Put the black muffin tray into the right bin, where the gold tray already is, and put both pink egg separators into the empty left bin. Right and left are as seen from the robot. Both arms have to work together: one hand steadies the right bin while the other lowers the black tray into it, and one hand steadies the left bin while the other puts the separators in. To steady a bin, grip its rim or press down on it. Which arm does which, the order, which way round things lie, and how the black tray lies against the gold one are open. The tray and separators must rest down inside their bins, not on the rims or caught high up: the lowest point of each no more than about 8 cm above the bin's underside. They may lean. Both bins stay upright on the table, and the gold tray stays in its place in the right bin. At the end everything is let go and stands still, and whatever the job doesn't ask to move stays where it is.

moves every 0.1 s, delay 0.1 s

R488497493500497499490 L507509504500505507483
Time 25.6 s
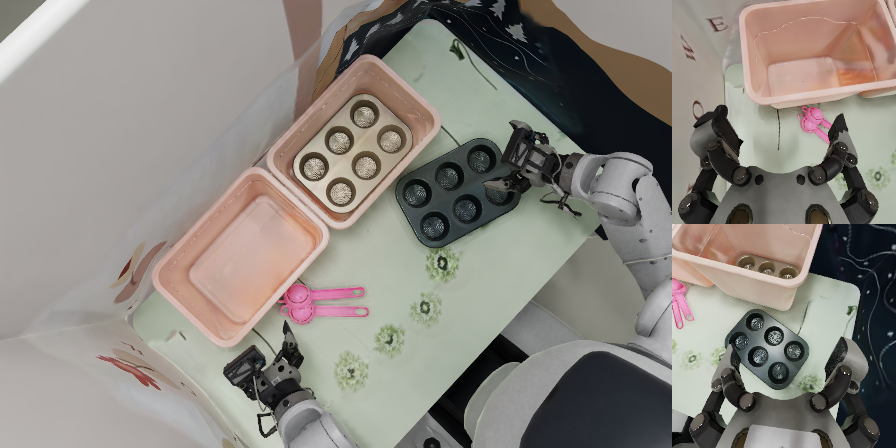C585 R575804316427559534542499591121e659791231 L461802224449560562576499565121e547793132

R476494486499495499490 L514517509500509513483
R469490482500493499483 L521528509498512513473
R470489482500493499489 L521527509497512514482
R470489483500493499483 L519525508496512513476
R469490483501493499489 L520524509497514513484
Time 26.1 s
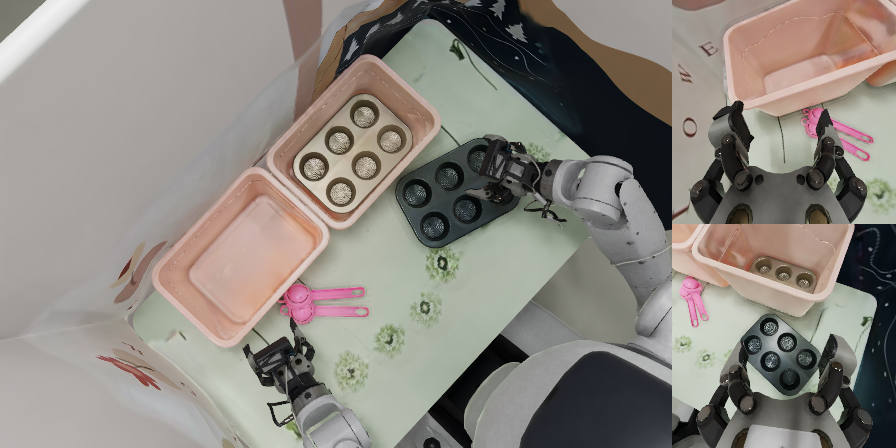C585 R562801307426562525532500595098e656793237 L468811229447547571584521549084e550790123

R469490483501493499483 L518522508496514513479
R469490482500493499489e496501528 L518524506495513512487
R469490482500492500485e497499532 L517520507495514512483
R471493482501491499490 L516520506494514512489
R471495483500491498486 L515518507494514512486
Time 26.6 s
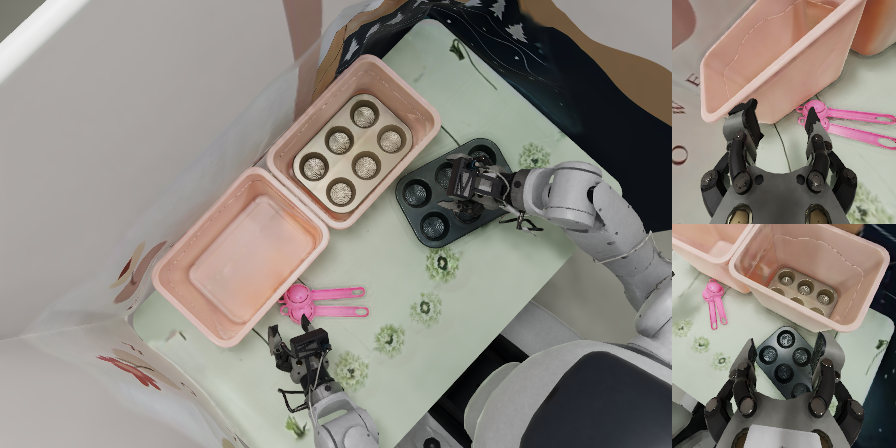C585 R547797298424563516520500598074e652794249 L476820233455540580586545526055e546787116

R469495483500491499491e487498531 L514517507494514511491
R469495483500490500489e489495533 L513515507493514511488
R470498483501489499493 L512515506493514511492
R470499484501489499490 L512513506493515511491
R470499482500488500493e482494528 L512514505492515511494
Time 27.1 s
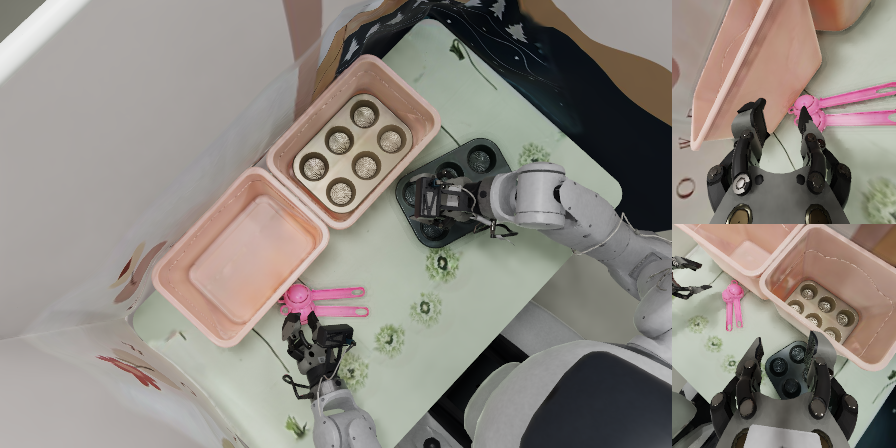C585 R532796289424565502502499600057e643793262 L482827236467541585577563499038e537785113

R469499482500487500492e483492529 L511512506492514511492
R471502485502487499495 L511512505491514511495
R470502484501487500495 L510511505491514510494
R469502483500486501500 L509511505491514510500
R468503483500485501500e476490521 L509511504491514510500
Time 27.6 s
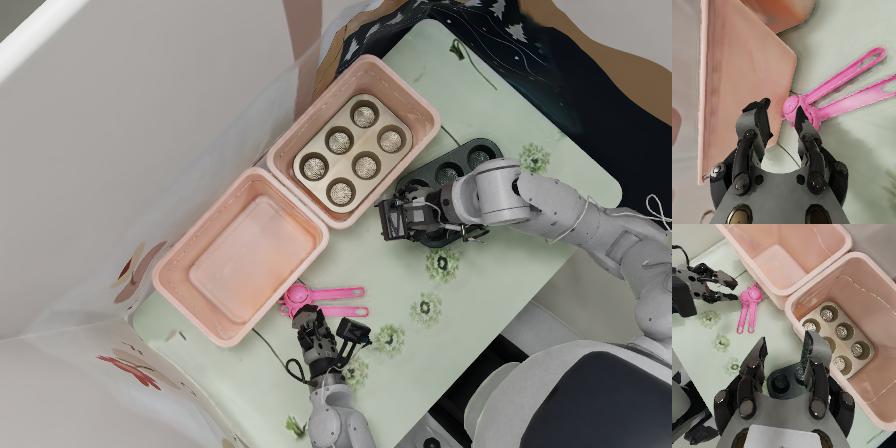C585 R517797279426565483477499597048e632790272 L487833239480549585560575471029e527782113

R469504483500485501500e475488522 L509510504491514510500
R471506485501485500500 L508509504491513510500
R470506485501485501500 L508509504490513510500
R469505483500484502500 L508509503490514510500
R470506482500484501500 L507508504490514510500
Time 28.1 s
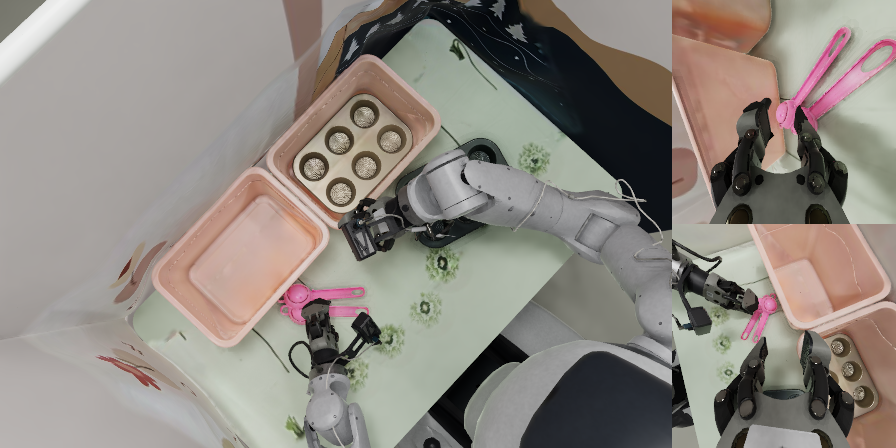C585 R502801270432564463451498587048e618786278 L491838240490561579536576446028e518780116

R481503490500491500500 L504505502494508506500
R483502491500492500500e482488510 L504503502495506505500
R482503489500490501500e480485511 L505506501493508506500
R482505491501490500500 L504504502494508506500
R489502495500494500500 L501502501497505503500
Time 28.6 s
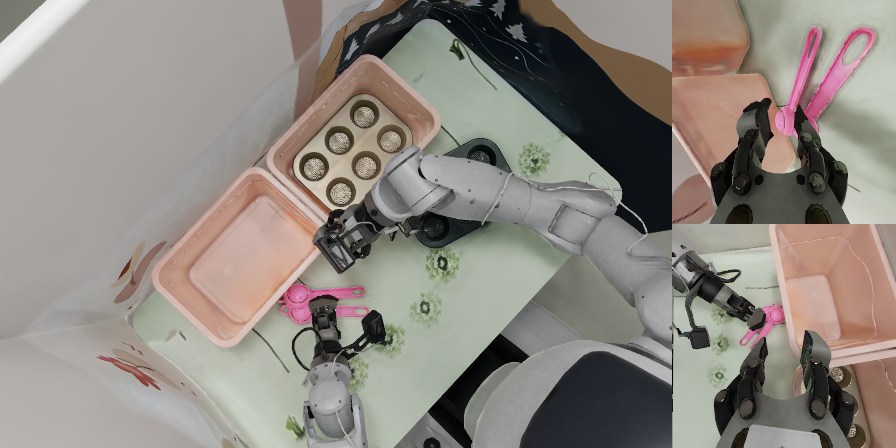C585 R493803265440564451435497576048e607781282 L493841242493568573518572433028e512779120

R490500494500496501500 L502503500497504502500
R490501494500495501500e490489508 L502504500496504503500
R490502493500495500500e489486510 L503503500496504503500
R493503498501496499500 L502502500497504502500
R494502499500497500500 L502502500498503502500
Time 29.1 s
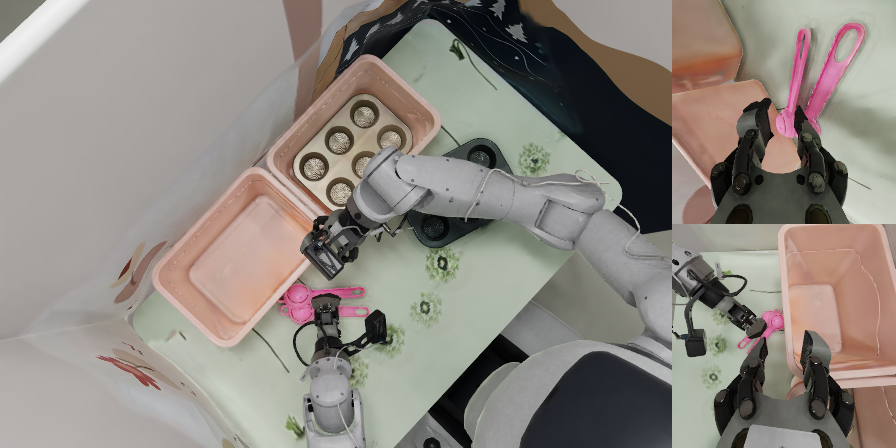C585 R489804262444563447430497571048e601776284 L495842242496572570511570429028e509778122

R494500496500497501500 L500503500498502502500
R495500496500497500500e494488509 L501503499497502502500
R494500496500497500500e494486511 L501502500497502502500
R496502502502498500500 L502501501498503501500
R498502501 L502501501
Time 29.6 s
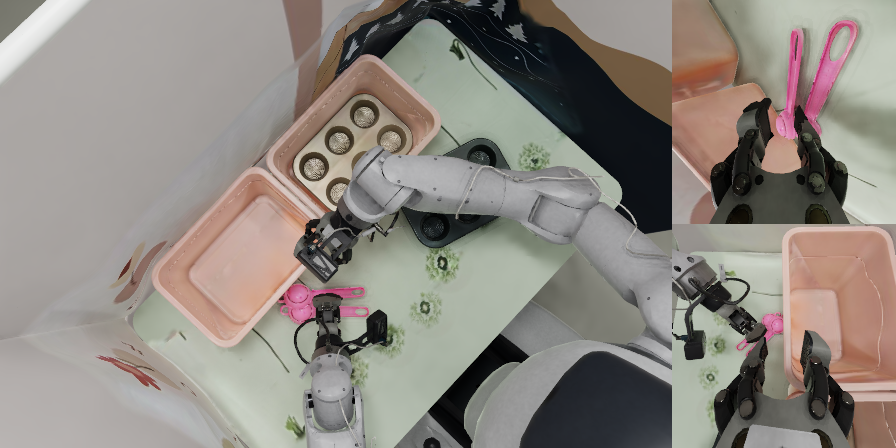C585 R486804261446563444426496567048e598773286 L495842242496574567506567426028e508778123

hold
L500501498
hold
hold
hold
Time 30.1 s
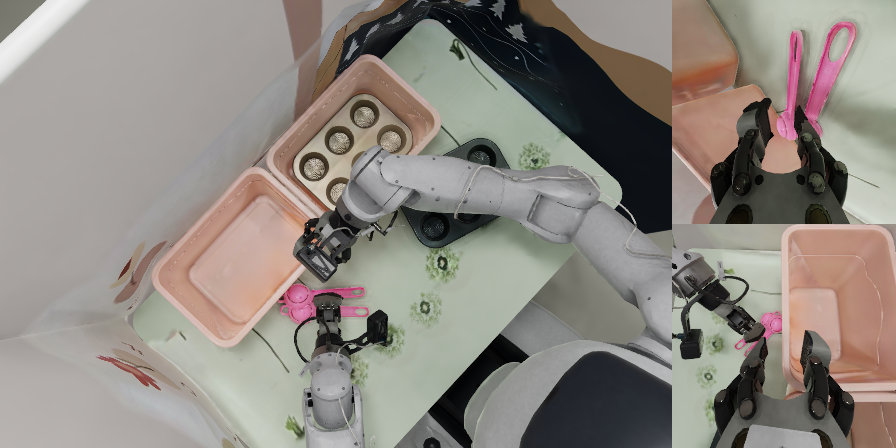C585 R486805261446563444426496567048e597772286 L495843242496574567505567426028e508778124

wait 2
R497506499500499500494 L500509499500498501500
R495512497500500500494 L501518498500497501500
R497515497499500499488 L503519502
R500516497499500499491e500495505 L501514507
R501514500500500500494e502493508 L499508509
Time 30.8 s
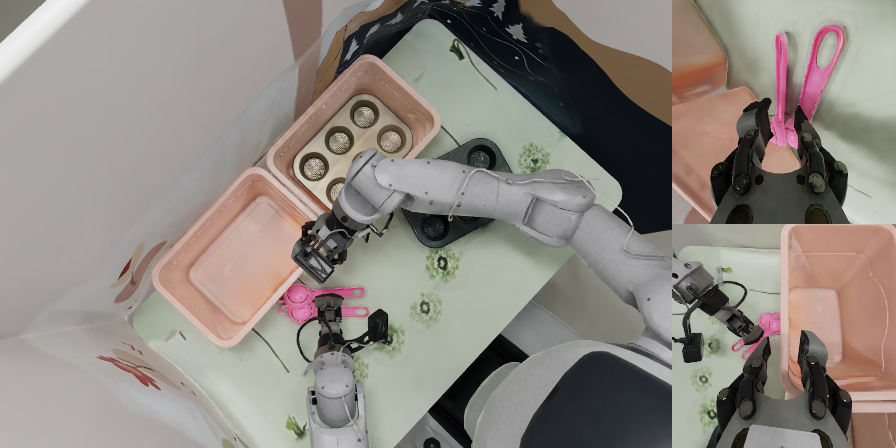C585 R484809259446562443425497567035e596772285 L495849242494575566506566425028e509779125

R502511504 L499505508
R501507504 L500503505
R501504501 L500503504
R501502500500500499494e501493506 L500502502501500499494
R501502500500500499494e501493506 L500501501501500499494
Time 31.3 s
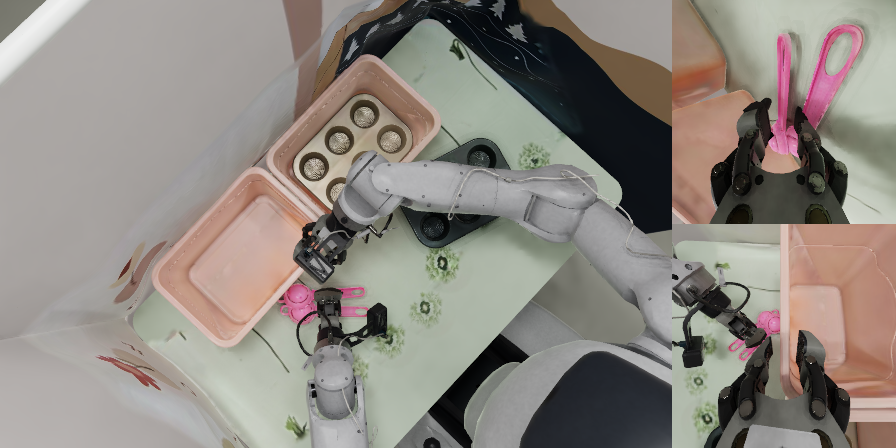C585 R484812259447562443425497566032e597771287 L495851245494575566507567426026e509780128

R500501504501501500487 L500500501500500500487
R500501503500501500487 L500500501501500500487
R501501501500500500487 L500500501501500500489
R501501501500500500490 L500500500500500500492
R500501501500500500491 L501500500500500500494
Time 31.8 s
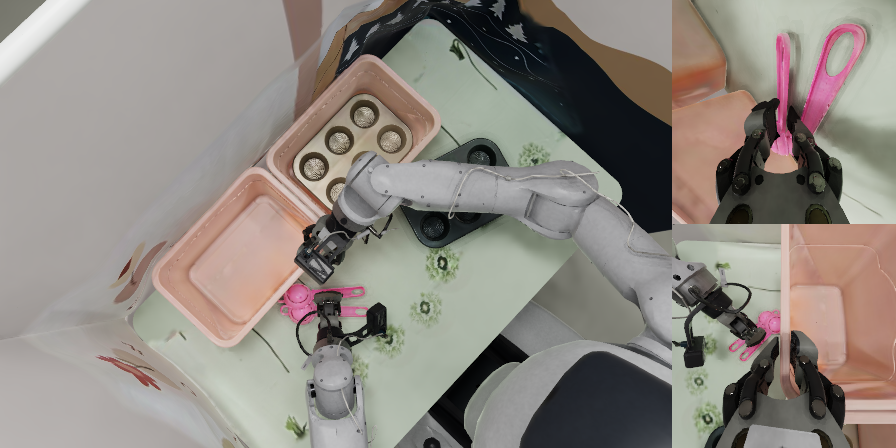C585 R484812260447563443425496566014e597770288 L495851245494574567507567426007e509780128

R500500501500501500492 L501500500500500500495
R500500501500501500495 L500501500500500500495
R501501500500500500495 L500501499500500500495
R501501500500500500504 L501492499500500500504
L502483498
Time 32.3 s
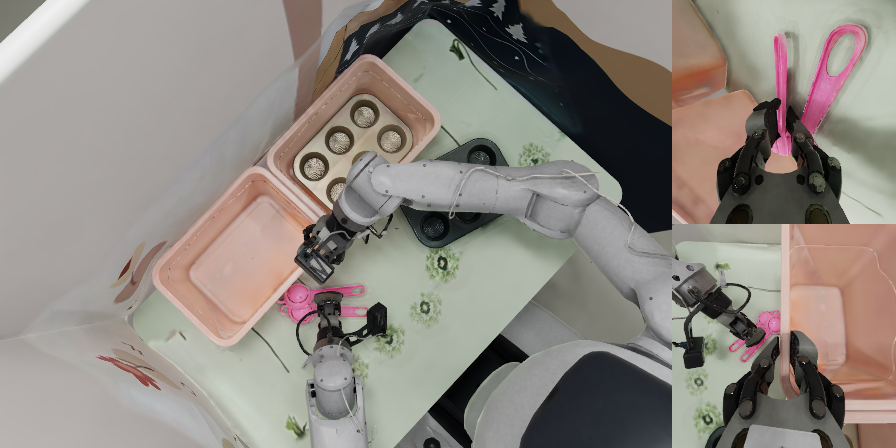C585 R484812260446563444426496567014e597769288 L495850245494574567506567426006e509780127

L501478495
Re499490508 L500479493
Re499488509 L500484492
R501501502 L500487493
L500490495
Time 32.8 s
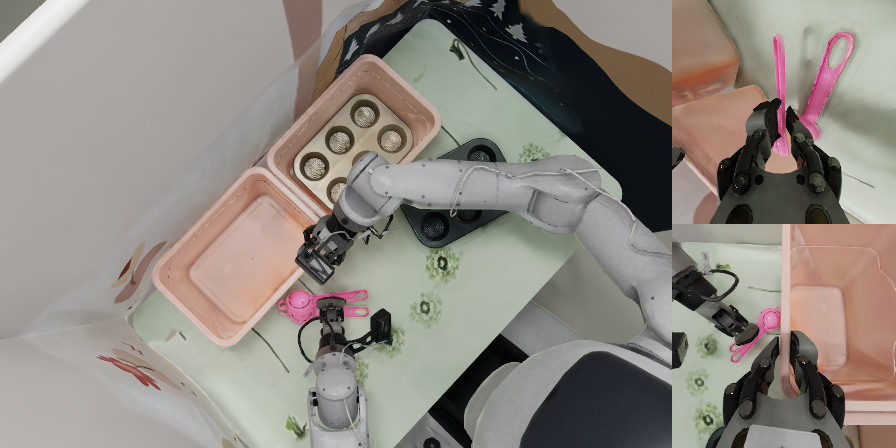C585 R485812260446563443425496567014e597767290 L496841242495574567506567426006e508778123

L500491496
L499493497e494494496
Re498488508 L498493497e493493497
Re498487509 L499493498
L500492499
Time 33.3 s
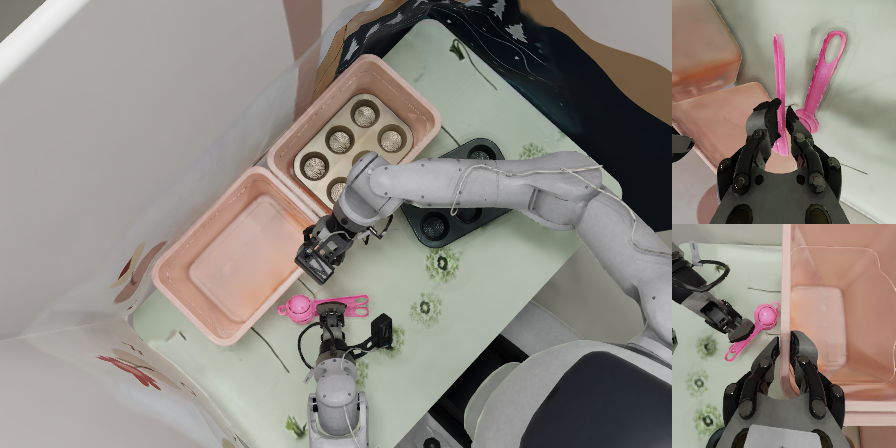C585 R485812259446563443426496567014e597766291 L497838240494574567507567426006e507776120

L500493498
L499496498
L499498499
hold
L498499500
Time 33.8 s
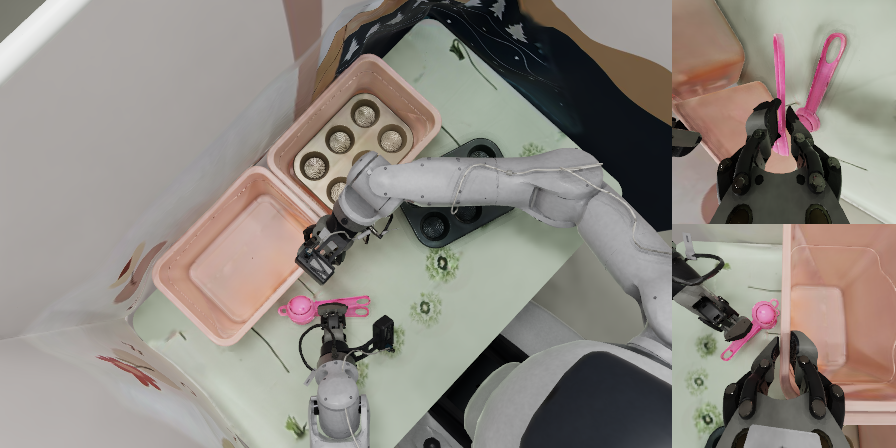C585 R485812260446563444425496567014e597764292 L497837239495574567506567426005e507775119

L498499500
L498499500
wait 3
L494481493502493496500
L489462486504486492500
L486454483505483491500
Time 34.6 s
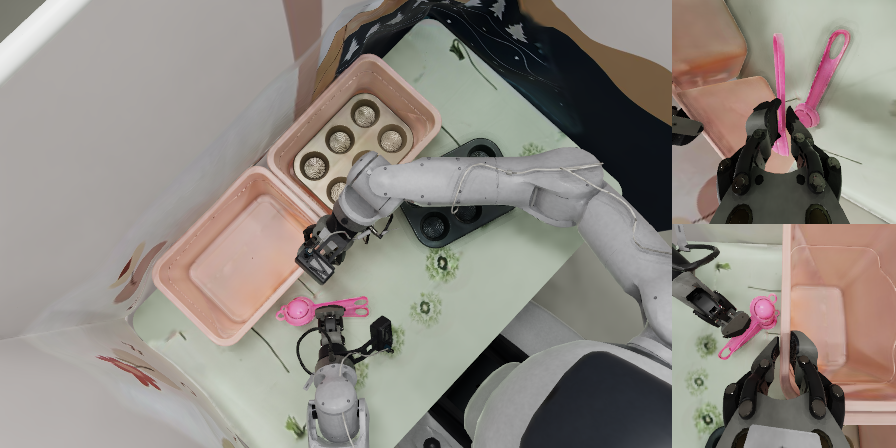C585 R485812260446563444426496567014e597764292 L494829236492573568518568429005e508774116

L487455482505484490500
L487455482505484490500e503486478
L486455481505483491500e499482479
L485454483506484492500
L486454484506484491500
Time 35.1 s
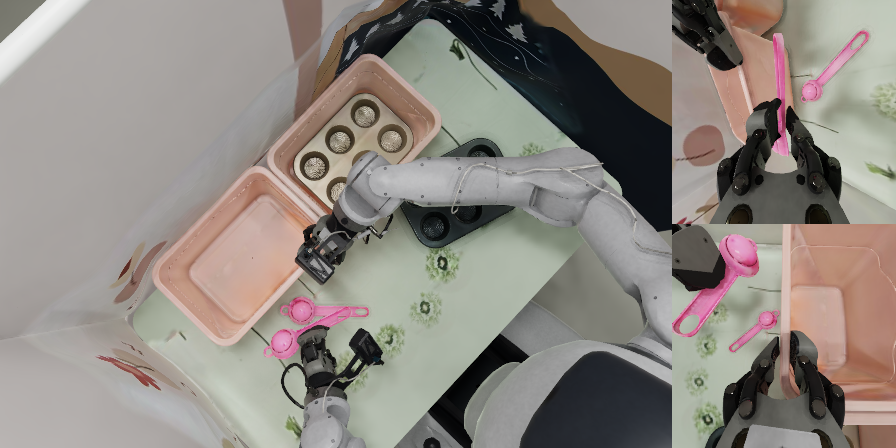C585 R485812260446563444426496567014e597764292 L488806227484569570550567445005e511769107

L483456487505483491500e497489491
L482458490504484490500e488486496
L476464499501485491500
L472468508500485490500
L471479519500489490500
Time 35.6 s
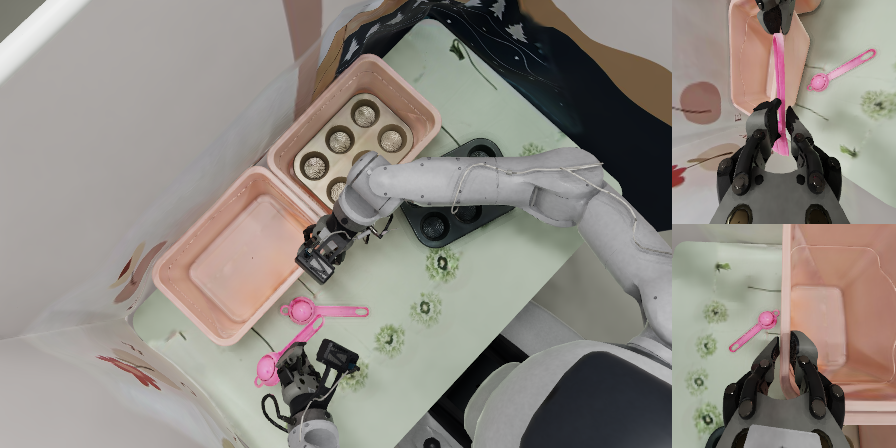C585 R485812260446563444426496567014e597764292 L478788223478572566576555465005e507767109

L472489525498492491500e469496536
L475499528497495492500e470494537
L476503529496497493500
L479507529495498493500
L481508530496499494500
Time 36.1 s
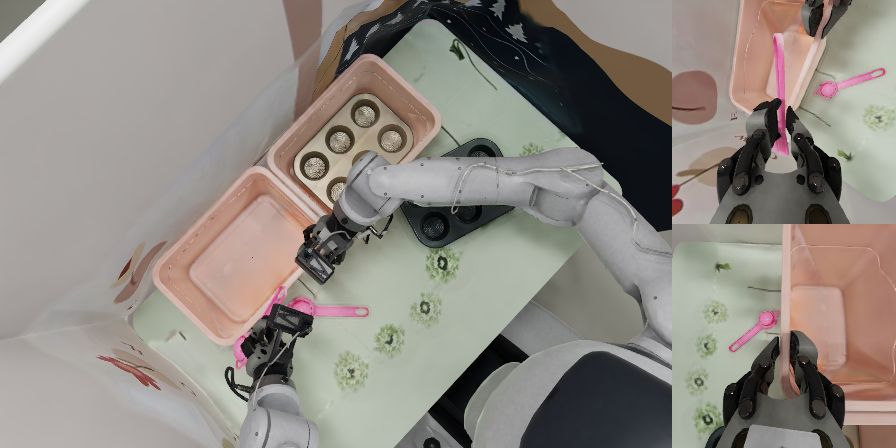C585 R485812260446563444426496567014e597764292 L465788236484579560586541469005e494766127

L481510530496500494500e480486534
L482510530495500493500e479480533
L479510528494499494500
L480510529495499494500
L482511529495499494500
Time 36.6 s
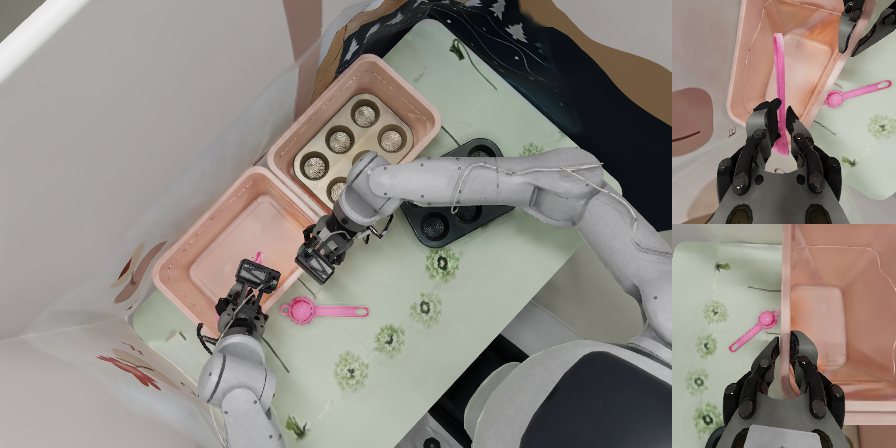C585 R485812260446563444426496567014e597764292 L456793251493585553590528467005e487760147

L482511528495499494500e490477538
L483515527495499496500e491475536
L481518524495499498500
L487524522496500499500
L489527520496500501500
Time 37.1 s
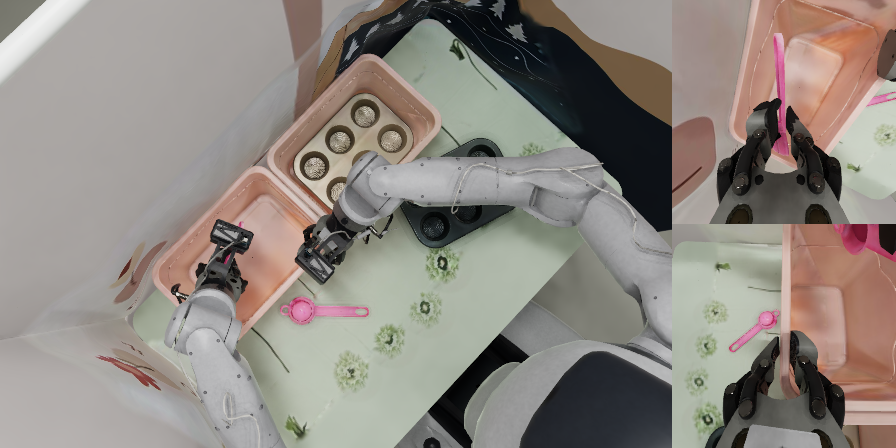C585 R485812260446563444426496567014e597764292 L447802264498589546592520466005e485753165

L493532515496500504500
L496534512497500505500
L499536508498500506500e504502507
L500537505499499508500e503505502
L499537502499500509500
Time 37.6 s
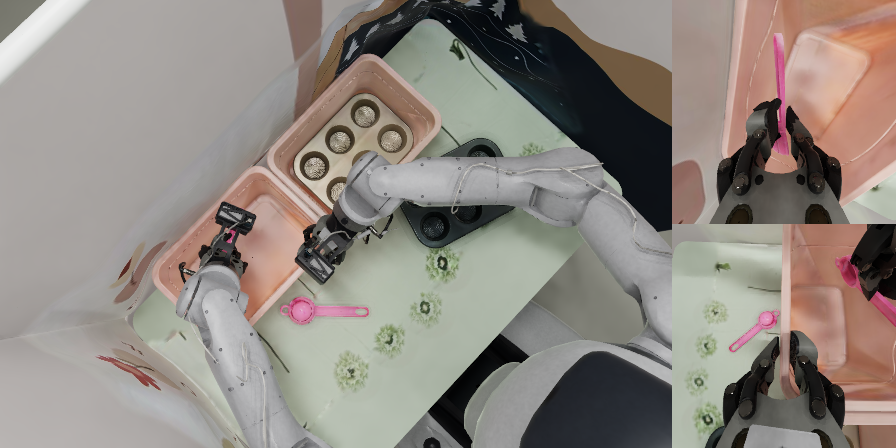C585 R485812260446563444426496567014e597764292 L444818270489589543589528465005e489754174

L502539501499501508500
L503537501499500507500
L502532501499500506500
L501525501499500505500
L501520501499500503500
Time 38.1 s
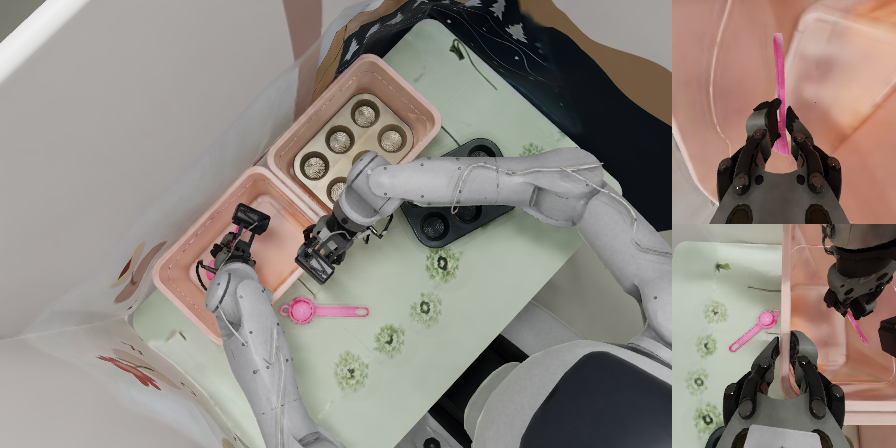C585 R485812260446563444426496567014e597764292 L445834271479588543585538464005e492758176

L501516501
L500513500
L499511499
L499510500
L499509500
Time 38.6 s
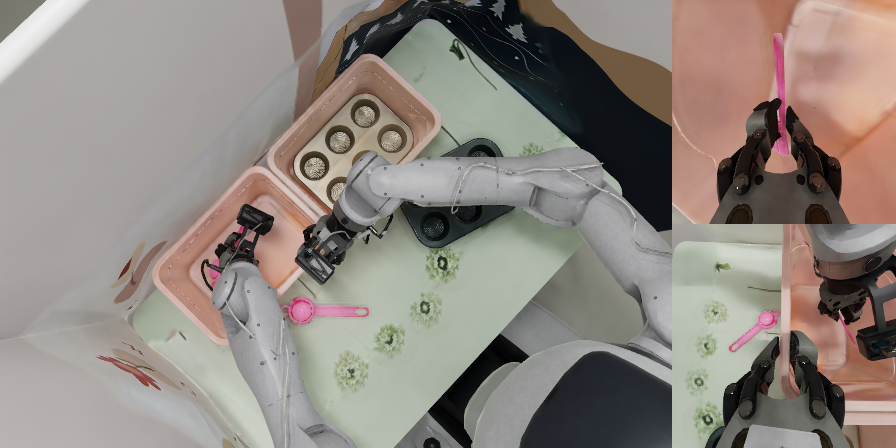C585 R485812260446563444426496567014e597764292 L445840271479588542585538463005e494759178

L500508500500499502500
L499507500
L501506500500500501538
L500504500500500501538
L499503500500500501527
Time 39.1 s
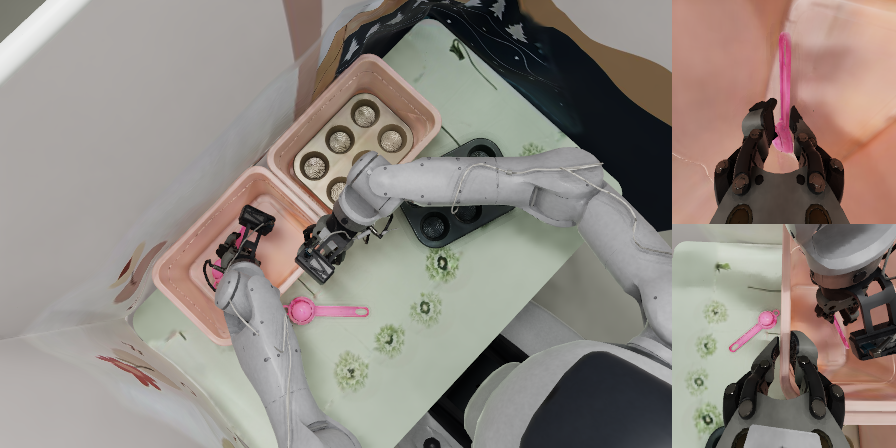C585 R485812260446563444426496567014e597764292 L445842271477588542585539464035e495760179

L499502500500500500508
hold
hold
hold
hold
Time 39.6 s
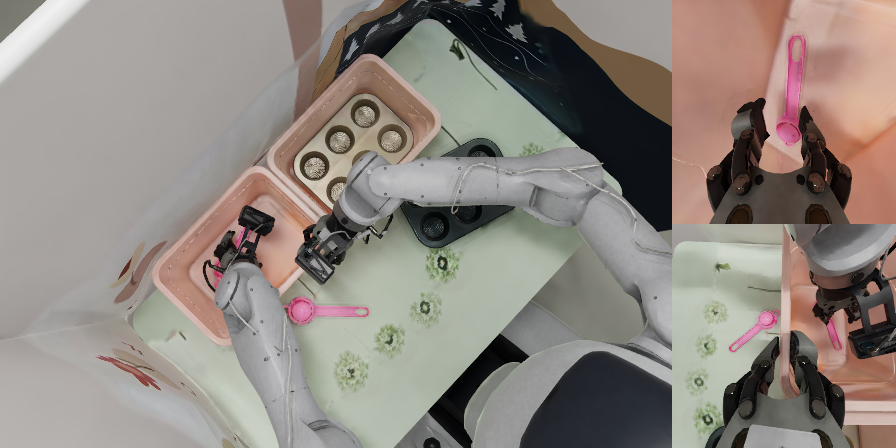C585 R485812260446563444426496567014e597764292 L445843271478588542585539464042e494759178

hold
L495477495500500498500
L491454490500499495500
L485441490502499494500
L487441491502500494500
L489442487501501493500
L492442484501503493500
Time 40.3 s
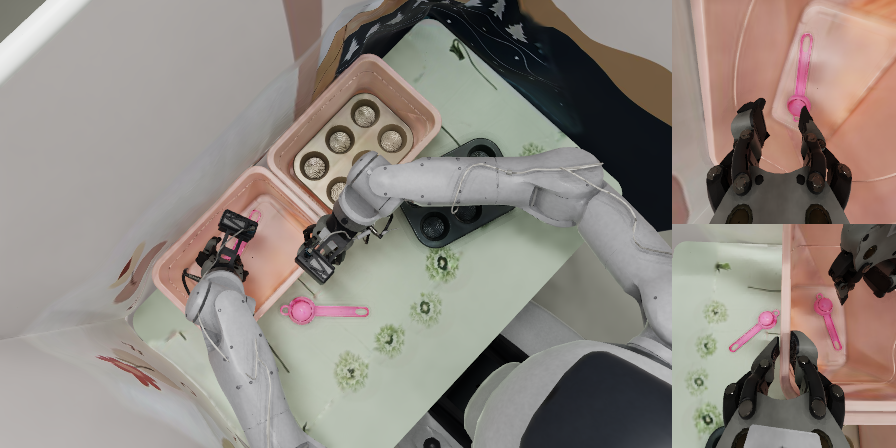C585 R485812260446563444426496567014e597764292 L441818265488590542588529463042e486752170

L499451478500508493500
L507462473499512493500
L512477471498514495500e480461470
L515487471498516496500
L517497466496517497500
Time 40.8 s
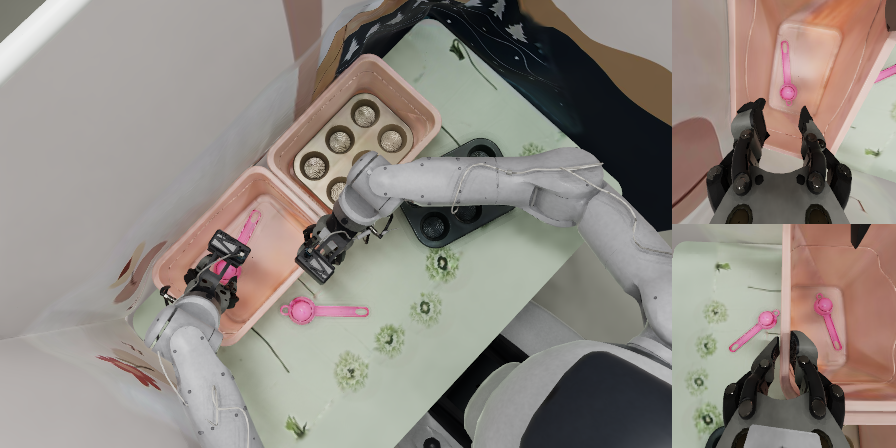C585 R485812260446563444426496567014e597764292 L447801255509590543581518445042e480737160

L517501461495518498500e493425490
L519503459494519498500e500433498
L518504457494519498500e504445502
L517504460494518498500
L518504466495517498500
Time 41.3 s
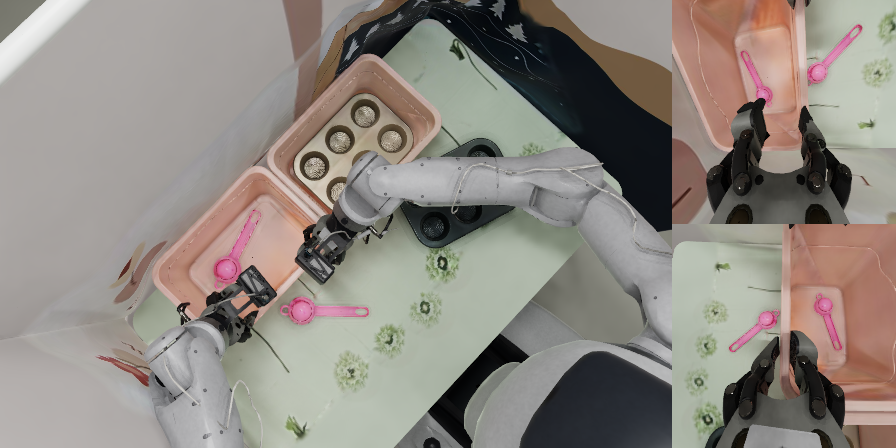C585 R485812260446563444426496567014e597764292 L458802238526591531560510421042e477712157

L522505472497517497500
L524506473497517498500
L526508475498516498500
L527510477498517498500e503489502
L526515482499516499500e504487509
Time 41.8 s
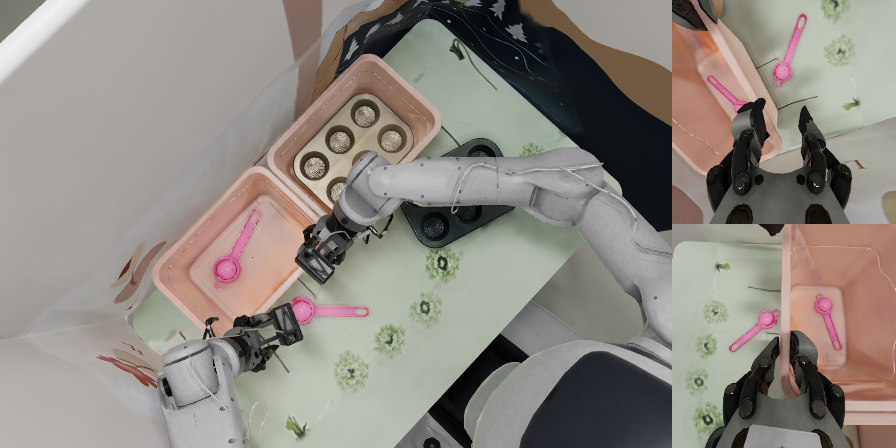C585 R485812260446563444426496567014e597764292 L471805225538591518533505406042e478707155

L525517483498515502500
L525521489499513503500
L526523495501512503500
L525527500502510504500e503500515
L523529503502508505500e503501518
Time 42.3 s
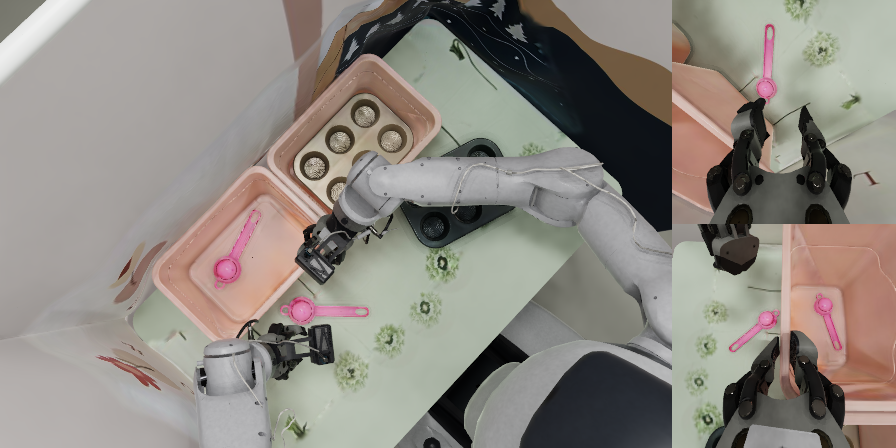C585 R485812260446563444426496567014e597764292 L483817222535593510510507401042e479706159

L520529505501506506500
L519529509503504506500
L519529514504503506500
L518529515504502507500
L512517510502501503500
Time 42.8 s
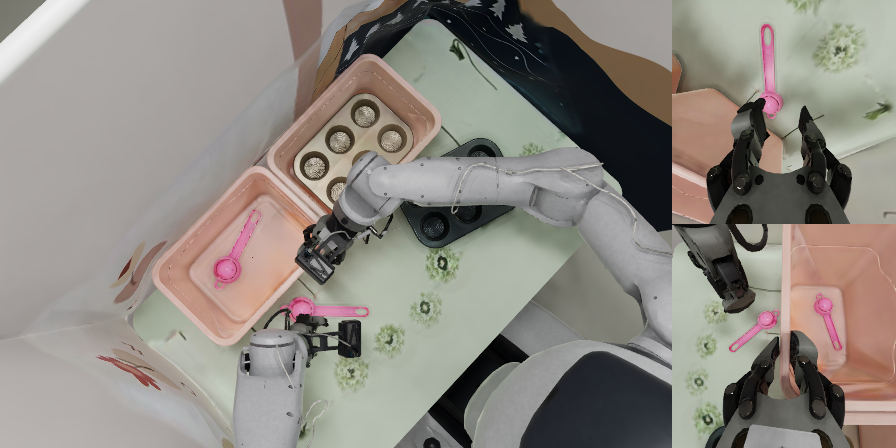C585 R485812260446563444426496567014e597764292 L490831227522597512502512401042e480710166

L512515508502501502500
L508517512503500505500
L512518510502501504500
L509510506
L506508506502500501500
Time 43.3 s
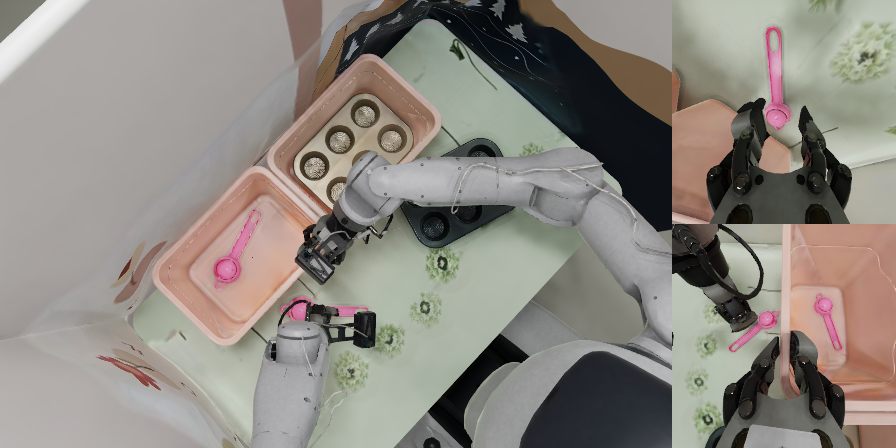C585 R485812260446563444426496567014e597764292 L494839230516598514499515401042e480715171

L505509507502499502500
L506509506502500501500
L505507506502500501500
L503506505
L505506506501500501500
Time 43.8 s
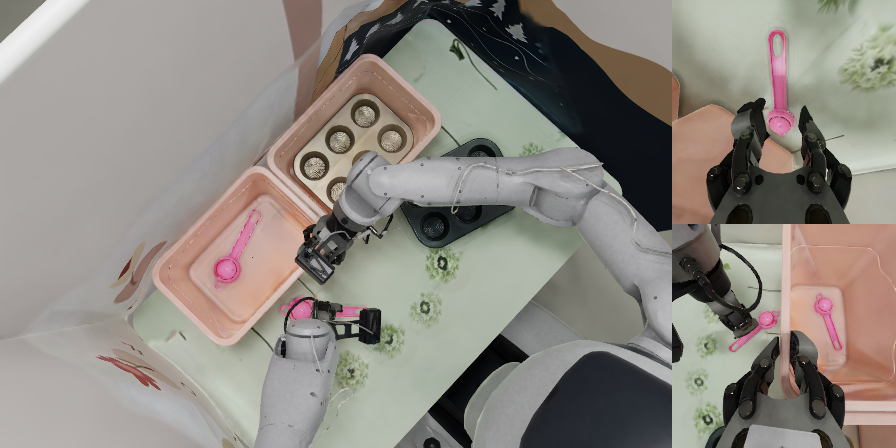C585 R485812260446563444426496567014e597764292 L496842232513598517499517401042e481718173

L504506506502500502500
L504506505e500509500
L504504503
L502501501
hold
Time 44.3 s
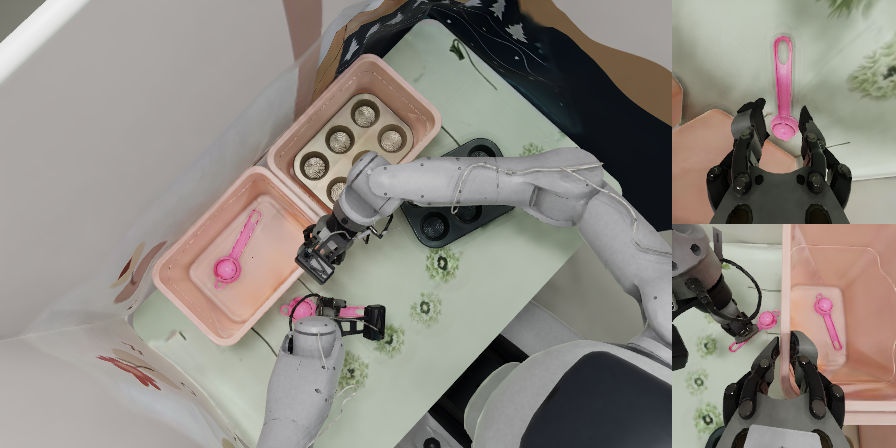C585 R485812260446563444426496567014e597764292 L497845234512598519498519402042e482721176

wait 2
L499508502493500497500
L497516505486500493500
L497517508492500496500
L498516505
L501513500
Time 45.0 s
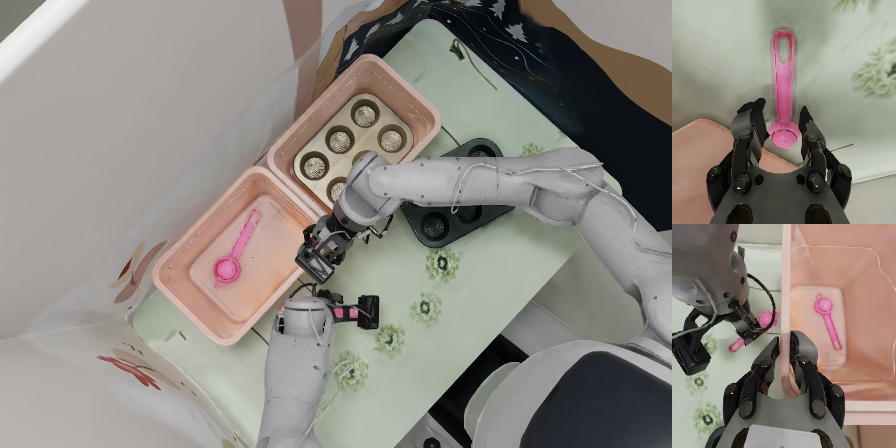C585 R485812260446563444426496567014e597764292 L496850235517598506499507400042e484726181

L500509501
L500506501
L500505500
L500503500501500500494
L500502501501500500494
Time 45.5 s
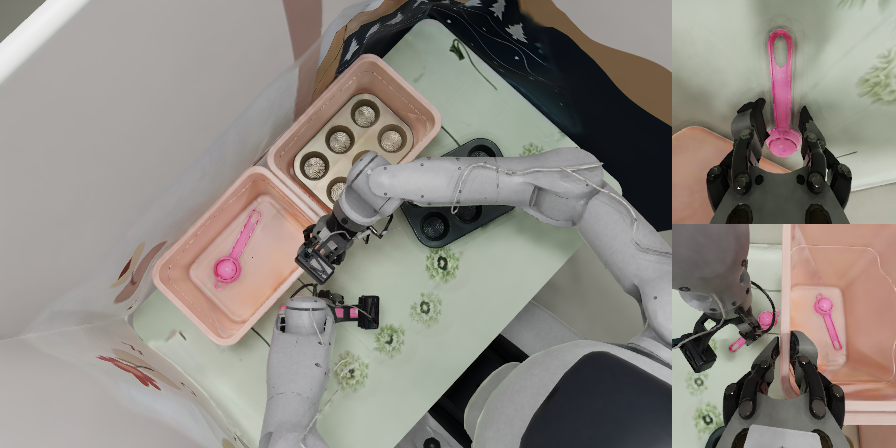C585 R485812260446563444426496567014e597764292 L496853235517598507499507400040e485729182

L500501501500500500487
L500501501500500500487
L500501500500500500487
L500501499500500499487
L500500500500500499487
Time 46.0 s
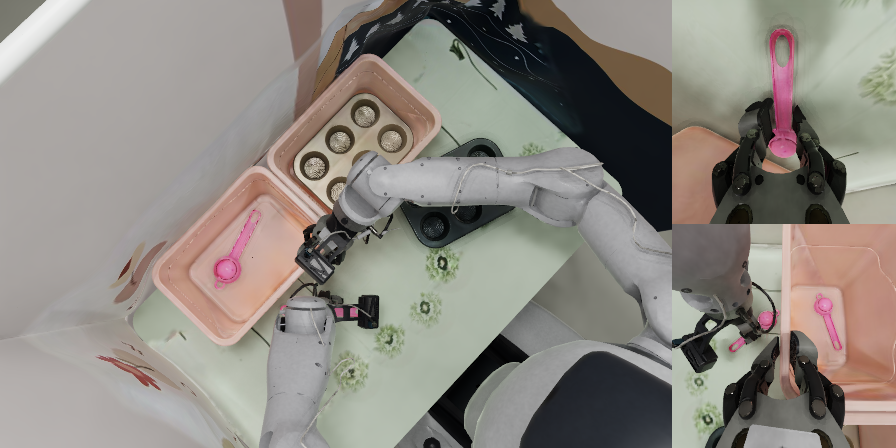C585 R485812260446563444426496567014e597764292 L497853235518598507499507400021e485729182

L499500500500500500489
L500500500500500500494
L500500500500500500494
L500492500503500502494
L501484499507500504504
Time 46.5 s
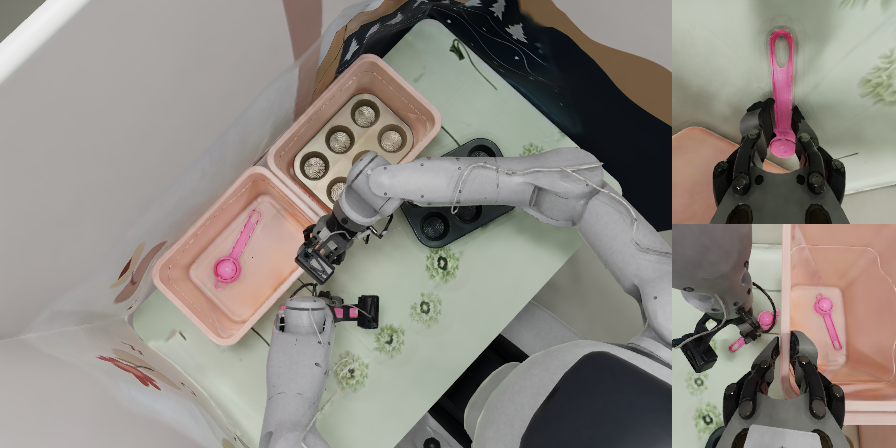C585 R485812260446563444426496567014e597764292 L496853235516598508499508400021e484727180

L502467493511500505500
L502455487513500506500
L501469491508500503500e489480467
L501489497e495497485
L501498501
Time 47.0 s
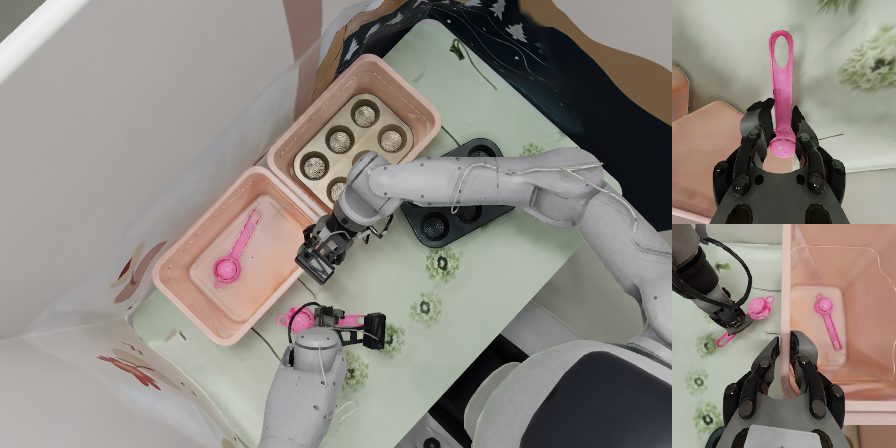C585 R485812260446563444426496567014e597764292 L496840231509597522498523403021e479717168

L502499500
hold
hold
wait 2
L495486498499496498500
L490472496499491496500
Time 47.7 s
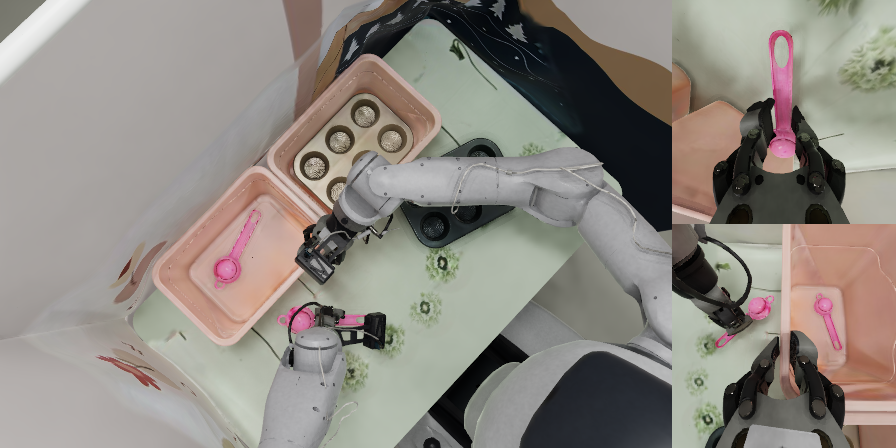C585 R485812260446563444426496567014e597764293 L496838230510597521500521402021e479716166

L485464498500488496500
L490476499500492498500
Re498491505 L491476499500493498500
Re498490505 L490470496498491496500
L485464498499489497500
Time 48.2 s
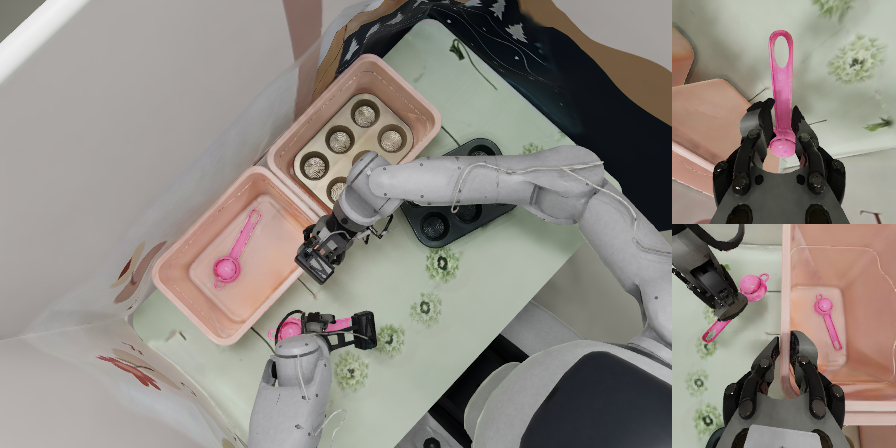C585 R484812260446563444426496567014e597763293 L491824228513597520518518403021e478709158

L490476500500492498500e500492483
L491476499500492497500e500493483
L489471497499490496500
Re498491504 L484465499500488497500
Re498490505 L489477500501493498500
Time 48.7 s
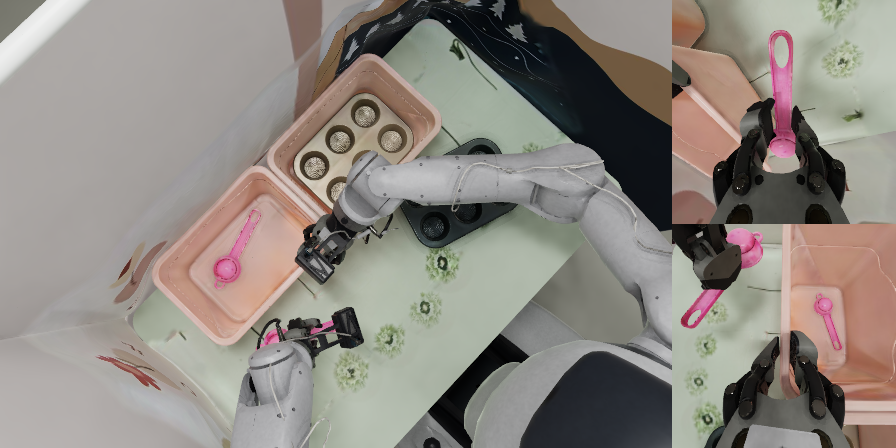C585 R484812260446562444426496567014e597761294 L485809226516597521537514408021e478703150

L487479503501492497500
L483474505500488495500e505485497
L479473507501488497500e506483499
L477478511501489497500
L474482515502487495500
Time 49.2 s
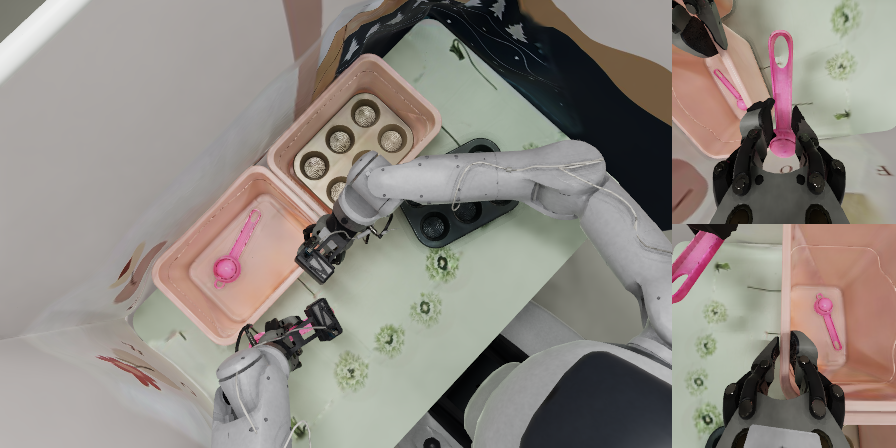C585 R484812260446563444426496567014e596759295 L478798229519595525553512416021e480698147

Re498492503 L481488512502491497500
Re498491504 L483494514502492497500
L480495521503491496500
L475498526504490497500
L477501527505491496500
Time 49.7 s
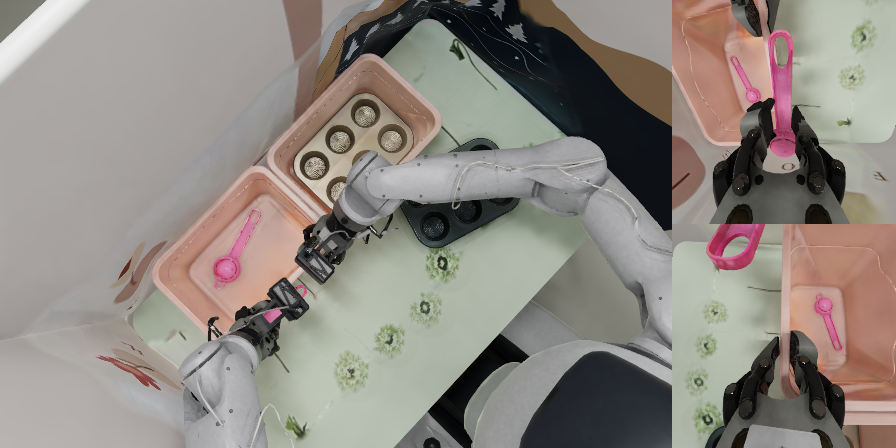C585 R484812260446563444426496567014e596758296 L467794238520592534568512428021e480699153

L478505527505492496500
L477506527504492497500e500512524
L479507528504492497500e501513525
Re497492503 L478508527504492497500
Re497491503 L478509526504492497500
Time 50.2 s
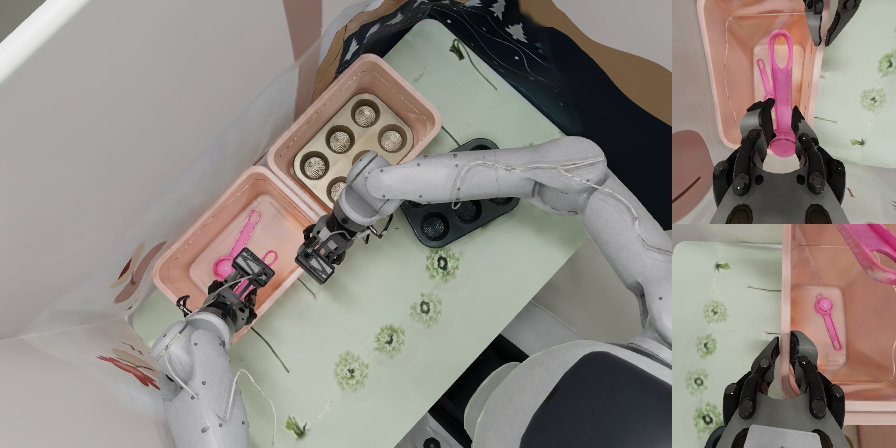C585 R484812260446562444426496567014e596757296 L456796253520587544578513439021e480707164

L479508527505492497500
L480511527504492498500
L481515526503492500500
L485521523501492502500
L488527520500492503500
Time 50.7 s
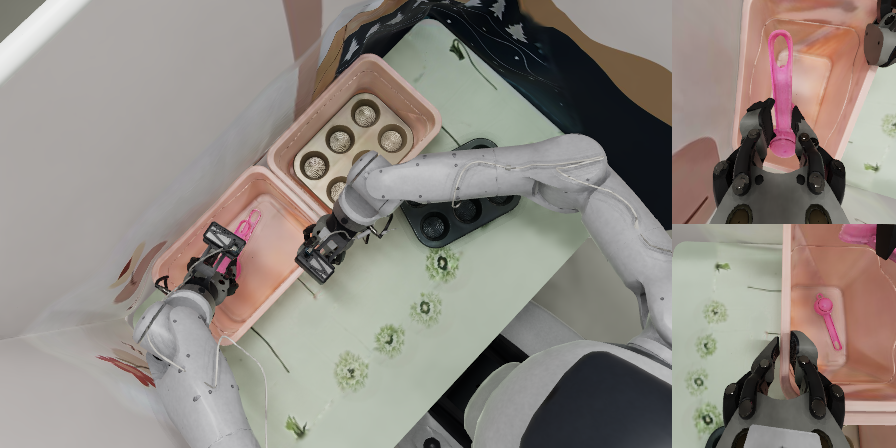C585 R484812260446563444426496567014e596755297 L446803265515584552586515452020e482718175

L493531515499494506500
L496534510497495508500
Re497493502 L501535504495496508500
Re497492502 L504536501494496509500
L506536499494497509500
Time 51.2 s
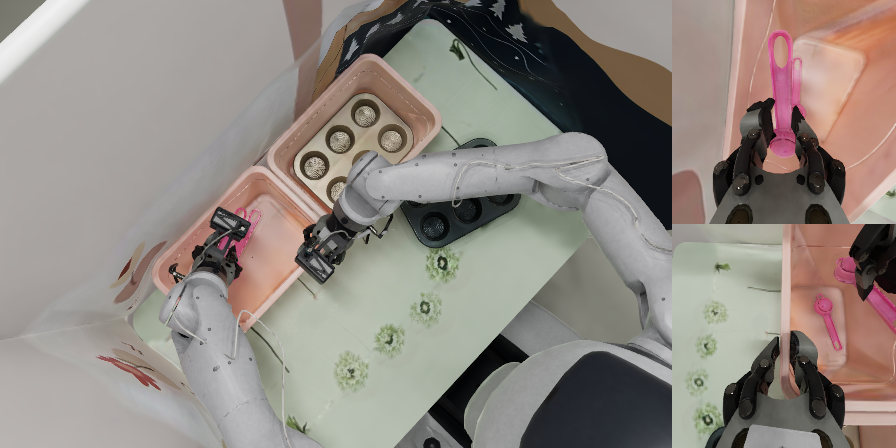C585 R484812260446562444426496567014e595754297 L444819270498588547588524459020e485727183

L508536499494498508500
L506534498494498508500
L504529499495498506500e507520507
L502523500496499505500e506519505
L501518502499498503500
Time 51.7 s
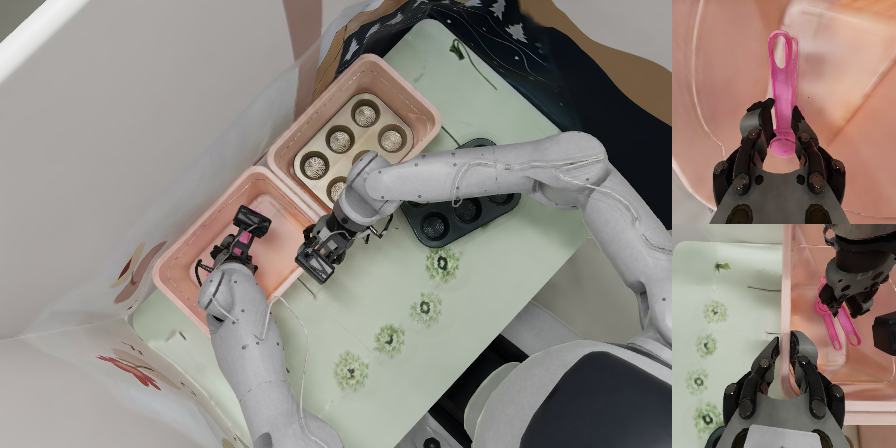C585 R485812260446563444426496567014e595753297 L446835269486591538586531459020e489734187

L501514502
L499511501
Re497493501 L498509501
Re497493502 L499508500
L500507499
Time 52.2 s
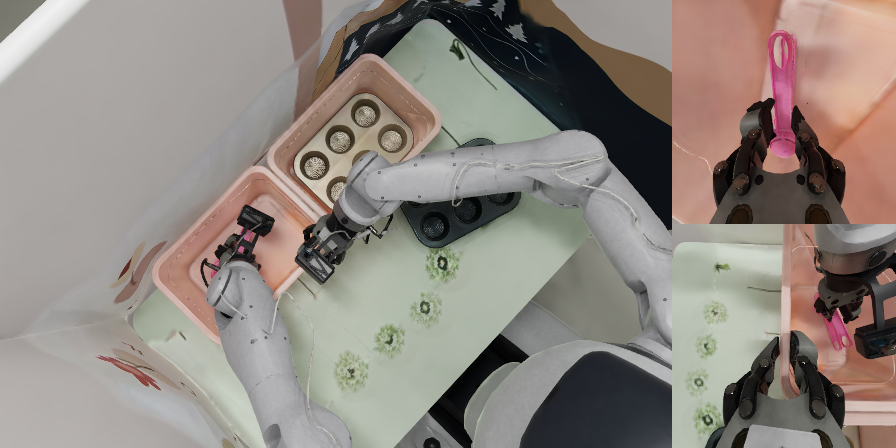C585 R485812260446562444426496567014e595752298 L447840269484591538586532460020e491739189

L500506500
L500506500
L500505500499500501500
L500504499499500501523
L500503500500500501523
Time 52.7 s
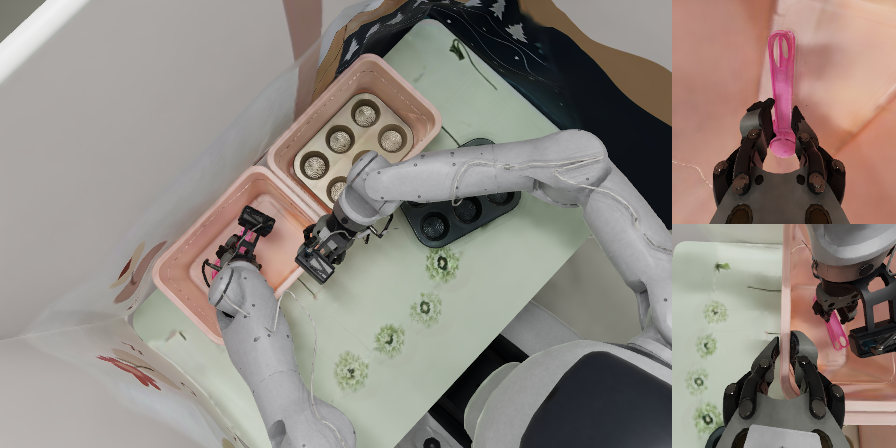C585 R485812260446563444426496567014e595751298 L447842269484591538586532460026e493742189

L499502500500500501515
hold
hold
hold
hold
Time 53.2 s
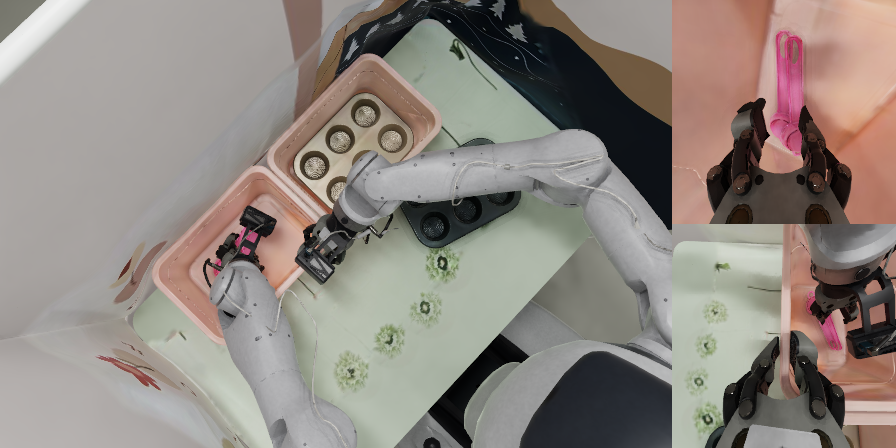C585 R485812260446563444426496567014e595751298 L447843269484591538586532459041e492741189

R500500500500500500532 L498486500502501498500
R500500500500500500532 L498471499503502495500
R499498499499500500522 L494461499504501494500
R499497499499500500505 L496461502505501494500
R508479502498502500506 L500463501505502494500
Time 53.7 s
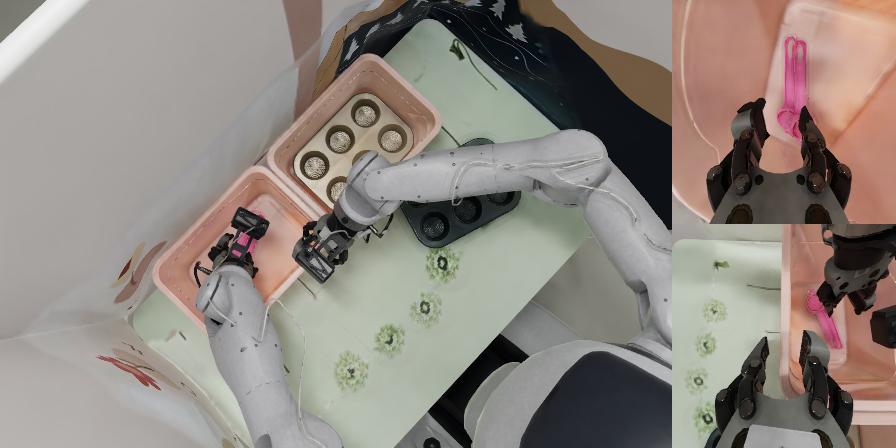C585 R485813260446563444426497567044e597751299 L446831269491590542587528459041e487733184

R518460505498504499506 L502462500504503495500
R526467509496510499505 L506462500504504496500
R531484507493515498500 L510463501505504497500e488480477
R537498503491516496500 L516466500505505499500e488481474
R537499503491516496500 L522468500505506500500
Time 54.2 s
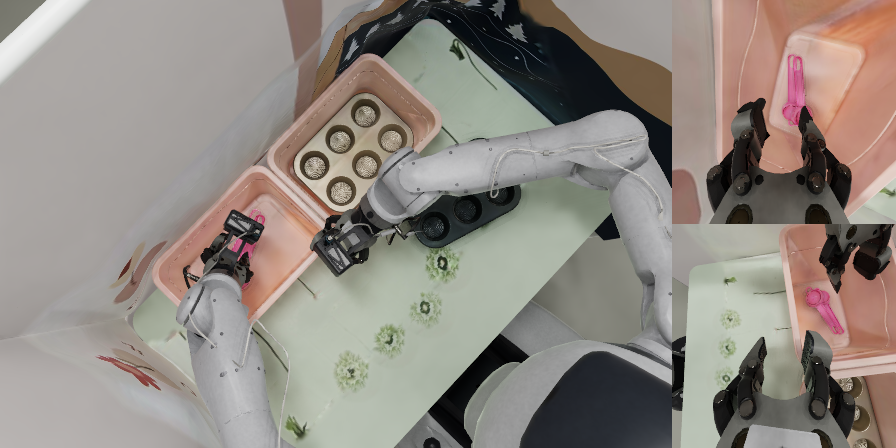C585 R497802262438560450441507581051e613748305 L449814268499587549586526455041e482722175

R537499503491517496500 L521475501504505502500
R536499503491517496500 L518481500503504502500
R536499501491516496505 L519486499502504503500
R536499502491516496505 L519487500502504504500
R536499502491517496505e543501494 L521489500502505504500
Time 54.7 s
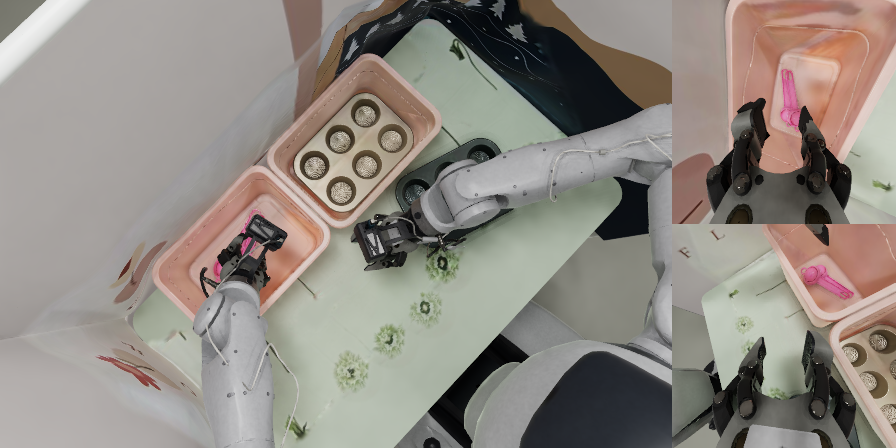C585 R514802264428558461470524592055e634748307 L460805268499585553580533450041e479714167

R536500503492517496500e542499492 L519491499502504504500
R535501501492517496500 L519492498501504504500
R535502503492517495500 L520493498501504504500
R534503503492516494500 L521493500502505505500e498498491
R533505505493516493500 L521494499502505505500e498499491
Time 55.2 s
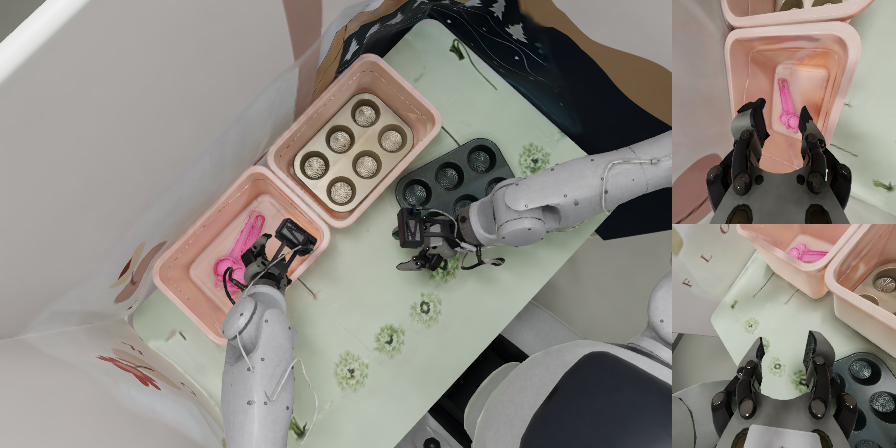C585 R531803266424560477502538592057e652745303 L469802267496583556573541445041e479710164

R531508506493516492500 L522494501503504504505
R530510507494516492500 L522495501503505505505
R528512508495516490505 L522495502503506506500
R527515508494515489505 L521497501503505506500
R524516509495514489500 L521499502503505506500
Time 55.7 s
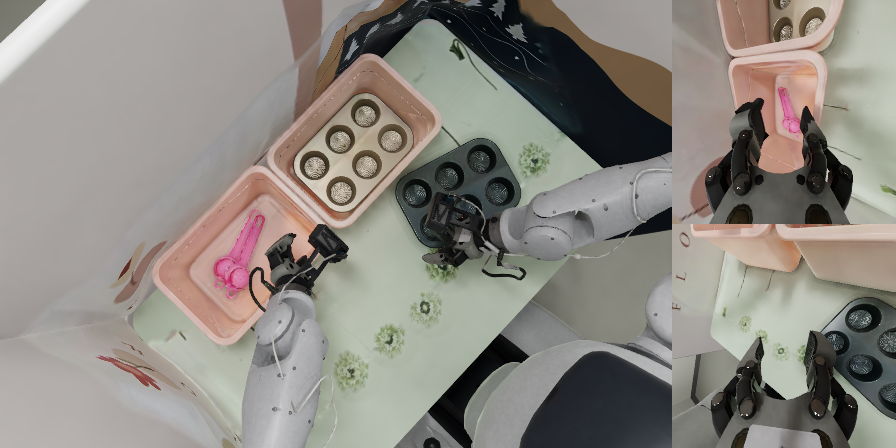C585 R546808270430571492536545582061e661741300 L480800268493579561563551442046e479709162

R523519511496514487500 L522500502503506506500
R519521511496513487500 L522501503503507506500
R516522511497512487500 L522502503503507507500
R514524513497511485500 L521504504503506507500
R512525513497510485500 L522506504504507506500e500509506
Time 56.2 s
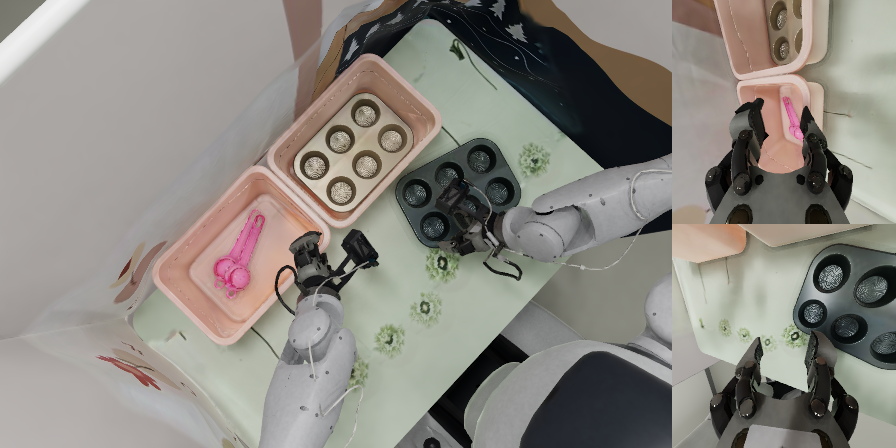C585 R558821277451587502565535567062e659742301 L491800270490574567550562439046e479709165

R508527515498509484500 L521508505504507507500e500511506
R507528515498508484500 L521508505504507506500
R504526513498507486500e462489517 L520507506504507506500
R504522512499506487500 L515508505503505505500
R502515516501504489500 L512508503503504504500
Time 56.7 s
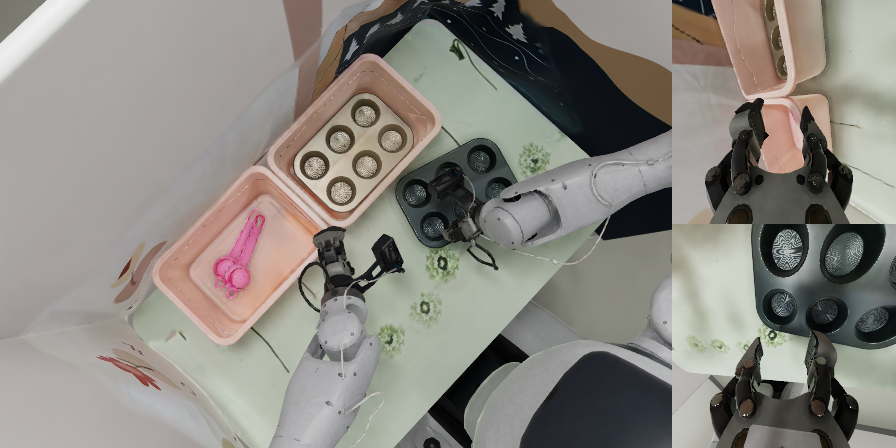C585 R563835283478597502582518554062e647744305 L500804273490567573534571439046e480713169

R498506512502502495500 L507505502502503502500
R499506508501502496500 L506505500500502502500
R502509505500502495500 L505503502501502503500
R501509507500502495500 L505504502502502502500
R500507505500502496500 L504504501501502501500
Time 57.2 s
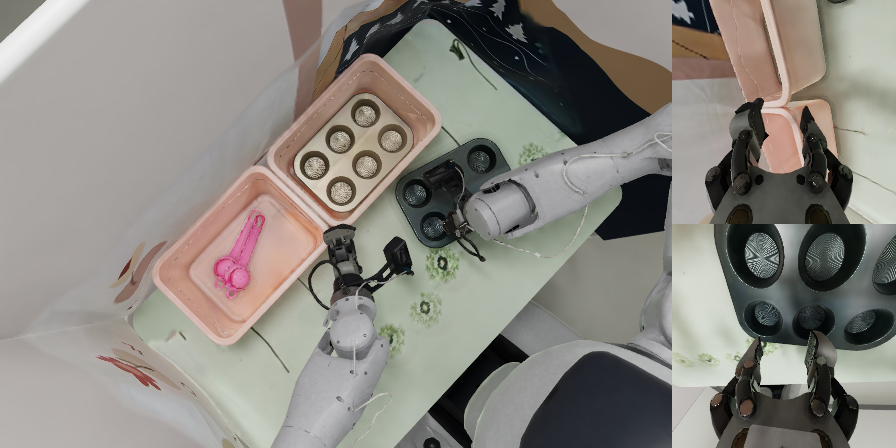C585 R564840287488599504586509551062e637739309 L503806274491564576528575440046e481714172

R500505504500502497500 L504503501501501501500
R500504503500501497500 L503502502501501502500
R501505504500501497500e485490503 L503503501
R500505504500501497500e484489503 L502502501501501501500
R500503505501501497500 L502501501
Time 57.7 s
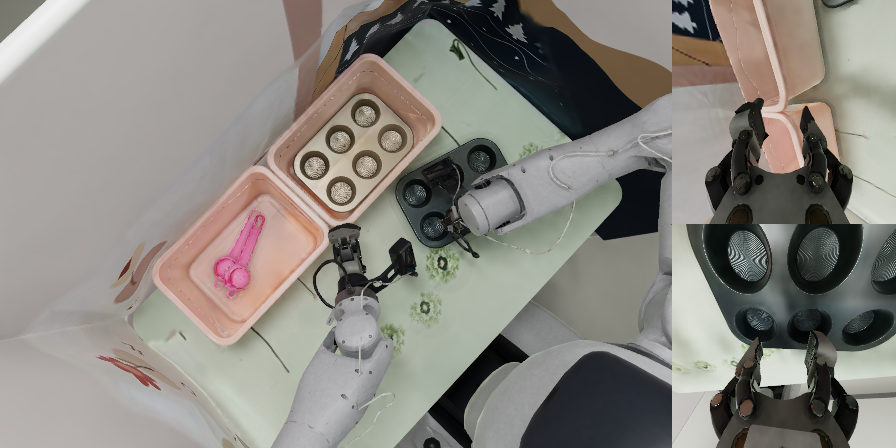C585 R565843288494600503588504548062e632737310 L504807275491563577525576441046e481715173

R498501503 L501502500
hold
hold
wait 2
R501509500498500498500 L498506508
R501518500496500495500 L497513515500501501500
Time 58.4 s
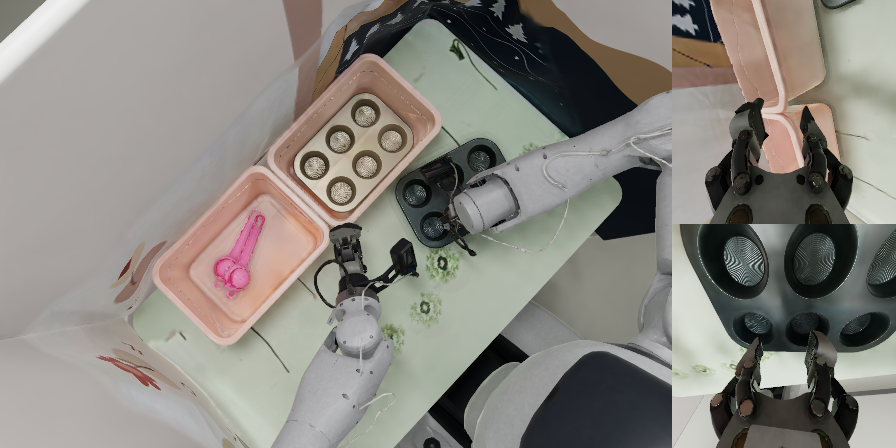C585 R565844289496600502588502547062e628736310 L504808276491563577525577441046e481717175

R502520500497500496500 L498513514
R500517500e482498500 L500509511
R502513499e483494500 L500506507
R501508502 L501505506
R499504501 L501503503
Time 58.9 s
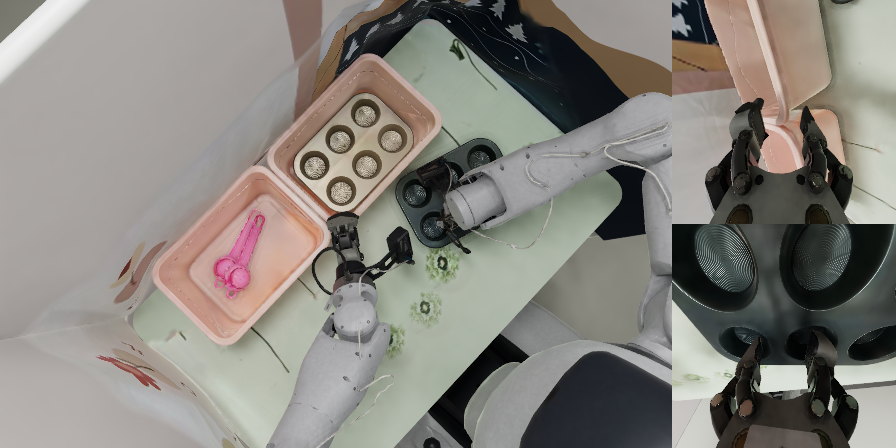C585 R565852289500600500588501547062e621736310 L503812282491562578524577441046e483720179

R500503500 L502501501
R500502500500500500460e491494500 L501500499499500499460
R500502500500500500460e491494500 L501501499499500499460
R499501499500499500460 L501500500500500500468
R500501499500499500460 L501500500500500500487
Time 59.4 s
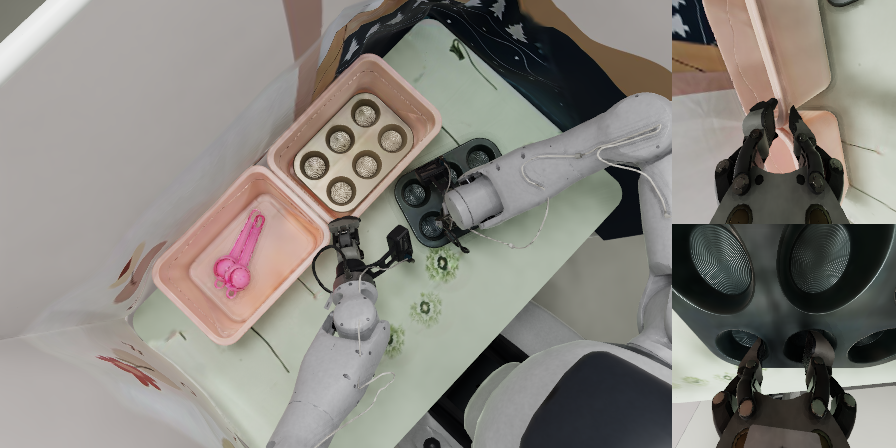C585 R565852289500600500588500547055e619734310 L504813282491563577524577441014e483720179

R501501499500500500460 L500500500500500500488
L500500500500500500488
R500495500501498503490
R500489500502496505490
R500485500503496506490
R499486500502497505490
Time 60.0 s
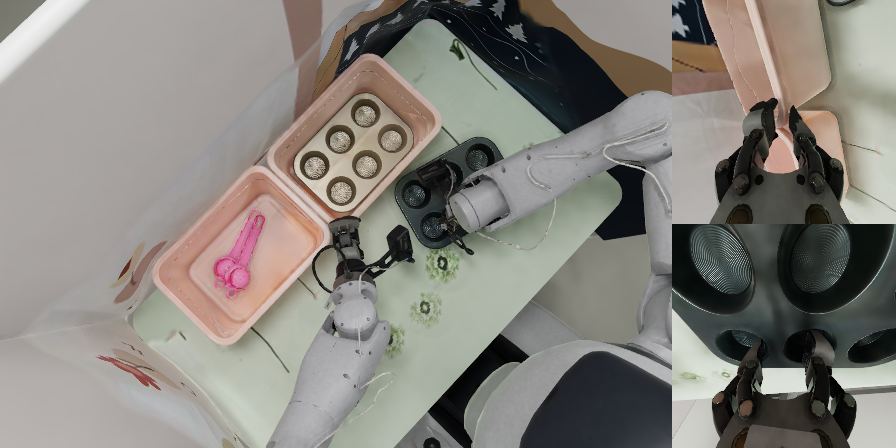C585 R565849289494600503586503551055e621732310 L504813282491563577524577441014e483721179

R500488500501498504490e503484501
R500490501501498504490e499484500
R499491501502498503490
R498492500502498502490
R499493500501498502490
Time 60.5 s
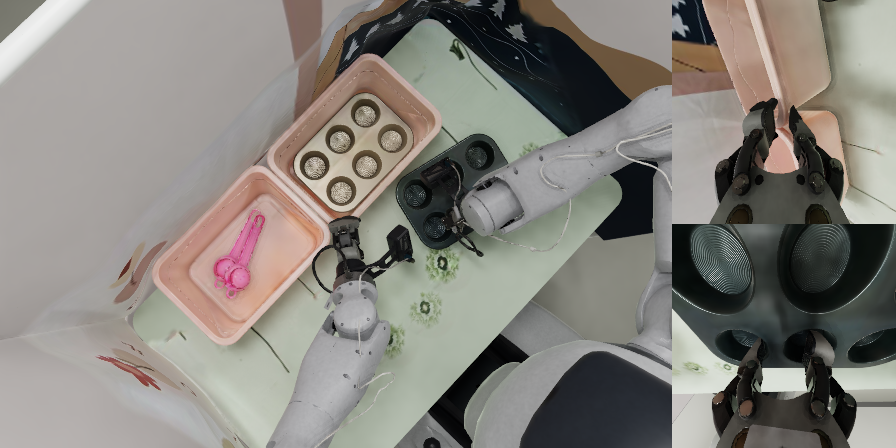C585 R565845289489599504584507554055e624727310 L504813282491563577524577441014e483721179

R500493501
R500493500501499502490e499489500
R499495500e497490500
R499497500
hold
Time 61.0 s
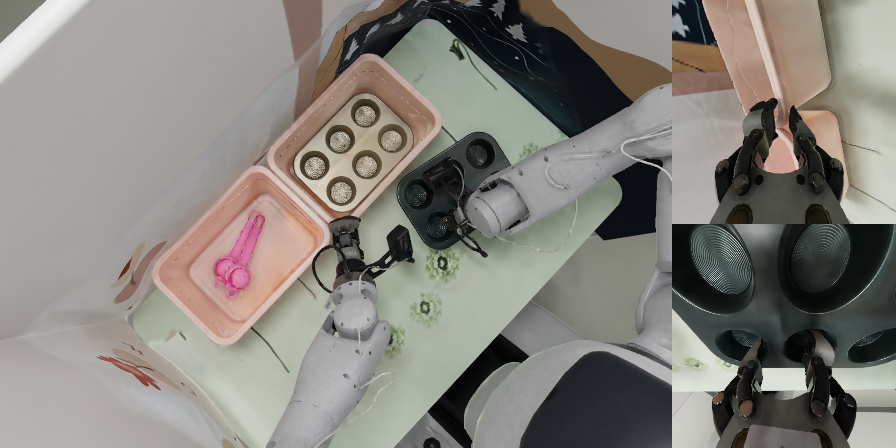C585 R565843289486599506583508556055e625723310 L504813282491563577524577441014e483721179

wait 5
R502485501503497503490
R503470503507493505490
R504466504508492506490
R503465504508492506490
R504464505508492506490
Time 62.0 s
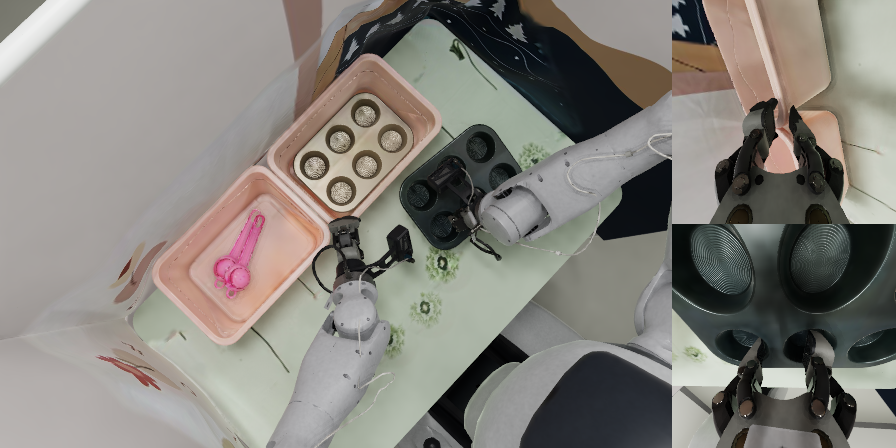C585 R566830290478596514575507566055e632716309 L504813282491563577524577441014e483721179

R502465504508493506490e522475492
R500465506508493506490e518473491
R497463508508492506490
R496463508508493506490
R486469510507495505490
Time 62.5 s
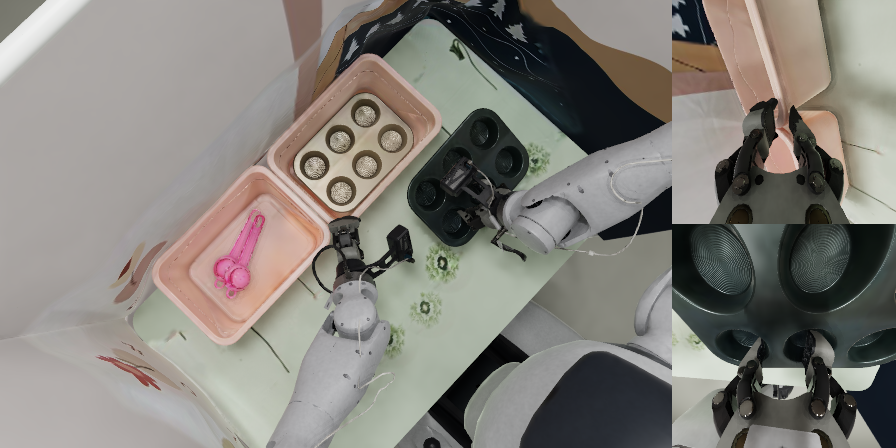C585 R566812293465591523563505577055e640705306 L504813282491563577524577441014e483721179

R477475512505497503490e487479495
R478482511504498501490e481479496
R474486513503499500490
R469489513
R465492514502500500490
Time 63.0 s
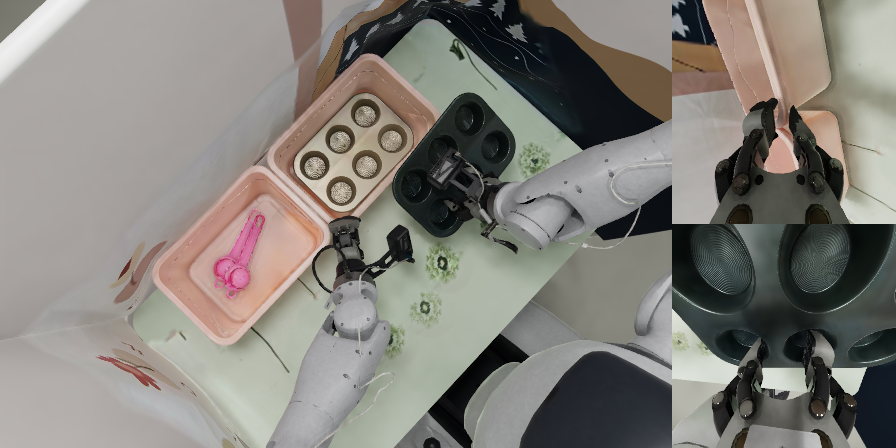C585 R554804298463589527562502579055e634698303 L504813282491563577524577441014e483721179

R466495513501501499490
R466497512500502498490e462491496
R465497513500502498490e462491494
R465497513501501497490
R465497513500502498490
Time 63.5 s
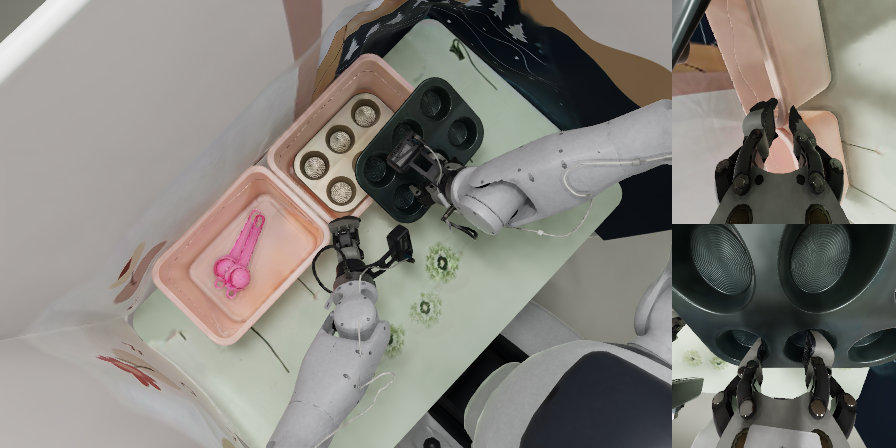C585 R537802304467590528564500577055e618695302 L504813282491563577524577441014e483721179

R464497512500502499490
R465497512500502498490
R465497512499502498490
R464497512499502498490
R466503512499503497490
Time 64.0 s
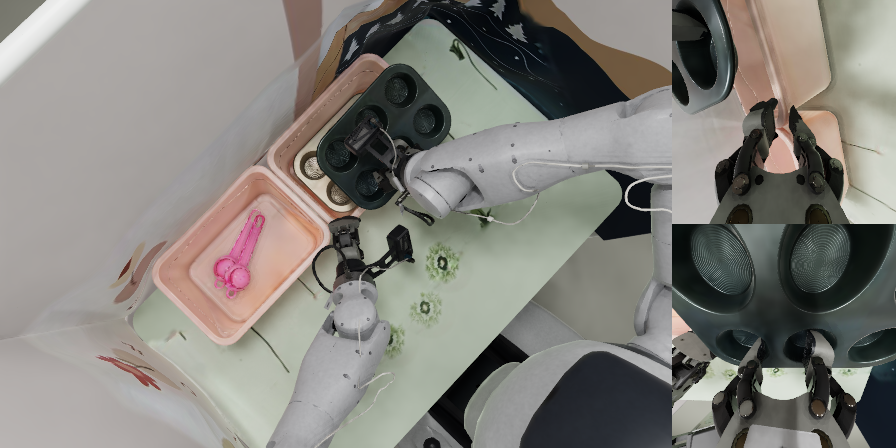C585 R520800311471592527567499574055e602697298 L504813282491563577524577441014e483721179

R467509510498502496490
R478522505495501495490
R487531502494501494490
R497537500493501492490
R500538500493500492490
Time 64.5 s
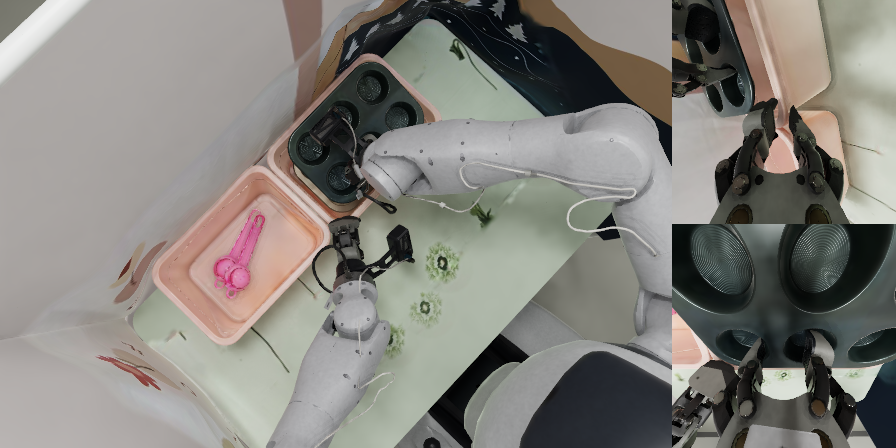C585 R511811312481596519569500573054e588706294 L504813282491563577524577441014e483721179

R502538500494500493490
R502538500494500493490
R502538499494500493490e486538496
R501538500495500493490e487541494
R501536497494501495490
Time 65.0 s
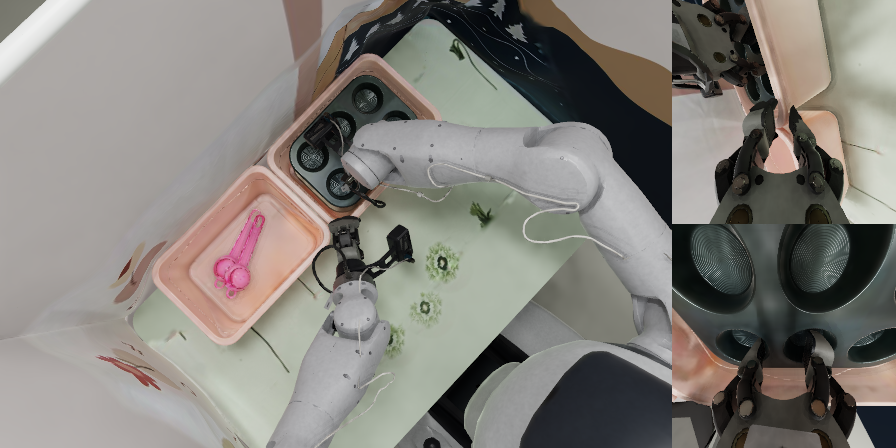C585 R511829312493599508568499573054e580721292 L504813282491563577524577441014e483721179

R501531498496501496490
R501525499497500496490
R501520500498500497490
R501517500
R502514501
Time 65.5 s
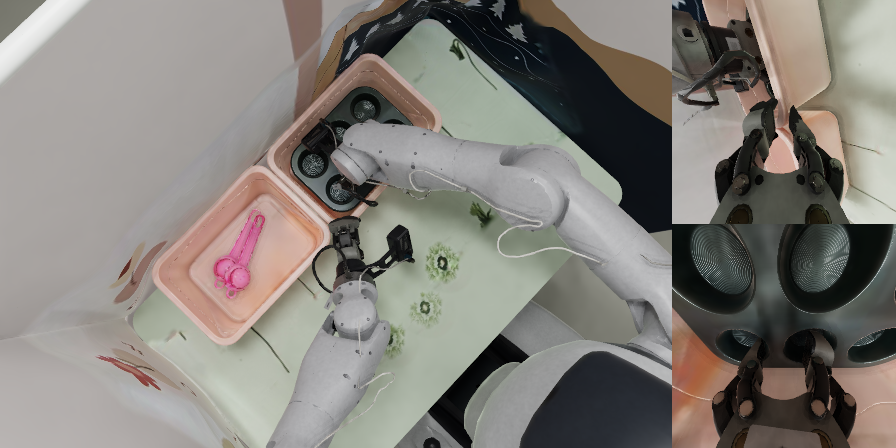C585 R511840311498600502568500573054e575734287 L504813282491563577524577441014e483721179

R502511500
R502509501
R501507501
R501507501
R501507500
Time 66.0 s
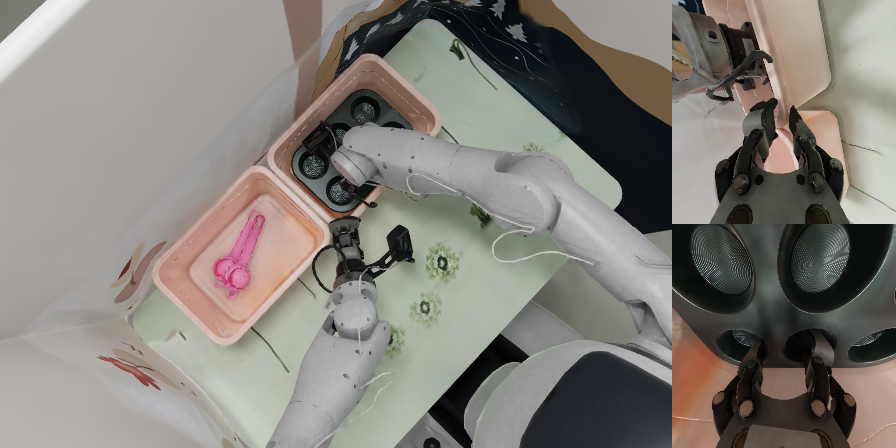C585 R511844311498600502568500573054e574739286 L504813282491563577524577441014e483721179

R502506500
R502504501500500499514
R501503502500500499513
R501502501500500500510
R502502501
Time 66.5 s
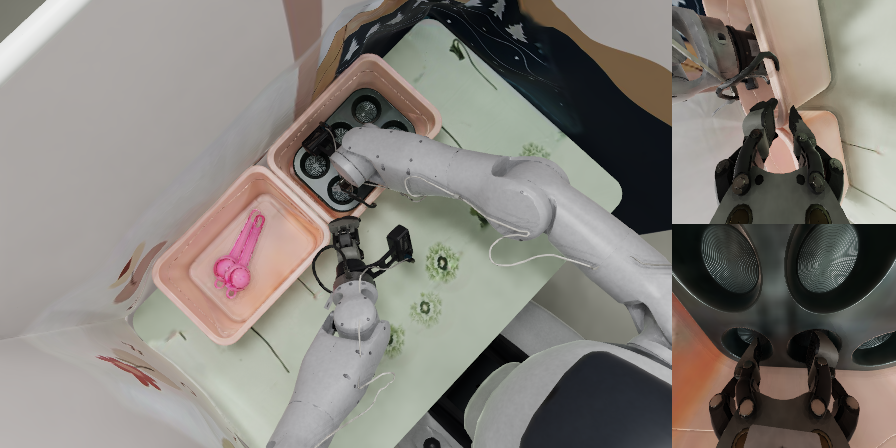C585 R511846311498600502568500573065e574741285 L504813282491563577524577441014e483721179

R502501501
R501500502
hold
hold
hold
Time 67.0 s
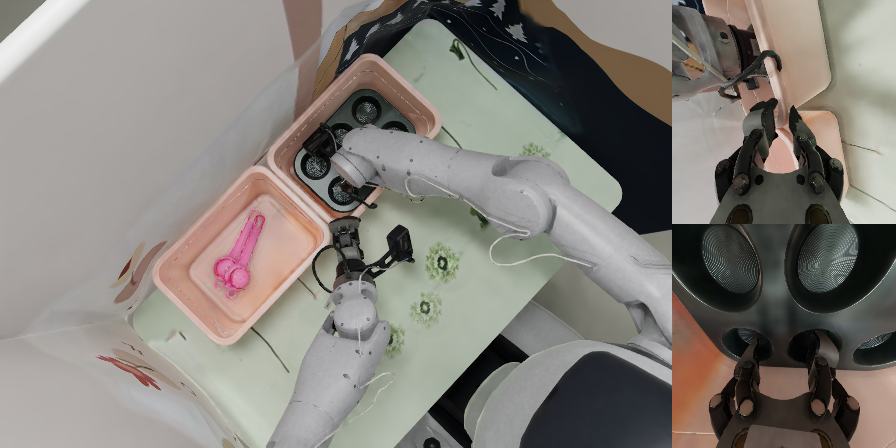C585 R512846311498600502568500573065e574740285 L504813282491563577524577441014e483721179

hold
hold
R500488500 L500500500500500500533
R500476500 L500500500500500500533
R499466500502500502500 L500500500500500500526
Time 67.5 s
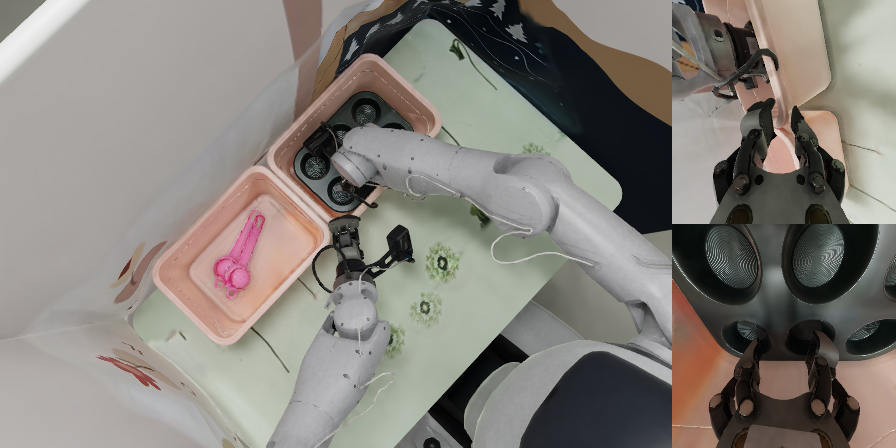C585 R512842311499600502568499573065e576736287 L504813282491563577524577441038e483720179

R499463500504500504500 L500500500500500500507
R500462498504500505500
R500455498505500506500e525462519 L501489492
R500448498506499507500e530462519 L502478484
R499443497505499509500 L501471482
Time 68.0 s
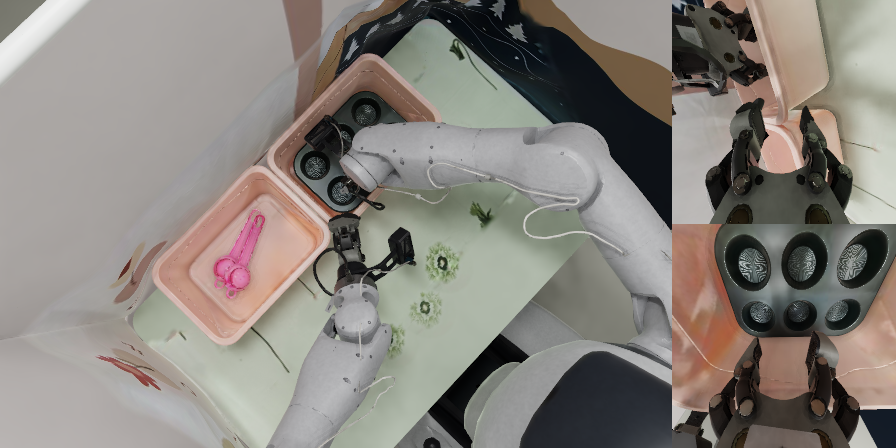C585 R512822311489599512568498573065e584717294 L504809279491563577524577441045e482717176

R500443497506500508500 L501470482
R500444498507500508500 L501470482
R499444497507499508500 L501470482
R500467498503500504500 L500482490e496493482
R500488498 L500493497e497501492
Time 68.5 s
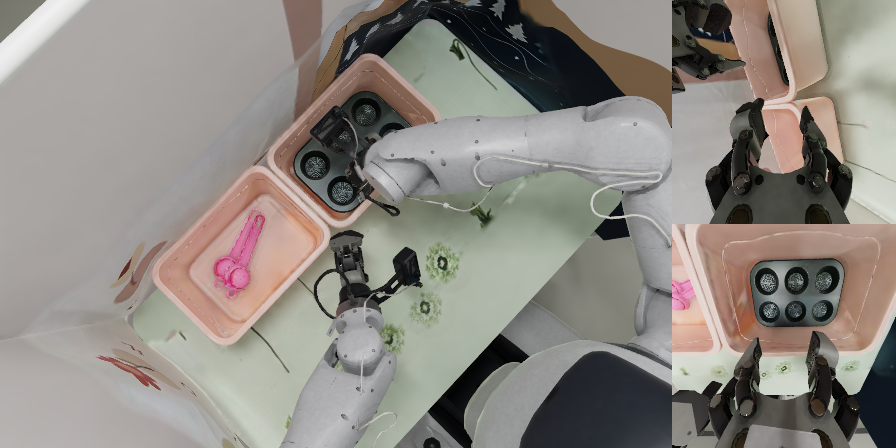C585 R511796311477595523568499573065e595702298 L505796270491563577524577441045e480709167

R502501499
R502501499
R502501499
R501501499
hold
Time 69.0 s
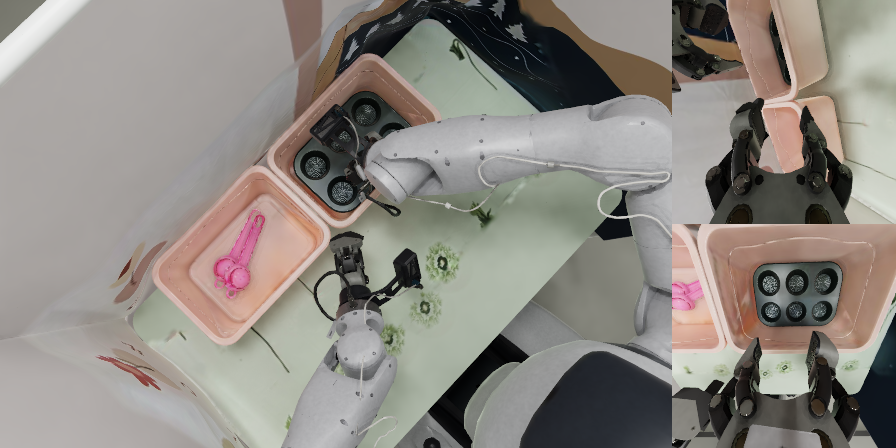C585 R511796310477595522569499573065e596701298 L505796270491563578524577441045e479709165

hold
hold
hold
hold
hold
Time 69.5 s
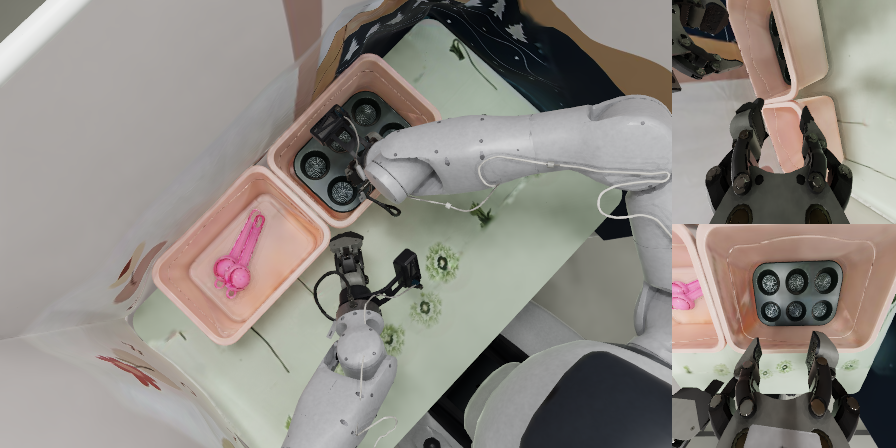C585 R511796310478595522569499573065e596701298 L505796270491563577524577441045e479709165

hold
hold
hold
hold
hold
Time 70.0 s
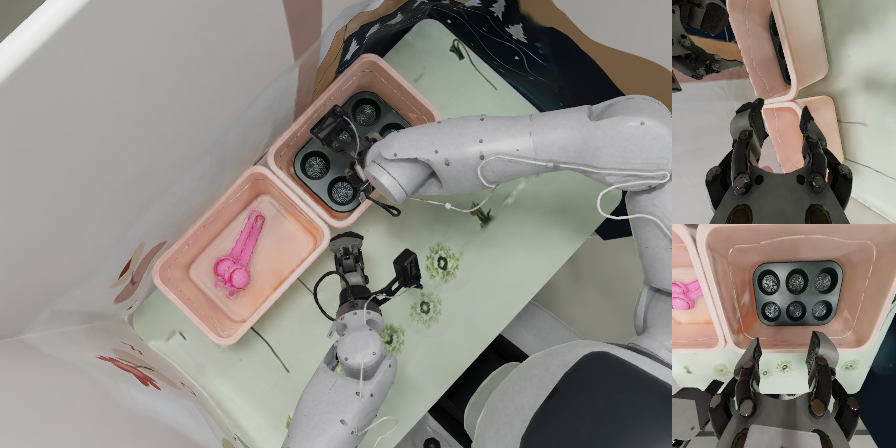C585 R511796310478595522569499573065e596701298 L505796270491563577524577441045e479709165

hold
hold
hold
hold
hold
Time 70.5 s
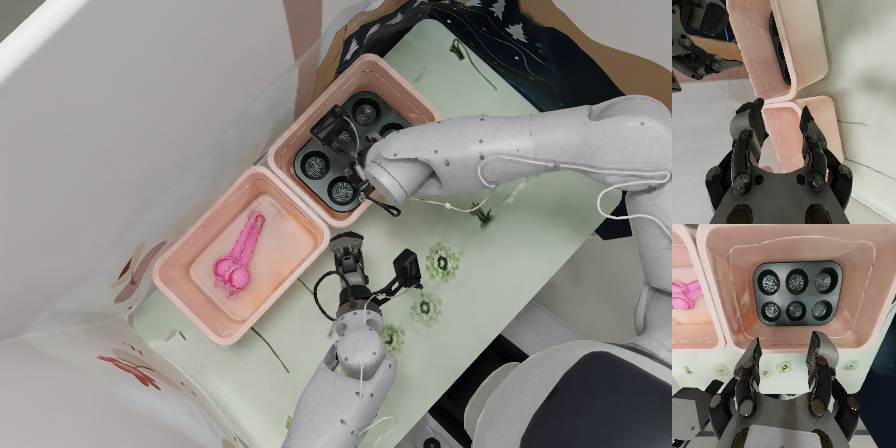C585 R511796310478595522569499573065e596701298 L505796270491563577524577441045e479709165

done
